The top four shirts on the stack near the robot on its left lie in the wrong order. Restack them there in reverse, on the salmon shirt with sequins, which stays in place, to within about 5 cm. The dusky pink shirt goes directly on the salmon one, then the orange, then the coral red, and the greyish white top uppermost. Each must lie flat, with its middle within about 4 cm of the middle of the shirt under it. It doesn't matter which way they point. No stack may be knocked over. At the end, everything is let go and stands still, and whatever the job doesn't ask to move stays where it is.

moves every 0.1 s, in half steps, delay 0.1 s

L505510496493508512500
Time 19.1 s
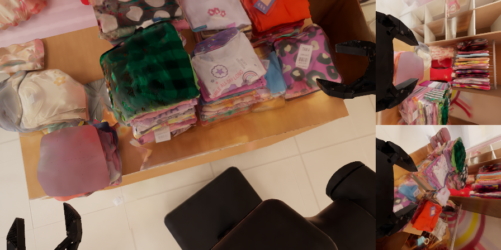C579 R586667321430557543553502585103e632677231 L417664235470525592595502530103e495689136

L509518494485516524500
L515534491480520525500
L515536491480520525500e493440413
L515538491481518526500e489436415
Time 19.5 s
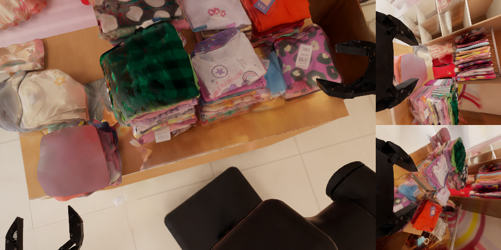C579 R586667321430557543553502585103e632677231 L419666234475528593596521520103e494683127

L516542486480520525500
L517540487478520524500
L514534490480518525500
L515532491481520526500
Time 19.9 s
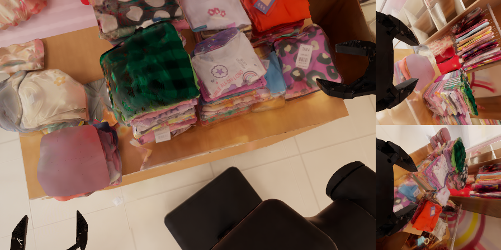C579 R586667321430557543553502585103e632677231 L421671232481535592591542503103e492673115

L514532490481520526500e483460466
L514532490481518526500
L512532489481518526500
L512530489481520526500
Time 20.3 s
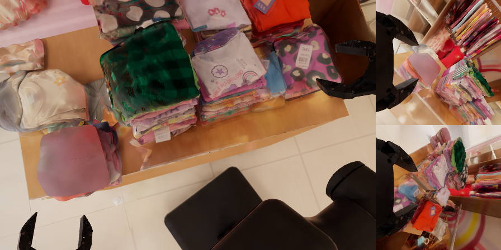C579 R586667321430557543553502585103e632677231 L424676230485543589580559485103e489666109

L512530489481520526500
L511528490481518526500
L511528490481518526500
L509526494483520527495
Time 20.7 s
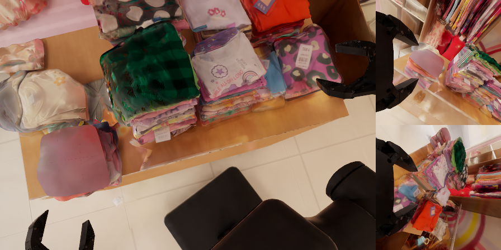C579 R586667321430557543553502585103e632677231 L426681229487551585563570467103e485661106

L508526495481520526495
L507528497481518526500
L507528500482518529500
L506532506484518525500
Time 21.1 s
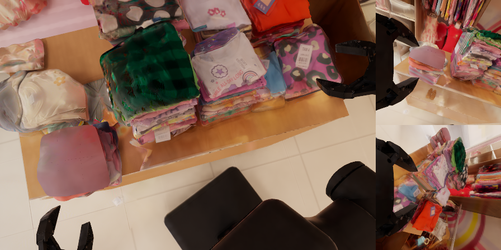C579 R586667321430557543553502585103e632677231 L427686228487559580543576451099e480657104

L506530513487516520500
L503526514488514516500
L503514507493508507500
L500510507496506507500
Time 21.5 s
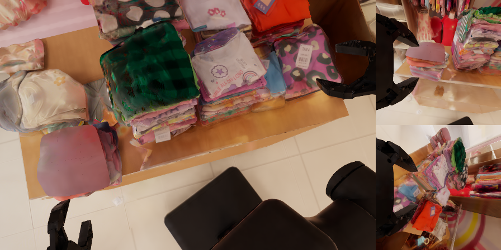C579 R586667321430557543553502585103e632677231 L427691230486564576527576441099e474655104

L497512508495506508500
L501512510495506508500
L499510509495506508500
L499510509496506507500
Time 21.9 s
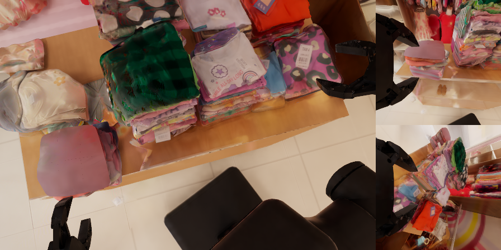C579 R586667321430557543553502585103e632677231 L427694231485566574520575437099e470654105

L499510509496506507500
L500508507496506507500
L500504504
hold
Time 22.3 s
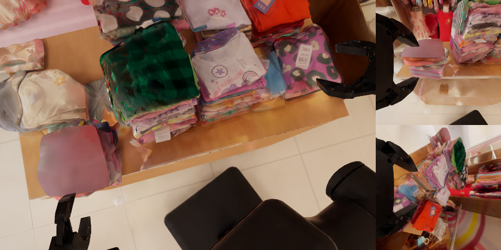C579 R586667321430557543553502585103e632677231 L427695232485567573514574434099e467653106

hold
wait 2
L497508524496498500500
L493516545489498498500
L498516560488502497500
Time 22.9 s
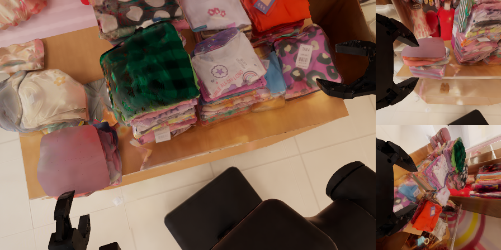C579 R586667321430557543553502585103e632677231 L426697235484569570516572433099e462653108

L496516563485502498500
L497528543491502499500
L500536523
L501530503
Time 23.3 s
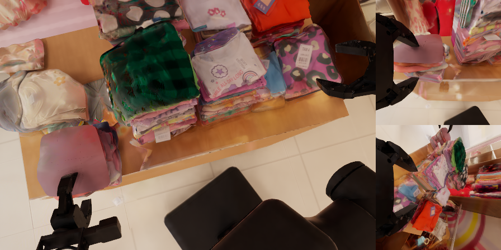C579 R586667321430557543553502585103e632677231 L425703245485574566516568428099e447652116

L501518494
L507512469504500500500
L513512445513500501500
L510490454519498500483
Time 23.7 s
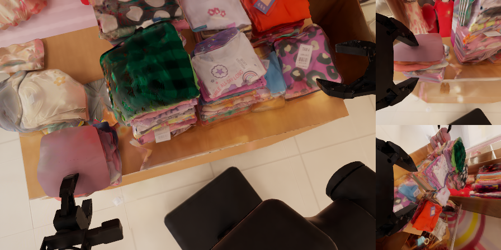C579 R586667321430557543553502585103e632677231 L425703243485570569513571431100e450652114

L503464476522496502483
L504454472527498505463
L509462451527498505471
L503484462528496504460
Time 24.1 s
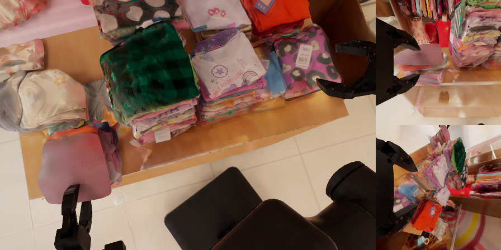C579 R586667321430557543553502585103e632677231 L427695238483555582510583446072e467654106

L497494486532496506469
L496496500532496506460
L496490502531498503468
L497492501524498503467
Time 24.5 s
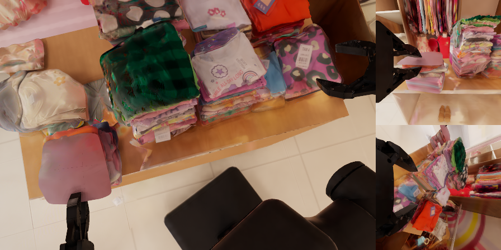C579 R586667321430557543553502585103e632677231 L427691236480534592506594467027e479655103

L496498500515498502479
L500484500515498502490
L498468499517500503491
L497434505523500505491
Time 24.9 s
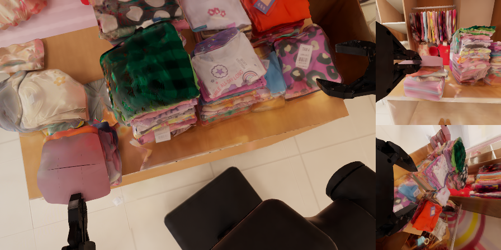C579 R586667321430557543553502585103e632677231 L427689236479521596504598480010e482657104

L491404511527498505491
L496432510518498504491
L500474504506500501491
L500494500
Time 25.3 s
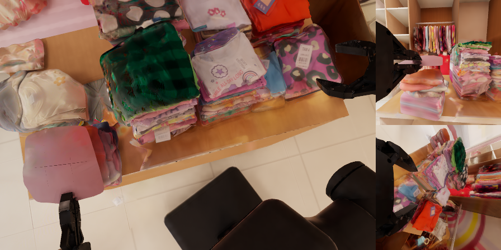C579 R586667321430557543553502585103e632677231 L427676237479507597502600493010e484658104

L500496500
hold
hold
hold
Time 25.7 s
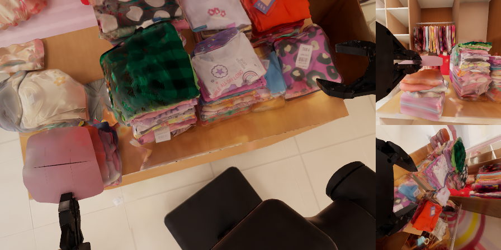C579 R586667321430557543553502585103e632677231 L427676237479507597502600493010e484658104

hold
hold
hold
L500452500506508501491
L501406498512516500491
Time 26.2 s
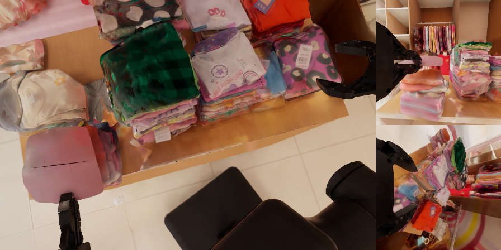C579 R586667321430557543553502585103e632677231 L427674237480506598502600494010e483658104

L496388495512518503491
L497392493511518505491
L494396494511518505491
L493394496512518503491
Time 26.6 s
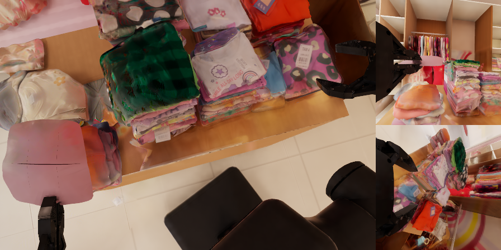C579 R586667321430557543553502585103e632677231 L427651237493496600502600504010e474653103

L497394508515520502491
L505394519517520503491
L515414537510526504491
L521434550504532505491
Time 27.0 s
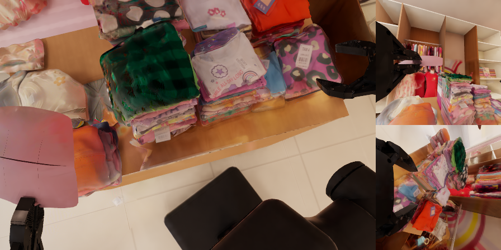C579 R586667321430557543553502585103e632677231 L429630239508485599503599515010e461649106

L526458561499534506491
L527474566494534506491
L518488547492522505491
L518498547495520504491
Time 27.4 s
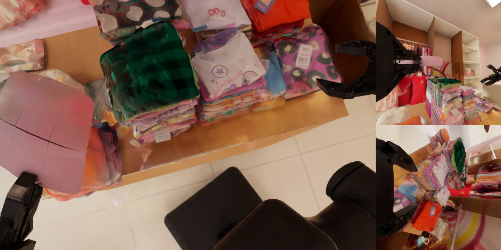C579 R586667321430557543553502585103e632677231 L434621250531486594503599513010e441639116

L523502557493524503491
L524504560492524505491
L526502561495524504491
L527508566492526505491
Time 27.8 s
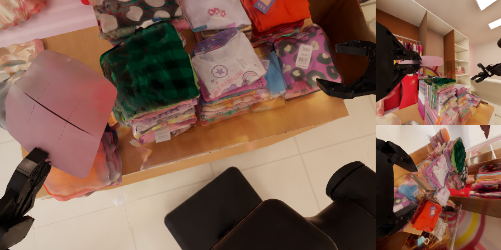C579 R586667321430557543553502585103e632677231 L439620260546489588503599510010e428627129

L528512565491524506491
L526512564491524504491
L527514566491526504491
L525514565492524505491
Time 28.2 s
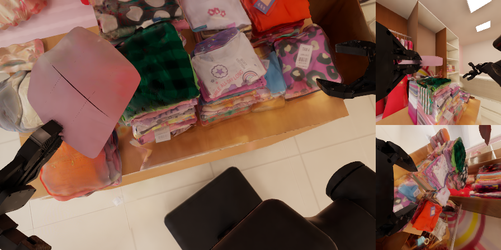C579 R586667321430557543553502585103e632677231 L445620272562493579503600506010e419612149

L528520565492526505491
L529526567490530505491
L521526553492522505491
L511540535486508515491
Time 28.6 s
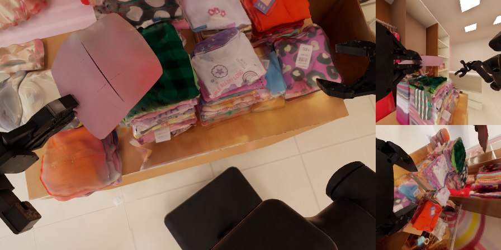C579 R586667321430557543553502585103e632677231 L451622284576499565500600501010e418604174

L502556523478502524491
L500562512477500530491
L497566505477500530491
L494558499480500525491
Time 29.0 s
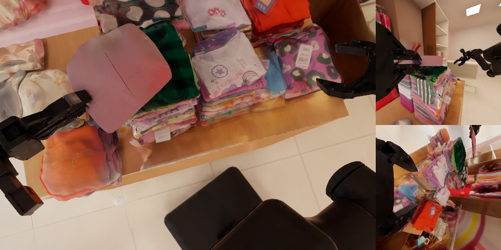C579 R586667321430557543553502585103e632677231 L452634288576521562484598487010e420601183

L494548499484500523491
L494540499486498519491
L497538498484498518491
L497520498491500511514
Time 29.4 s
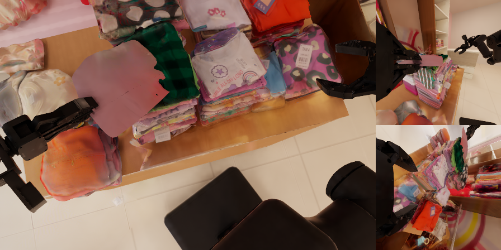C579 R586667321430557543553502585103e632677231 L451644287571540558469592475010e421597185

L496506500497500505507
L490500496499500502519
L489492495500500500514
L480490490502498501523
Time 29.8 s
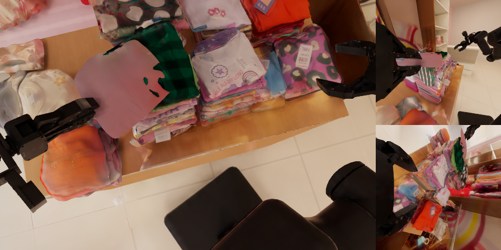C579 R586667321430557543553502585103e632677231 L451645286570543557467590472023e422595185

L473492483501498503517
L457474471491498511527
L445458463486498519520
L461468480492498516513
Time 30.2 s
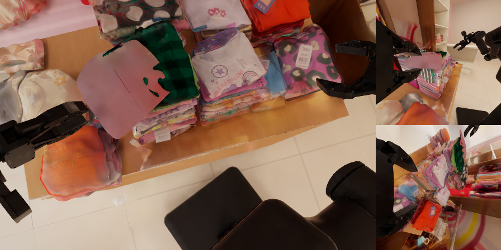C579 R586667321430557543553502585103e632677231 L444640280568550554461586468054e423593185

L482488498499498506505
L494504499
L496504500
L496506500
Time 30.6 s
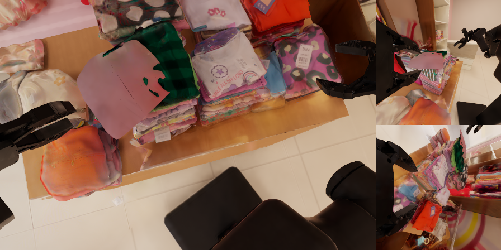C579 R586667321430557543553502585103e632677231 L443637280566552554459585467059e424590185

L496506500
L496504500
L496502500
hold
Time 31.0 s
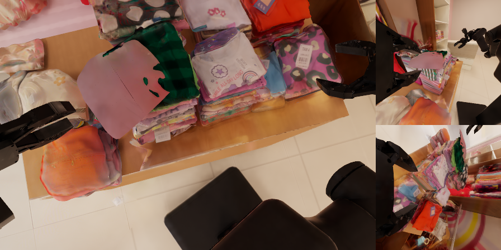C579 R586667321430557543553502585103e632677231 L442638280566552554460585467059e424590184

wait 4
L494522480497486501506
L488542459496472502506
L495526455497478501500
L498516458500478500506
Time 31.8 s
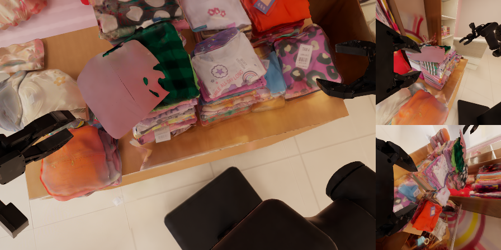C579 R586667321430557543553502585103e632677231 L440645276558555560462583459063e423589172

L491528454499472502505
L496522457498478499500
L499516464501478498507
L492528460500472500506
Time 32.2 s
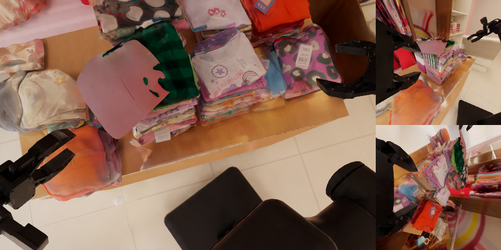C579 R586667321430557543553502585103e632677231 L437652267546558567469581450069e424592153

L499522464501480498500
L501512468503480499507
L489526460499470502506
L500514469502478501500
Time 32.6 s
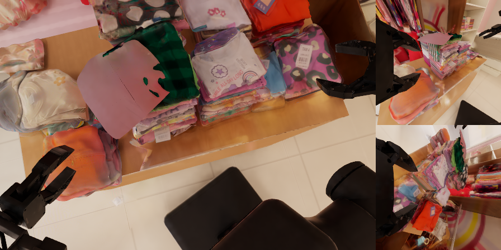C579 R586667321430557543553502585103e632677231 L435661259533561572480579443076e427600136

L492512464501478506506
L485530456497472505505
L493532458495478504500
L492530460496478502507
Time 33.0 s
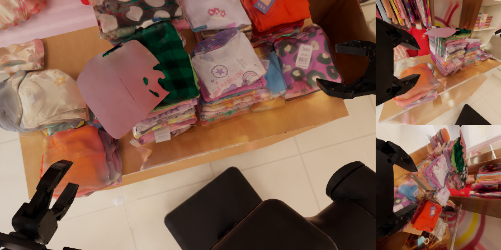C579 R586667321430557543553502585103e632677231 L433667252518562577489579439082e435591129

L489540453496472502506
L495534459494478501505
L496532460496476500507
L487538457497470501505
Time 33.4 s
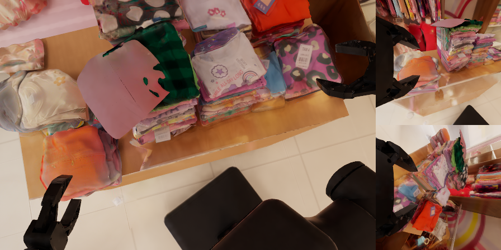C579 R586667321430557543553502585103e632677231 L430674244504564577499577436089e441584126

L498534461496478500500
L496538465494476501507
L492542464496470502506
L505536473497480498505
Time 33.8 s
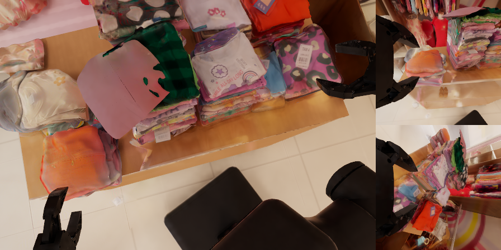C579 R586667321430557543553502585103e632677231 L427682236487566574510575435095e444581125

L509534489497494498500
L502534501
L505536503
L502530501
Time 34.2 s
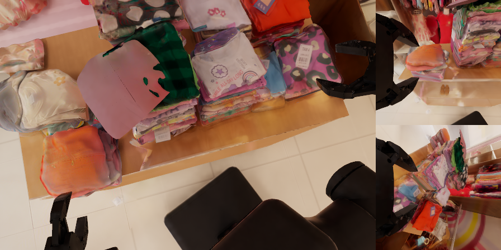C579 R586667321430557543553502585103e632677231 L427689234483567572514574434099e441584126

L502524501
L502518501
L502516501
L500514500
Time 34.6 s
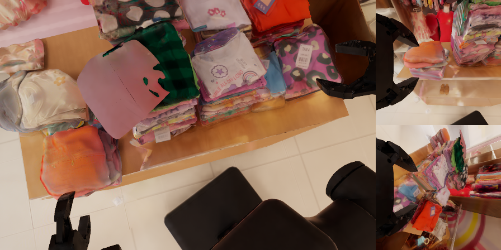C579 R586667321430557543553502585103e632677231 L427694234483567572514574434099e438587128

L499512502
L499512502
L501512503
L499506502
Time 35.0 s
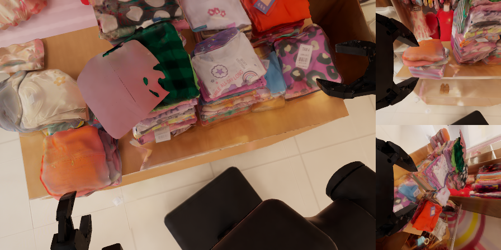C579 R586667321430557543553502585103e632677231 L427696234483567572514574434099e436589128

hold
hold
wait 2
L496510521492502497500
L491520544480502495500
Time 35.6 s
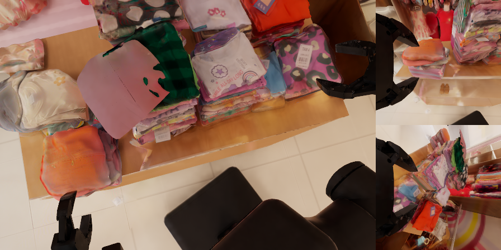C579 R586667321430557543553502585103e632677231 L427698234484570570515571432099e434593129

L489516559480504495500
L491514563480504495500
L492528542489502498500
L502538527
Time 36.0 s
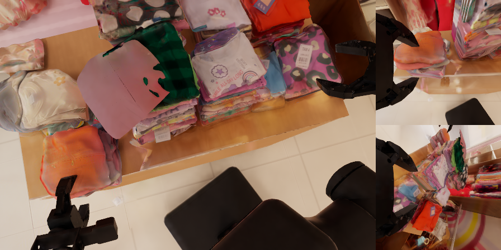C579 R586667321430557543553502585103e632677231 L424702243487579559515561422099e428605131

L508536503
L506518494
L509510475501500498500
L512510458506500499500
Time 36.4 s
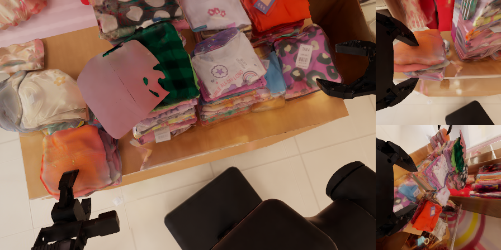C579 R586667321430557543553502585103e632677231 L424706245487577562515564424101e427609132

L510512445504500500500
L510512443503500499500
L506484464511498502482
L501456484520498505482
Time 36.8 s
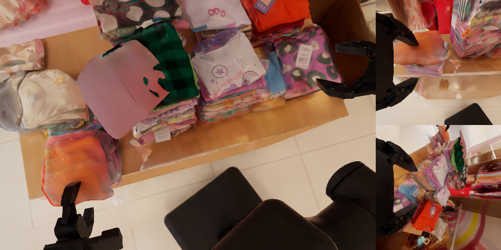C579 R586667321430557543553502585103e632677231 L426706238487573567514568428100e429600132

L503458488525500506474
L502474478523500505482
L504486472521500504478
L504486472523500505484
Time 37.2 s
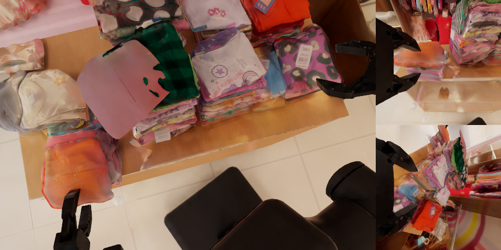C579 R586667321430557543553502585103e632677231 L427698235485559579512581442072e433593130

L502490485527500505466
L499494497531498507473
L500494504532498506460
L504492505531500503469
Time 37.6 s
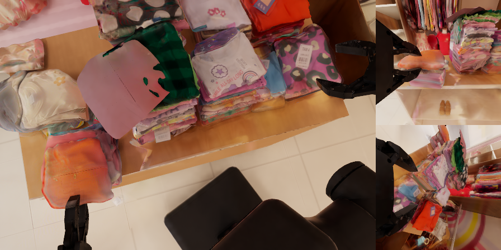C579 R586667321430557543553502585103e632677231 L426694234482539590507592462037e432596129

L501494503524500503468
L500500500515500502480
L500484500515500502490
L500470500517498503490
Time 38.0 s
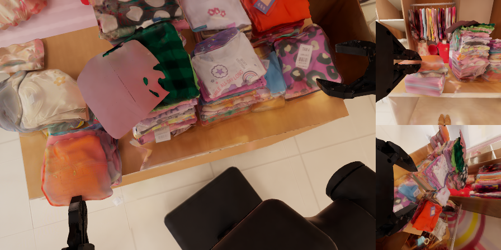C579 R586667321430557543553502585103e632677231 L426692234481522596504598479010e430603129

L500436507521500504490
L500406514527500505491
L497434512517500506491
L499476506
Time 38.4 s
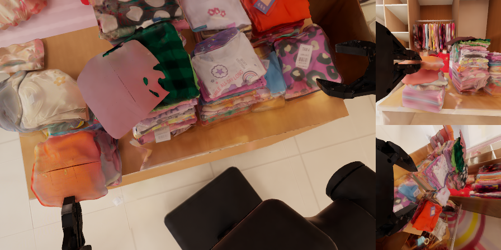C579 R586667321430557543553502585103e632677231 L426679235480507598502600493010e431601128

L501494503
L501494503
L501494503
L501494503
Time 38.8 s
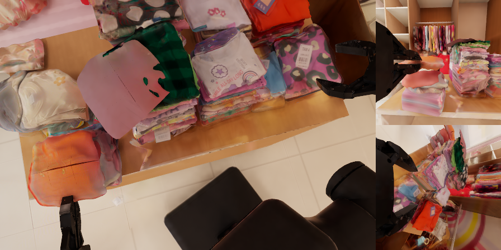C579 R586667321430557543553502585103e632677231 L426679235480507598501600493010e431601128

L501494503
L501496503
hold
hold
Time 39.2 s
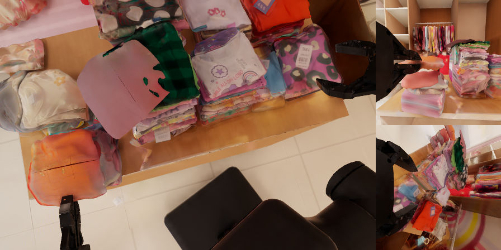C579 R586667321430557543553502585103e632677231 L426678236480507598501600493010e431599129

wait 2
L499452494506508499491
L496406488510516499491
L486382484513516506491
L483384482513516506491
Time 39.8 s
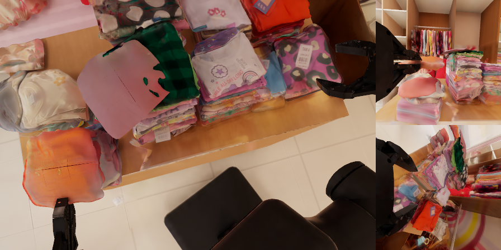C579 R586667321430557543553502585103e632677231 L427666235488502599503600499010e435590129

L486384484511516505491
L482384484513516506491
L487382490513516506491
L490384496513518506491
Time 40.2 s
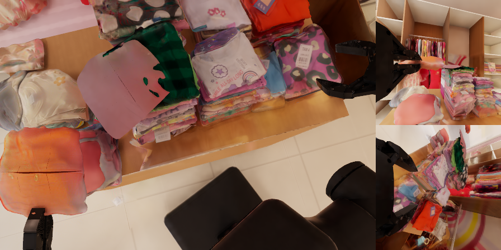C579 R586667321430557543553502585103e632677231 L426640231502491600503600509010e446575130

L503394521513524506491
L512408541511528505491
L520440555504530505491
L523466561497530505491
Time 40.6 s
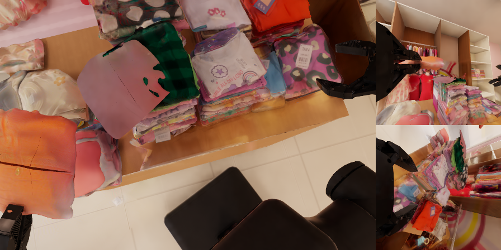C579 R586667321430557543553502585103e632677231 L428623237519485597503599515010e448572131

L518482551496524502491
L518492554496520502491
L523502561496522502491
L527502566497524501491e445540539
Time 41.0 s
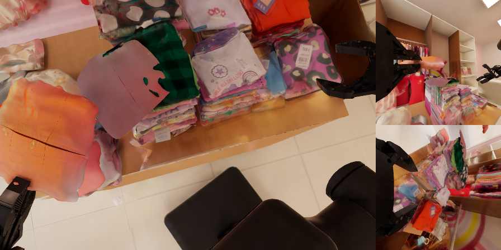C579 R586667321430557543553502585103e632677231 L433619248536489592502599511010e441575137

L515504544498514499491
L515504544497514498491
L522506556494520501491
L526506568494522501491
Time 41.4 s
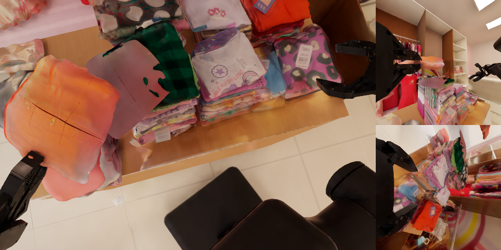C579 R586667321430557543553502585103e632677231 L438618259549491587502600509010e433580144

L516510546496514500491
L516514546496514500491e476516561
L521510558494520501491e476514584
L525510570493524503491
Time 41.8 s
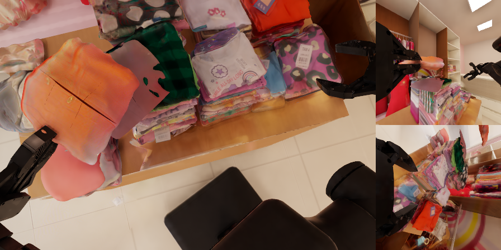C579 R586667321430557543553502585103e632677231 L443618269560494580502600506010e428582157

L517514548494514501491
L518520547494516501491
L522516556494522501491
L528518569493524503491
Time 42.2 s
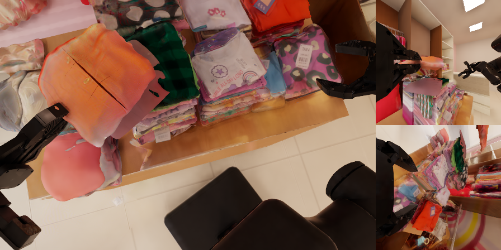C579 R586667321430557543553502585103e632677231 L447619280570497571501600503010e426583175

L519542552484516511491
L512560538477508521491
L503570518475502529491
L497574505474500531491
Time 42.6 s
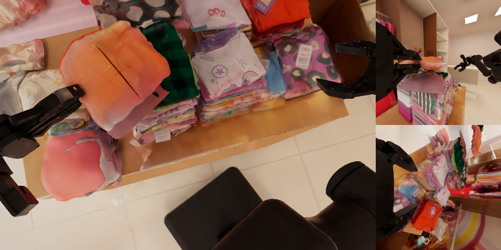C579 R586667321430557543553502585103e632677231 L451627289577513563490599492010e429585193

L494562499479500527491e513486513
L495550497484500523491e511490509
L494540499486500519491
L495542497484500518491
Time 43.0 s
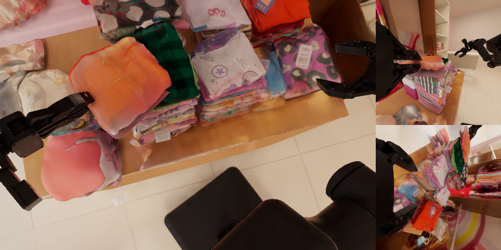C579 R586667321430557543553502585103e632677231 L451640289572535559472593478010e433582196

L495528497490500513514
L494518494494500506507
L493504493496500502518
L493494493499500502514
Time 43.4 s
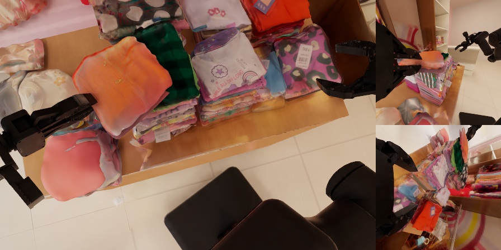C579 R586667321430557543553502585103e632677231 L450643288570543557466590473018e435580198

L480492487499498502523
L472490480500498500516
L455474470494498510527
L448456463487498518520
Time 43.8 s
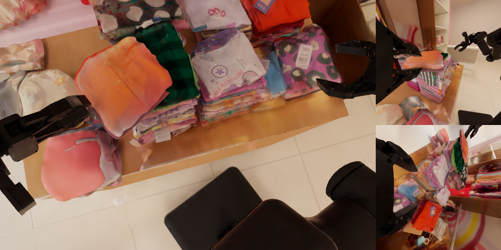C579 R586667321430557543553502585103e632677231 L447641285569545556465589471042e434579197

L464464482492498514514
L485488498499500506505
L496504500
hold
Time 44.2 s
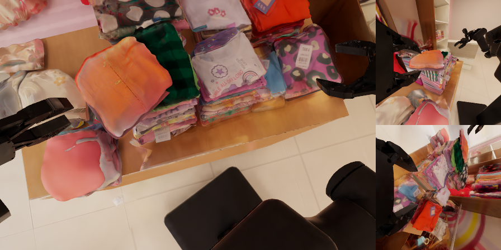C579 R586667321430557543553502585103e632677231 L442636281566553554459585467059e436577197

L496502500
L497502498
hold
hold
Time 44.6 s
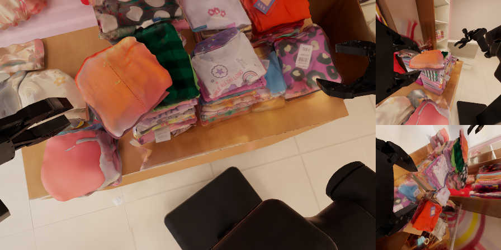C579 R586667321430557543553502585103e632677231 L441636281566553554459585467059e436576195

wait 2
L495524481497484501505
L489544460494470501505
L488530455494476501500
L492522460497476501506
L491536457496470502505
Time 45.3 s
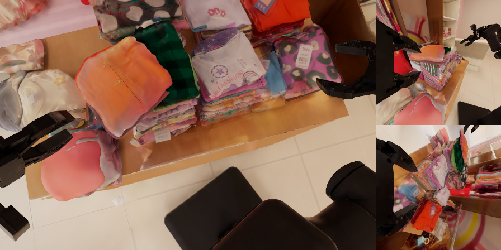C579 R586667321430557543553502585103e632677231 L440644276556554562465584459063e439570187

L493530458494478501500
L495526462497478501506
L489538460496470502505
L495530462496478500500e517480457
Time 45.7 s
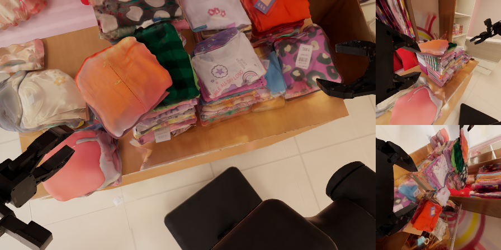C579 R586667321430557543553502585103e632677231 L438652269543556570473583451069e443563178

L495528462497476501506e517482457
L489536458497468501505
L496530460496478500500
L494528464496478502506
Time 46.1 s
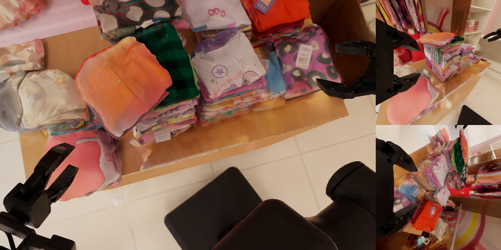C579 R586667321430557543553502585103e632677231 L436660260528559575483581443076e447559171

L488540459496468502505
L496532465496478500500e514490478
L497532463496478500506e510494476
L489538458496468502506
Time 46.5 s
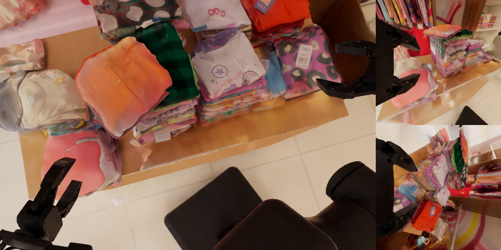C579 R586667321430557543553502585103e632677231 L433667253513561578493579439081e451557168

L499532464496478500500
L496532465497478501506
L487540457496468502505
L500536462496478500500e497504486
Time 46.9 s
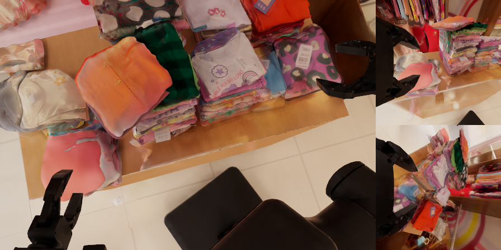C579 R586667321430557543553502585103e632677231 L431674246499563578503578437087e452556167

L499536464496478500506e487508487
L491542457496468500505
L502534466497478498500
L501540468497478498506
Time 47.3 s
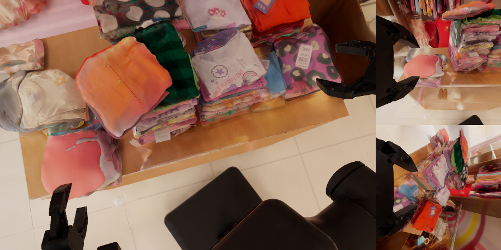C579 R586667321430557543553502585103e632677231 L430682238483565574515576436094e449558166

L492548464496470500505
L509538475495480497500
L510536492498494496500
L502536501
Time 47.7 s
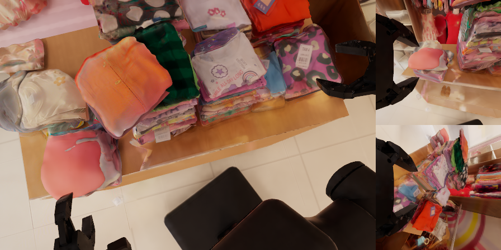C579 R586667321430557543553502585103e632677231 L429689233473567569524575438098e444562168

L500538500
L499532502
L497526501
L497520501e485518521
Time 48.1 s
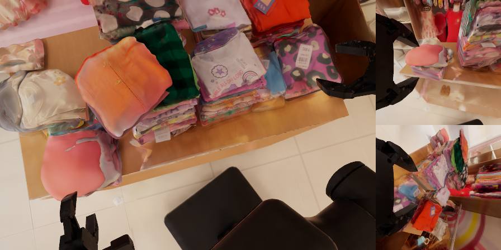C579 R586667321430557543553502585103e632677231 L429695233473567569524574438098e437568171

L497516501e489512521
L498514499
L498512499
L497512501
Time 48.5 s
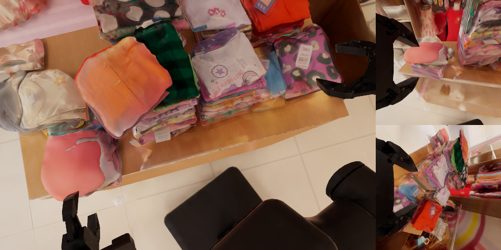C579 R586667321430557543553502585103e632677231 L429698233473567569525574438098e435571174

L497512501
L497508501
L497504501
L496500502
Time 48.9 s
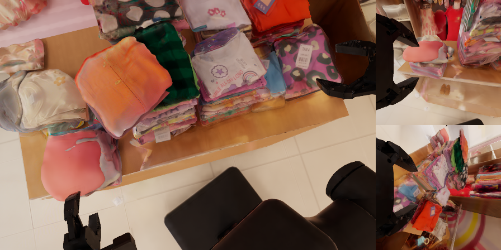C579 R586667321430557543553502585103e632677231 L429700233473567569525574438098e433573174

L496500502
L497498501
L496500500
hold
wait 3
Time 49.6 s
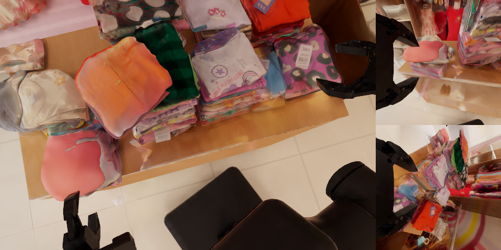C579 R586667321430557543553502585103e632677231 L428700233473567569525574438098e433573175

L492510521494500499500
L482520541486500496500
L478520555487502494500
L478520555487502494500
L485534535492502497500
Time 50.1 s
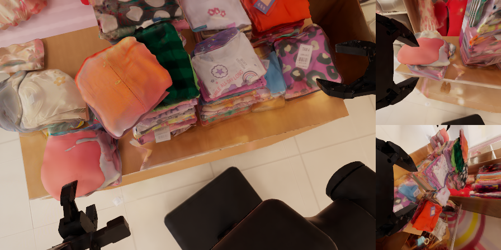C579 R586667321430557543553502585103e632677231 L424704240475574563528567432098e433574178

L496544518
L506536499e475534506
L507518493e487516494
L513510480501500498500
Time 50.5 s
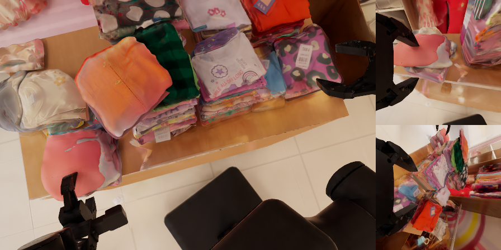C579 R586667321430557543553502585103e632677231 L422710245475574562527567431100e429579181

L518510467504500500500
L519512458506500501500
L520512456504500500500
L513486471511498505483
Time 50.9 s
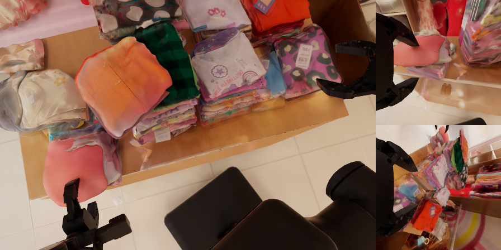C579 R586667321430557543553502585103e632677231 L424710240474570567525571435100e428581179

L508458486519498507483
L514452478527500510462e491508454
L516458458530500512470e481526451
L513480468530498509460
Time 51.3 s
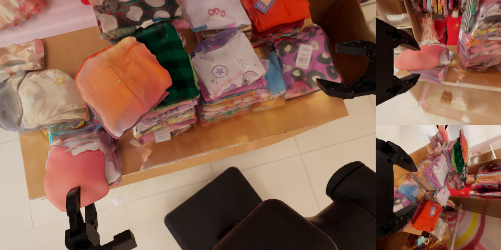C579 R586667321430557543553502585103e632677231 L426701236470556578519583448072e426584173

L505494492530498509470
L502496501530498509460
L501494503530498509468
L502496501522500507467
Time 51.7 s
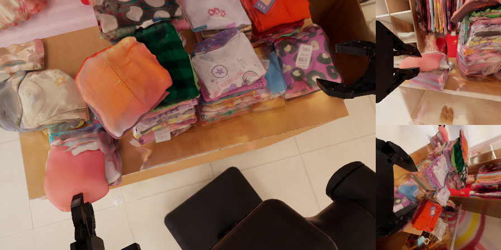C579 R586667321430557543553502585103e632677231 L427697235466533588511594469027e420596165

L502502497514500504479e492550448
L501486498514500504490e499534441
L498470496517496503491
L495432508522498509491
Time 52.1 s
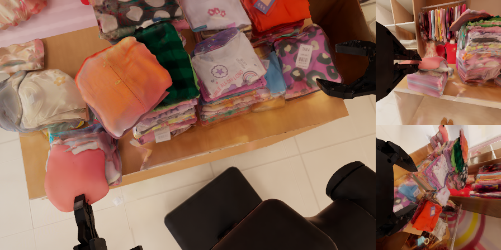C579 R586667321430557543553502585103e632677231 L427695235465521591507598481010e418605157

L496404514526500511491
L497432512517500506491e512478470
L499474506e508494472
L497492501
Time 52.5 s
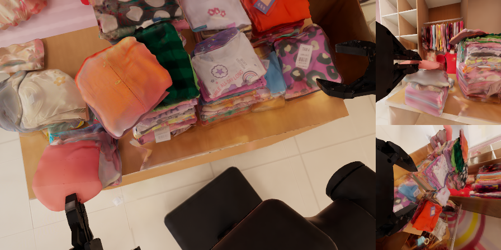C579 R586667321430557543553502585103e632677231 L426683236464508593503600493010e420602153

L501496503
L502496504
L502496504
L502496504
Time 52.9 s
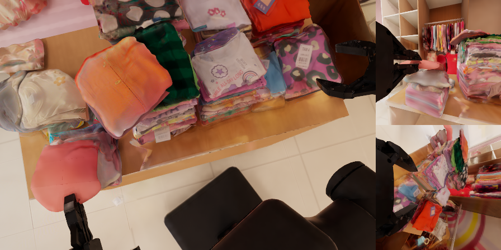C579 R586667321430557543553502585103e632677231 L426682236463507593503600494010e420603151

L502498501
hold
hold
hold
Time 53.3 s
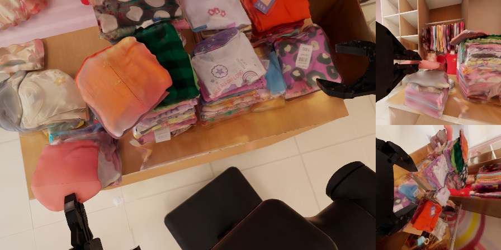C579 R586667321430557543553502585103e632677231 L426682236463507593503600494010e420601152

L499454494503508502491
L496410491508516503491
L489388488510518506491e561366505
L489384488511518509491e575380481
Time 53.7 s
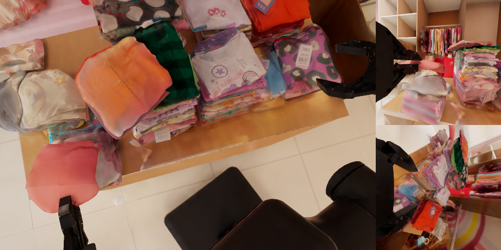C579 R586667321430557543553502585103e632677231 L427671235471503596504600498010e425588156

L483382485512514507491
L482382487512514507491
L483384485509516508491e591420463
L485386486509516508491e591440441
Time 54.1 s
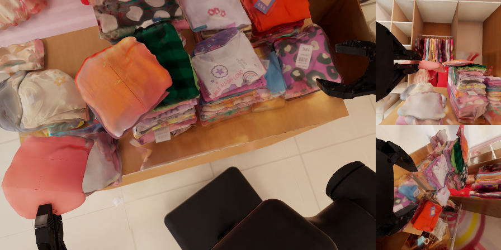C579 R586667321430557543553502585103e632677231 L427648233484495599503600506010e440568154

L484376495515516509491
L494380506515518509491
L505402526511524509491e539496449
L513426543505530508491e510518443
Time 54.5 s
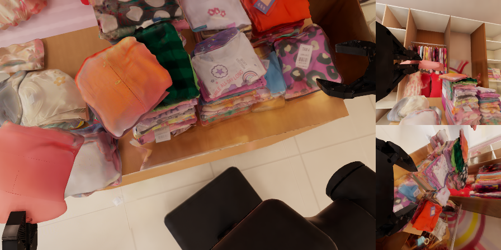C579 R586667321430557543553502585103e632677231 L427625234501487599502599513010e453560146

L516438557504532505491
L519460564499534506491
L512484541498522503491e469520500
L511498542496518502491e463526503
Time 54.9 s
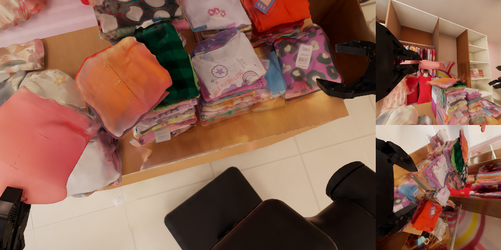C579 R586667321430557543553502585103e632677231 L431617244520487597501599513010e451563143

L519496557497524501491
L520494559499524502491
L520502559496522502491
L523506566494524501491
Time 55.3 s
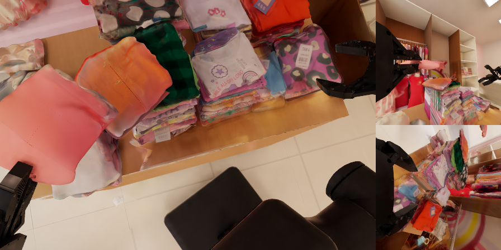C579 R586667321430557543553502585103e632677231 L435616254536489593502599511010e443567147

L520506562494524501491
L520510562494524501491
L522510568494524501491e458532571
L521510565494522501491e465532572
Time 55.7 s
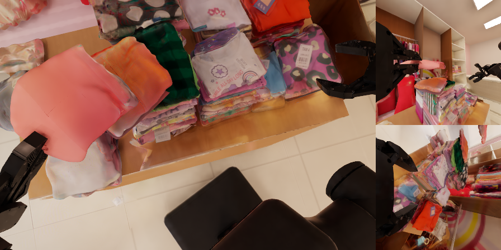C579 R586667321430557543553502585103e632677231 L441616267552493585501600507010e435571159

L519508564494524501491
L523510569493526500491
L523512566494524501491
L524524564493526503491
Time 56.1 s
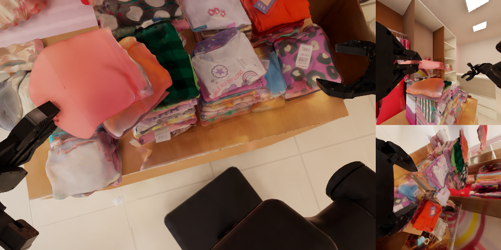C579 R586667321430557543553502585103e632677231 L445615279566496575501600504010e431577176

L524530567491530504491
L519526549493520503491
L510542532487506513491e506520546
L505554519478500524491e515496528
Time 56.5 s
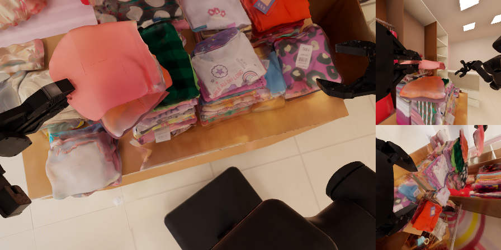C579 R586667321430557543553502585103e632677231 L449622289577506563495600497010e431583196

L502558513477500526491
L500566504478500528491
L498558499480500525491
L499546497482500522491
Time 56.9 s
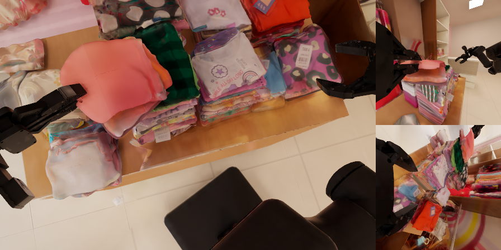C579 R586667321430557543553502585103e632677231 L449633291574527561479596483010e434582200

L498542499484500518491
L498540499485500517491
L498522499491500511514
L500504500497500505507
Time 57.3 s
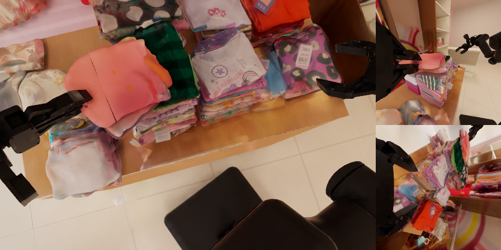C579 R586667321430557543553502585103e632677231 L449640290570542558468591473010e438579203

L497496498499500502519e491504492
L493490496500500500514e487506490
L483484489501500498523
L476492482500500500517
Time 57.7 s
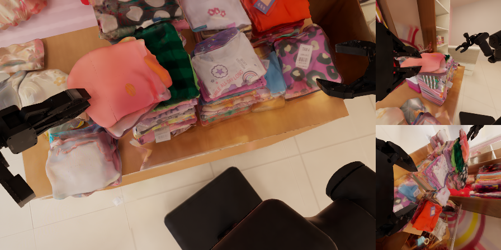C579 R586667321430557543553502585103e632677231 L448639289570544557466590472029e437579202

L462476474492498509527
L452458463485498517521
L467466482493500515514
L490486501501500506505
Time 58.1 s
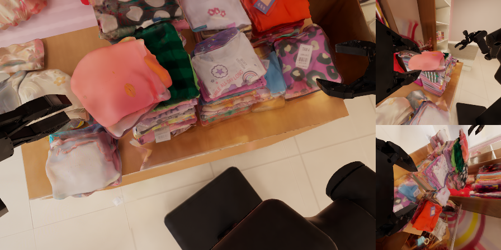C579 R586667321430557543553502585103e632677231 L441634283566552554460585467056e437579201

hold
hold
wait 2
L495522481497488501505
L493544462494474501505
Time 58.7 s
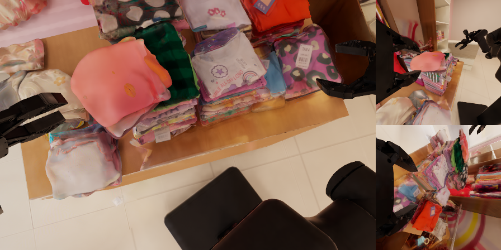C579 R586667321430557543553502585103e632677231 L440635283564552556460585466060e438576198

L490538456494476501500
L491532454494478501506
L491540454497474501505
L493536458494478501500
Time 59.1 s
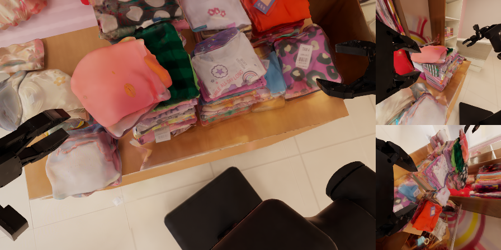C579 R586667321430557543553502585103e632677231 L438645274552555565466583456067e442567188

L496534457496478500506
L491542457496474502505e513476442
L495538459496478500500e507484448
L497530463498478499506
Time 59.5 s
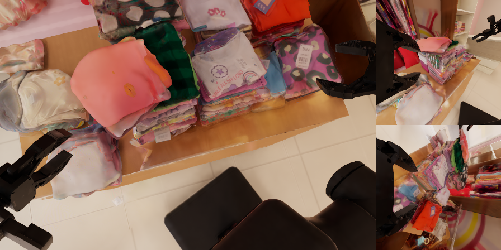C579 R586667321430557543553502585103e632677231 L436652267542558570472581449071e445562181

L492544455497472501505
L498538458496478500500
L496538460496478500506
L491544457496474502505e508492465
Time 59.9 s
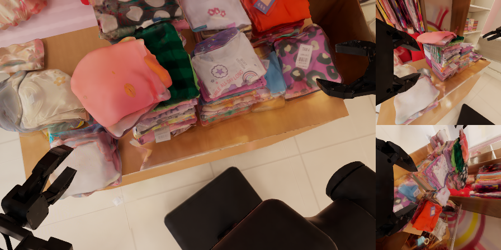C579 R586667321430557543553502585103e632677231 L434660260529559575482581444077e448559175

L496538460496480500500e503496464
L499534464497478498506
L491546457497472501505
L499540460496478500500
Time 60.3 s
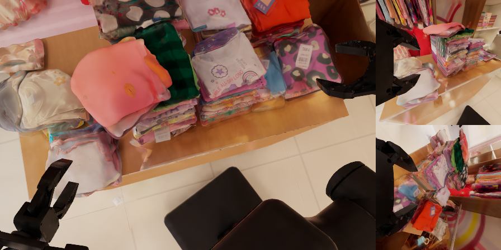C579 R586667321430557543553502585103e632677231 L432670251512562578492579439084e449558170

L498540461496478500506e497502482
L491546457496474502505e493506481
L500538462497478498500
L500538462497478498506
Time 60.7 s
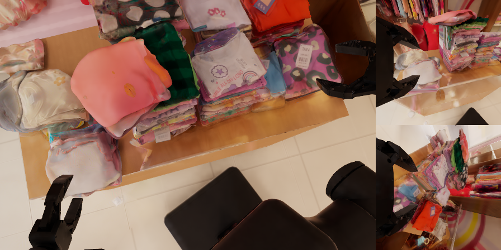C579 R586667321430557543553502585103e632677231 L430677244501564577501577436089e449558168

L492548455496472500505
L501546461495478497500
L503550464497480498506
L498554466496476500505
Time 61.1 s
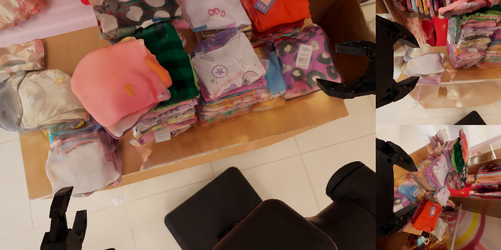C579 R586667321430557543553502585103e632677231 L427686236485565575512576436094e445561168

L508548472495482497500
L509540489498492496500e463534498
L506538499e461536499
L503536502
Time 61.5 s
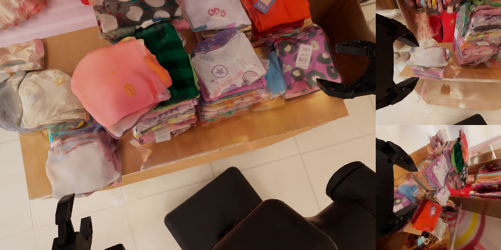C579 R586667321430557543553502585103e632677231 L428694232479567571518574436098e440566169

L501530503
L502524501
L502520501
L499516502
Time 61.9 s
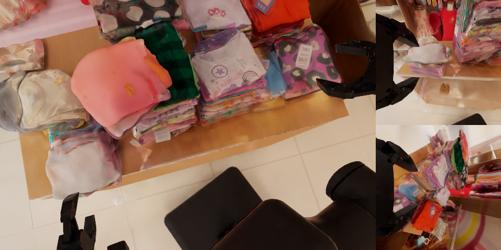C579 R586667321430557543553502585103e632677231 L428699233480567571518574436098e434571170

L499514502
L499514502
L499514502
L500512500
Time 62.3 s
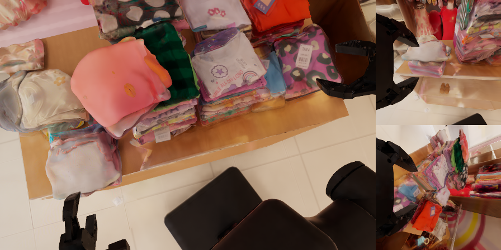C579 R586667321430557543553502585103e632677231 L428702233480567571519574436098e432574171

L500508500
hold
hold
hold
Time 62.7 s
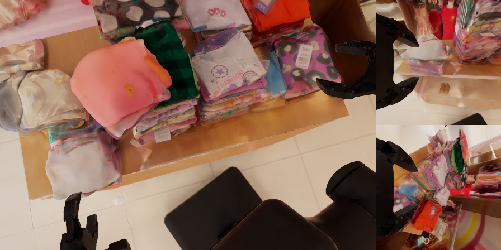C579 R586667321430557543553502585103e632677231 L428703233480567571519574436098e431575172

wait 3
L491508522486506496500
L483516546471510494500
L473510566469512497500
L477510568470512495500
L485526543483508497500e489518529
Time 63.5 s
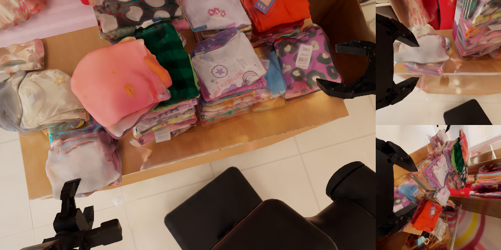C579 R586667321430557543553502585103e632677231 L425707241487581557518558421098e433573177

L493540522e473540516
L506536499
L507518493
L511510467501500498500
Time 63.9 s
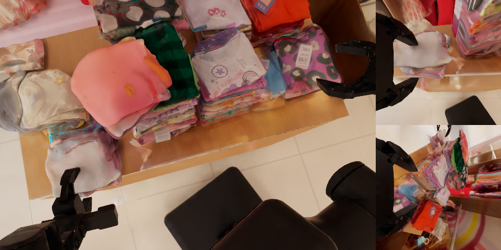C579 R586667321430557543553502585103e632677231 L423711246489583555516556419100e431576181

L515510446504500500500
L517512428504498500500
L518512426506498499500
L511486452512498500482e497498451
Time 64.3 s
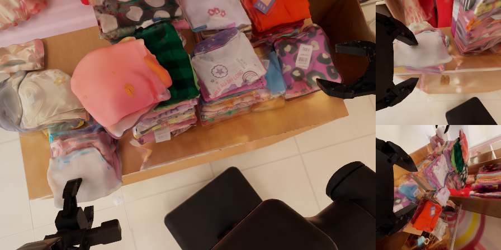C579 R586667321430557543553502585103e632677231 L425711238488579560514561422101e430577177

L504458482520496503482e504490444
L501458494530498505474
L502474485534500507482
L505490473533496504478
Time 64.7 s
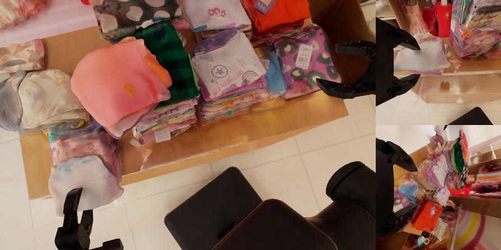C579 R586667321430557543553502585103e632677231 L426705234486567573511575434078e429578168

L510494469531496503484
L507496481531498503466
L505498496533498504473
L499496502533498504460
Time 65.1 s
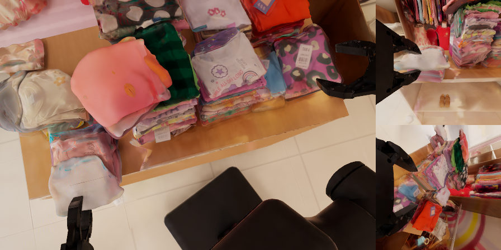C579 R586667321430557543553502585103e632677231 L426701232483545588507589456048e424588161

L501492503531498503469
L499494502522498502468
L501498498515498502480e495540466
L501484498515500502490e499524471
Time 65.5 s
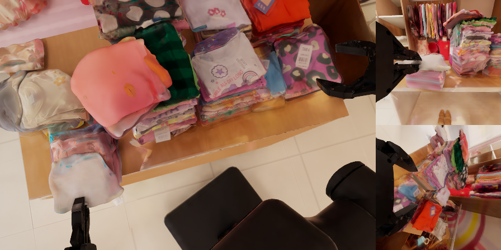C579 R586667321430557543553502585103e632677231 L426699233481526595505597474010e420600153

L498470499518498502491
L496434507523498505491
L496406514527500505491
L498436511517502503491
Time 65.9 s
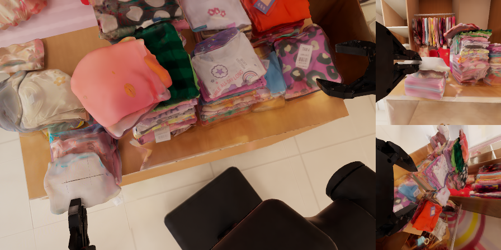C579 R586667321430557543553502585103e632677231 L426687234480509598502600491010e421601149

L497476505
L500496500e504498490
Le504500490
hold
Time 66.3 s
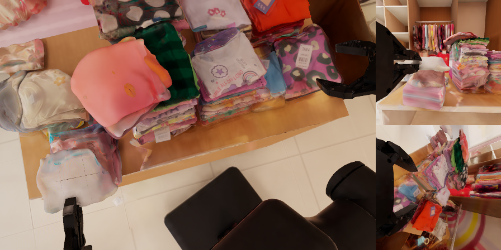C579 R586667321430557543553502585103e632677231 L426685234481507598501600493010e422598149

L501496503
hold
hold
hold
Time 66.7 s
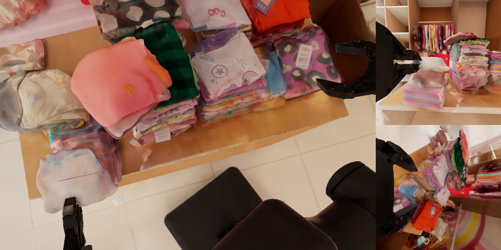C579 R586667321430557543553502585103e632677231 L426684234481507598501600493010e422598149

hold
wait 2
L499456494504506500491
L497410489509512501491
L490388489510514504491
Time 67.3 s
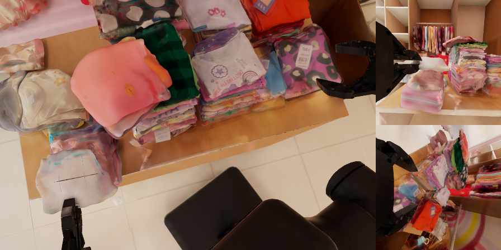C579 R586667321430557543553502585103e632677231 L426679233484504599503600496010e424593150

L490388489508512505491e561404481
L490388489510512506491e569418461
L485378491514512504491
L483380489513512506491
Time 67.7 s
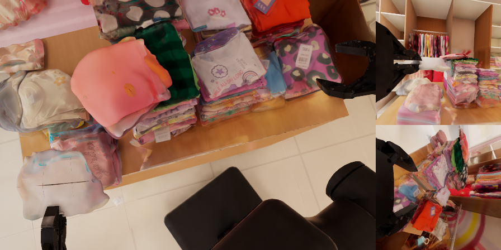C579 R586667321430557543553502585103e632677231 L427657231494498600503600503010e435575149

L486386489510512506491e571450457
L491386492511514505491e569466439
L489376495517514506491
L499386516515518507491
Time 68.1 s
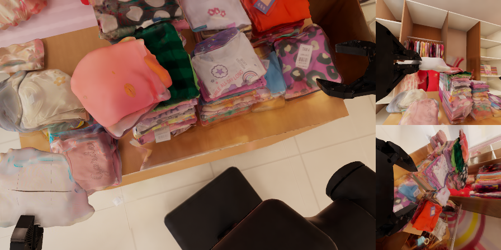C579 R586667321430557543553502585103e632677231 L426634229504490599504599510010e447565143

L510400537512522507491e523504460
L517428553506526506491e498522458
L520444559504526505491
L516466550500522504491
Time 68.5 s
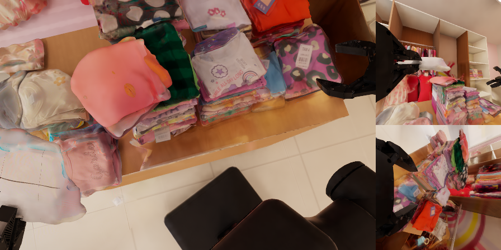C579 R586667321430557543553502585103e632677231 L429618237521485597503599514010e450565139

L517488553496520502491
L519498564496520502491e456526522
L525500570496522502491e450532528
L526496568497522501491
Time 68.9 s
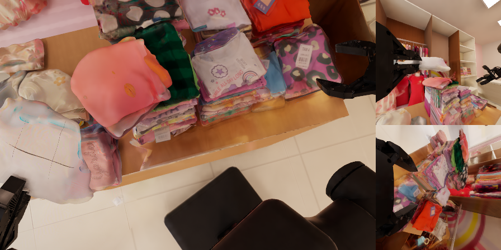C579 R586667321430557543553502585103e632677231 L434615248536489592502599511010e444568143

L525500570497522501491
L525504570497522501491
L513506543497512501491
L513506543497512501491
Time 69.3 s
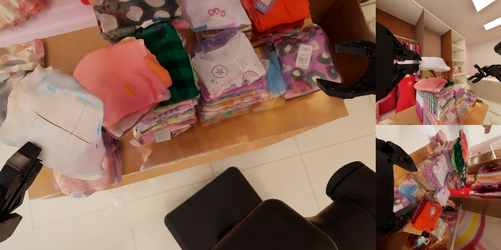C579 R586667321430557543553502585103e632677231 L439614262551492586502600508010e436572155

L518504558496516500491e470520559
L524504571494520501491e470524578
L513506543497512501491
L515508544497512501491
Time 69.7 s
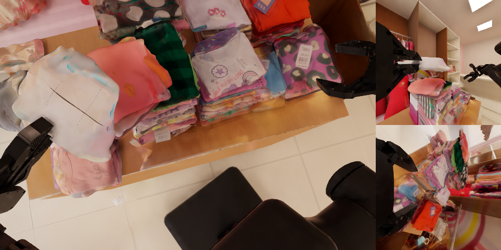C579 R586667321430557543553502585103e632677231 L443614271560494580502600506010e432574165

L521506558497518501491
L528504572496522502491
L515510547496512502491
L515518544496514502491
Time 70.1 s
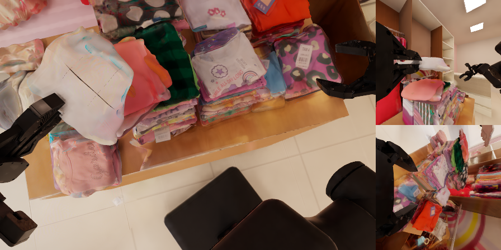C579 R586667321430557543553502585103e632677231 L448614282569497573501600503010e431577180

L519520557493520503491
L523520561493520503491
L514540542487510513491e510528567
L505556526479502522491
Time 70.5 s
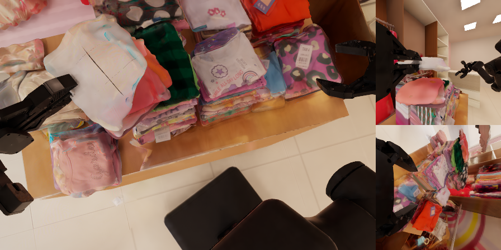C579 R586667321430557543553502585103e632677231 L451618291577503564497600498010e432582195

L502560513479500527491
L498566503478500528491
L496556500480500525491
L497544501485500521491
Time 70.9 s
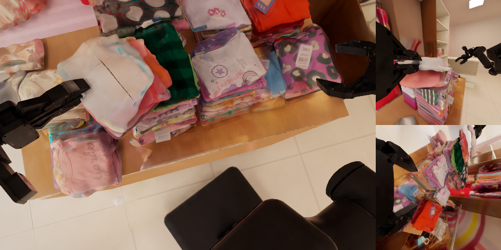C579 R586667321430557543553502585103e632677231 L451631293574528561479596482010e436581202

L497538501486500519491
L497536498487500518491
L498518499492500509514e500500500
L497506501497500505507e491504492
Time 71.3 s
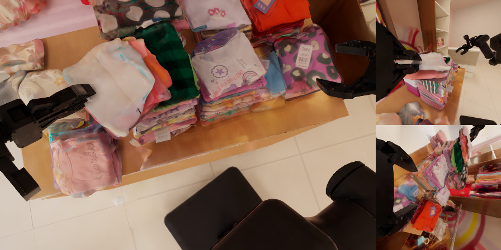C579 R586667321430557543553502585103e632677231 L451638293570543557467590473010e439579205

L494496499500500500519
L492488497501498498514
L481488488501498498523
L473488483500500500516
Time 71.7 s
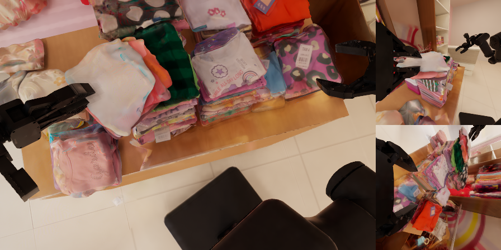C579 R586667321430557543553502585103e632677231 L450638291570544556466590472029e438579203

L459470475495500508527
L452456468487498518521
L467466482493498515514
L487486502501500506505
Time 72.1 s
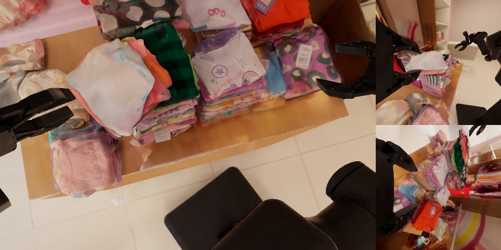C579 R586667321430557543553502585103e632677231 L443632285567552553460585466056e438579203

hold
hold
hold
hold
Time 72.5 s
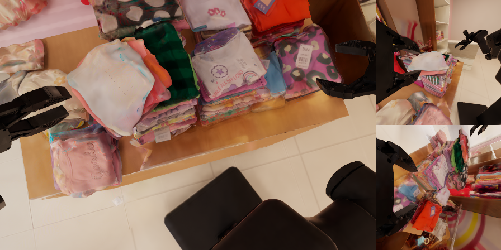C579 R586667321430557543553502585103e632677231 L442632285566553553459585467059e438579202

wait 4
L499516497508498491508
L499534494517498480508
L501542487520500472514
L502544489520502472510
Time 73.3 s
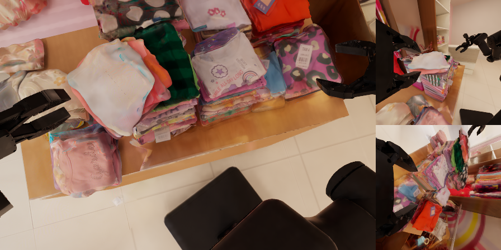C579 R586667321430557543553502585103e632677231 L442636285569542558466591474066e434582198

L506544494520500472514
L511542497518500471510
L530532512511500479507
L548522532507500488500
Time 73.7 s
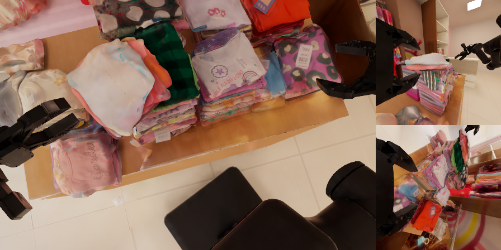C579 R586667321430557543553502585103e632677231 L443643285575521563484598487080e426592193

L557510540506502490500
L558510539505502492500
L537510523
L518506504499502497474
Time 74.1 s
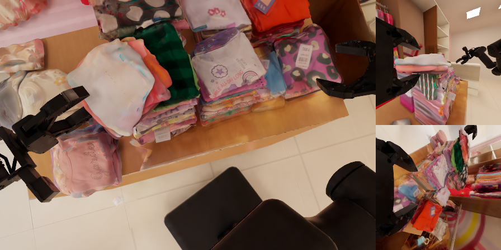C579 R586667321430557543553502585103e632677231 L452645293576512564490599493082e426594196

L504502500500502500474
L504502500500502500480
L503500502500500500493
hold
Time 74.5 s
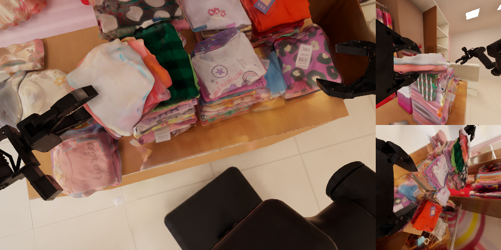C579 R586667321430557543553502585103e632677231 L453645293577512563491599493058e426595197

hold
hold
hold
L500500500499500502474
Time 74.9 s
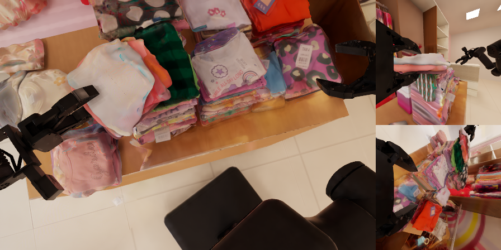C579 R586667321430557543553502585103e632677231 L453645293577512563491599493057e426595197

L500500500500500500474
L500498500500500500480
L501500498500500500491
L500500500500500500495
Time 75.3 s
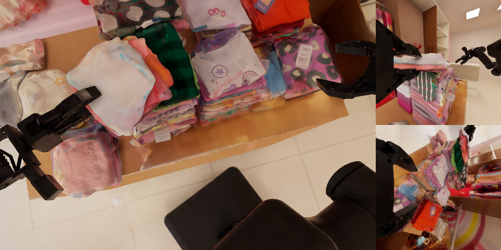C579 R586667321430557543553502585103e632677231 L453645293577512563491599493036e426594197

L500500500500500500495
hold
L500500500500500500506
L500498500500500500490
L500494500
L500492500500500500466
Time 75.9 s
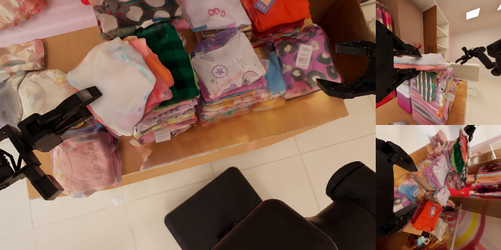C579 R586667321430557543553502585103e632677231 L454645293577512563491599492033e426594197

L498490499500500500468
L497478501505500496472
L497466501508500491474
L494444499511500486474
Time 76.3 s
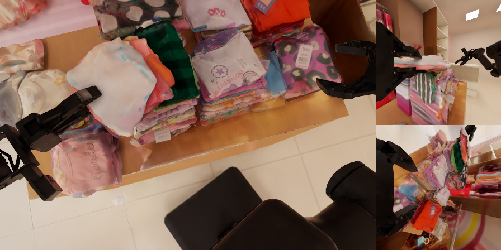C579 R586667321430557543553502585103e632677231 L454642293577510563492600494026e426594196

L489430495514500485475
L489450498511498490490
L494474501505498496490
L499486502
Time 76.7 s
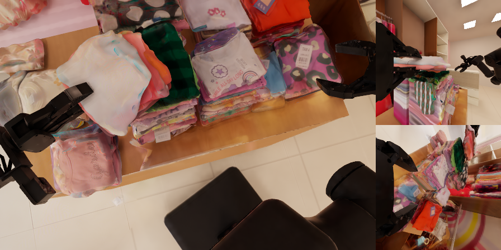C579 R586667321430557543553502585103e632677231 L452634292578501563499600499026e425594195

L499490502
L499490502
L499490502
L499490502
L499494502
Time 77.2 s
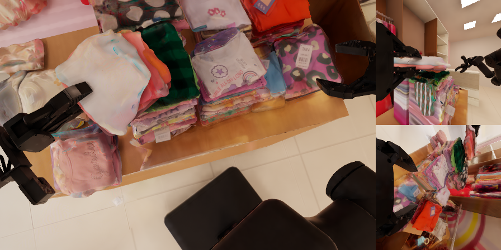C579 R586667321430557543553502585103e632677231 L452633292577501563500600499025e425594195

hold
hold
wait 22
L485500474500488500490
L471500449500476500490
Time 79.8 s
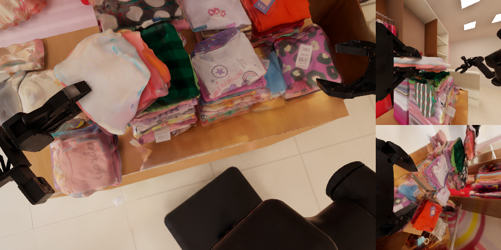C579 R586667321430557543553502585103e632677231 L452633292576500565500600500025e425593192

L461496434500474500490
L463490435503474499490
L463490435503472499490
L465490436501474498490
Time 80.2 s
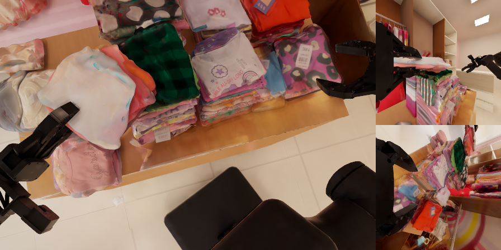C579 R586667321430557543553502585103e632677231 L444635279561502579499600499025e423591167

L466486437503474499490
L466486437503474499490e515544361
L470484439504474498490e524544374
L468478442508472498490
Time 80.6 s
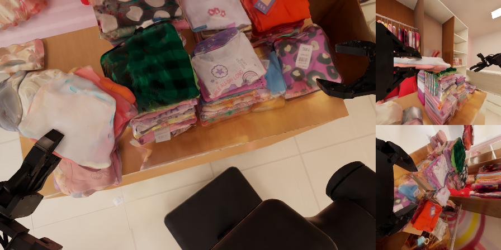C579 R586667321430557543553502585103e632677231 L436635266545502589500600497025e426593144

L468484438506472501490
L473490445503476502490
L473506448501472503490
L471524444499466502490
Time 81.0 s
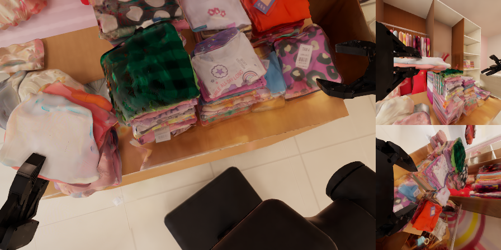C579 R586667321430557543553502585103e632677231 L429634256526499597500600501025e435588132

L484522457497478501490
L490532468497486501490
L485550467500484500490
L487560464497482498490
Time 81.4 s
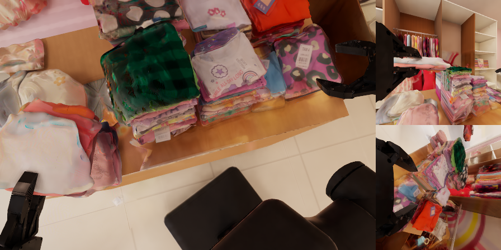C579 R586667321430557543553502585103e632677231 L425641248511500599499600501025e440583129

L496564476497486498490
L500572488497488501490
L505580492497490498490
L510554495498494496490
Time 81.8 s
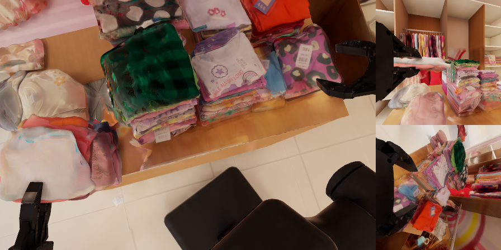C579 R586667321430557543553502585103e632677231 L422652245501501600498600499025e438586128

L511554497498494496490
L509566501499494497490
L512580500498492496490
L510556499499494497490
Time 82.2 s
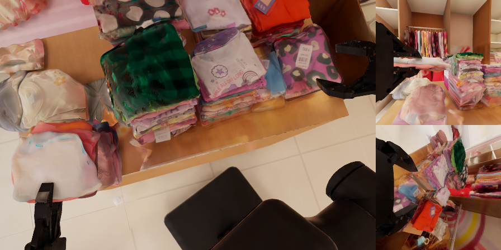C579 R586667321430557543553502585103e632677231 L422664244495502600499600498025e434594129

L513554498499494497490
L510566499499492497490
L513580498498492496490
L512556500
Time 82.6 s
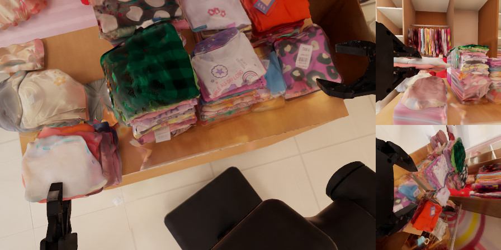C579 R586667321430557543553502585103e632677231 L422676244488503599499600497025e430604129

L512548500492500497490
L509550501488500497490
L506556501483500497490
L506554501483502497490
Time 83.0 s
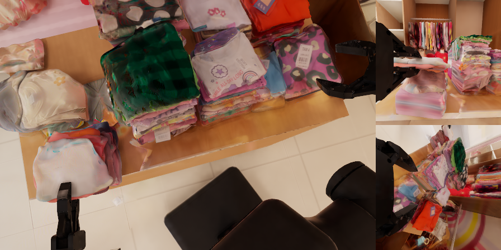C579 R586667321430557543553502585103e632677231 L422687244486510599501600490025e428610129

L506524506485502498517
L505500508485502498517
L505484515478502498534
L503480521473502498525
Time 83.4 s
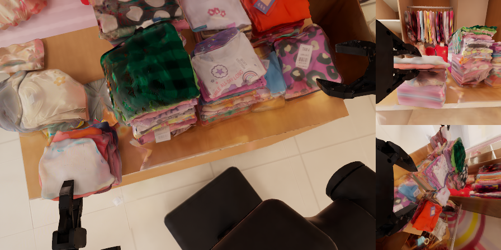C579 R586667321430557543553502585103e632677231 L422691245487523597504597478040e428609130

L506480520475502499524
L505488515475502499513
L508494495475502499509
L509496478477502500505
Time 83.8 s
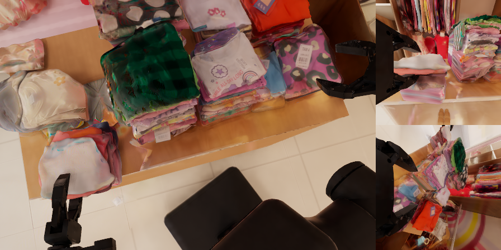C579 R586667321430557543553502585103e632677231 L422689248488541590506591459067e430600130

L510500457482502498500
L511502448487502499500
L508506441487502499500
L509506447487502499500
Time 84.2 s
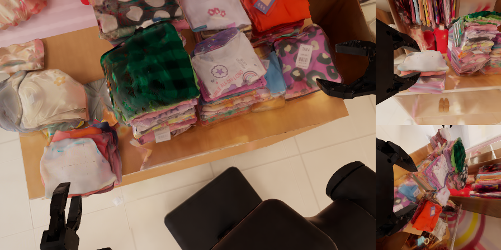C579 R586667321430557543553502585103e632677231 L424689239490552585507586449071e436588131

L506506457488500500500
L508484460486500500500
L509464456480500497500
L504472472487500502500
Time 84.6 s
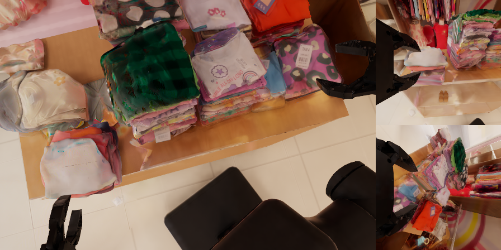C579 R586667321430557543553502585103e632677231 L425687231490558581509581442071e441580131

L497490489
L505504496
L505506496
L505506496
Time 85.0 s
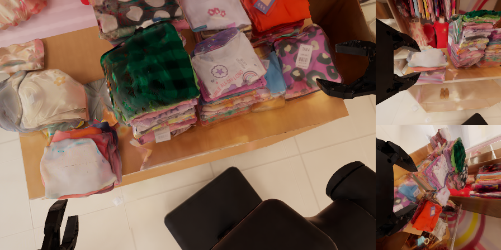C579 R586667321430557543553502585103e632677231 L425684230489561579508580440071e446574131

L505506496
L505504496
L504502498
hold
hold
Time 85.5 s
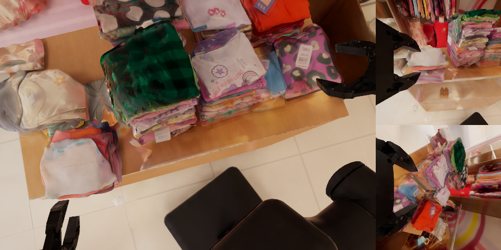C579 R586667321430557543553502585103e632677231 L425684229490561578508579439071e446574131

hold
hold
hold
hold
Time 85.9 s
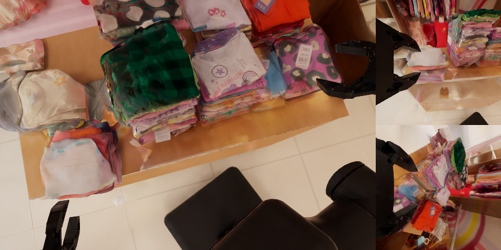C579 R586667321430557543553502585103e632677231 L425684229489561578508579439071e446574131

hold
hold
hold
hold
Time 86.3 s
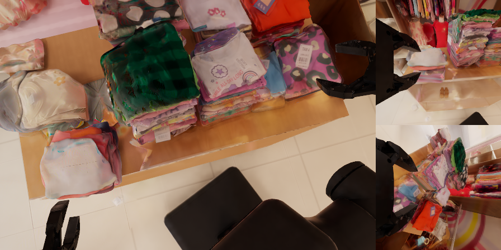C579 R586667321430557543553502585103e632677231 L425684229489561578508579439071e446574131

hold
hold
hold
hold
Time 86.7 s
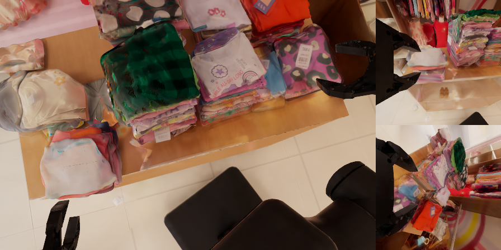C579 R586667321430557543553502585103e632677231 L425684229489561578508579439071e446574131

done
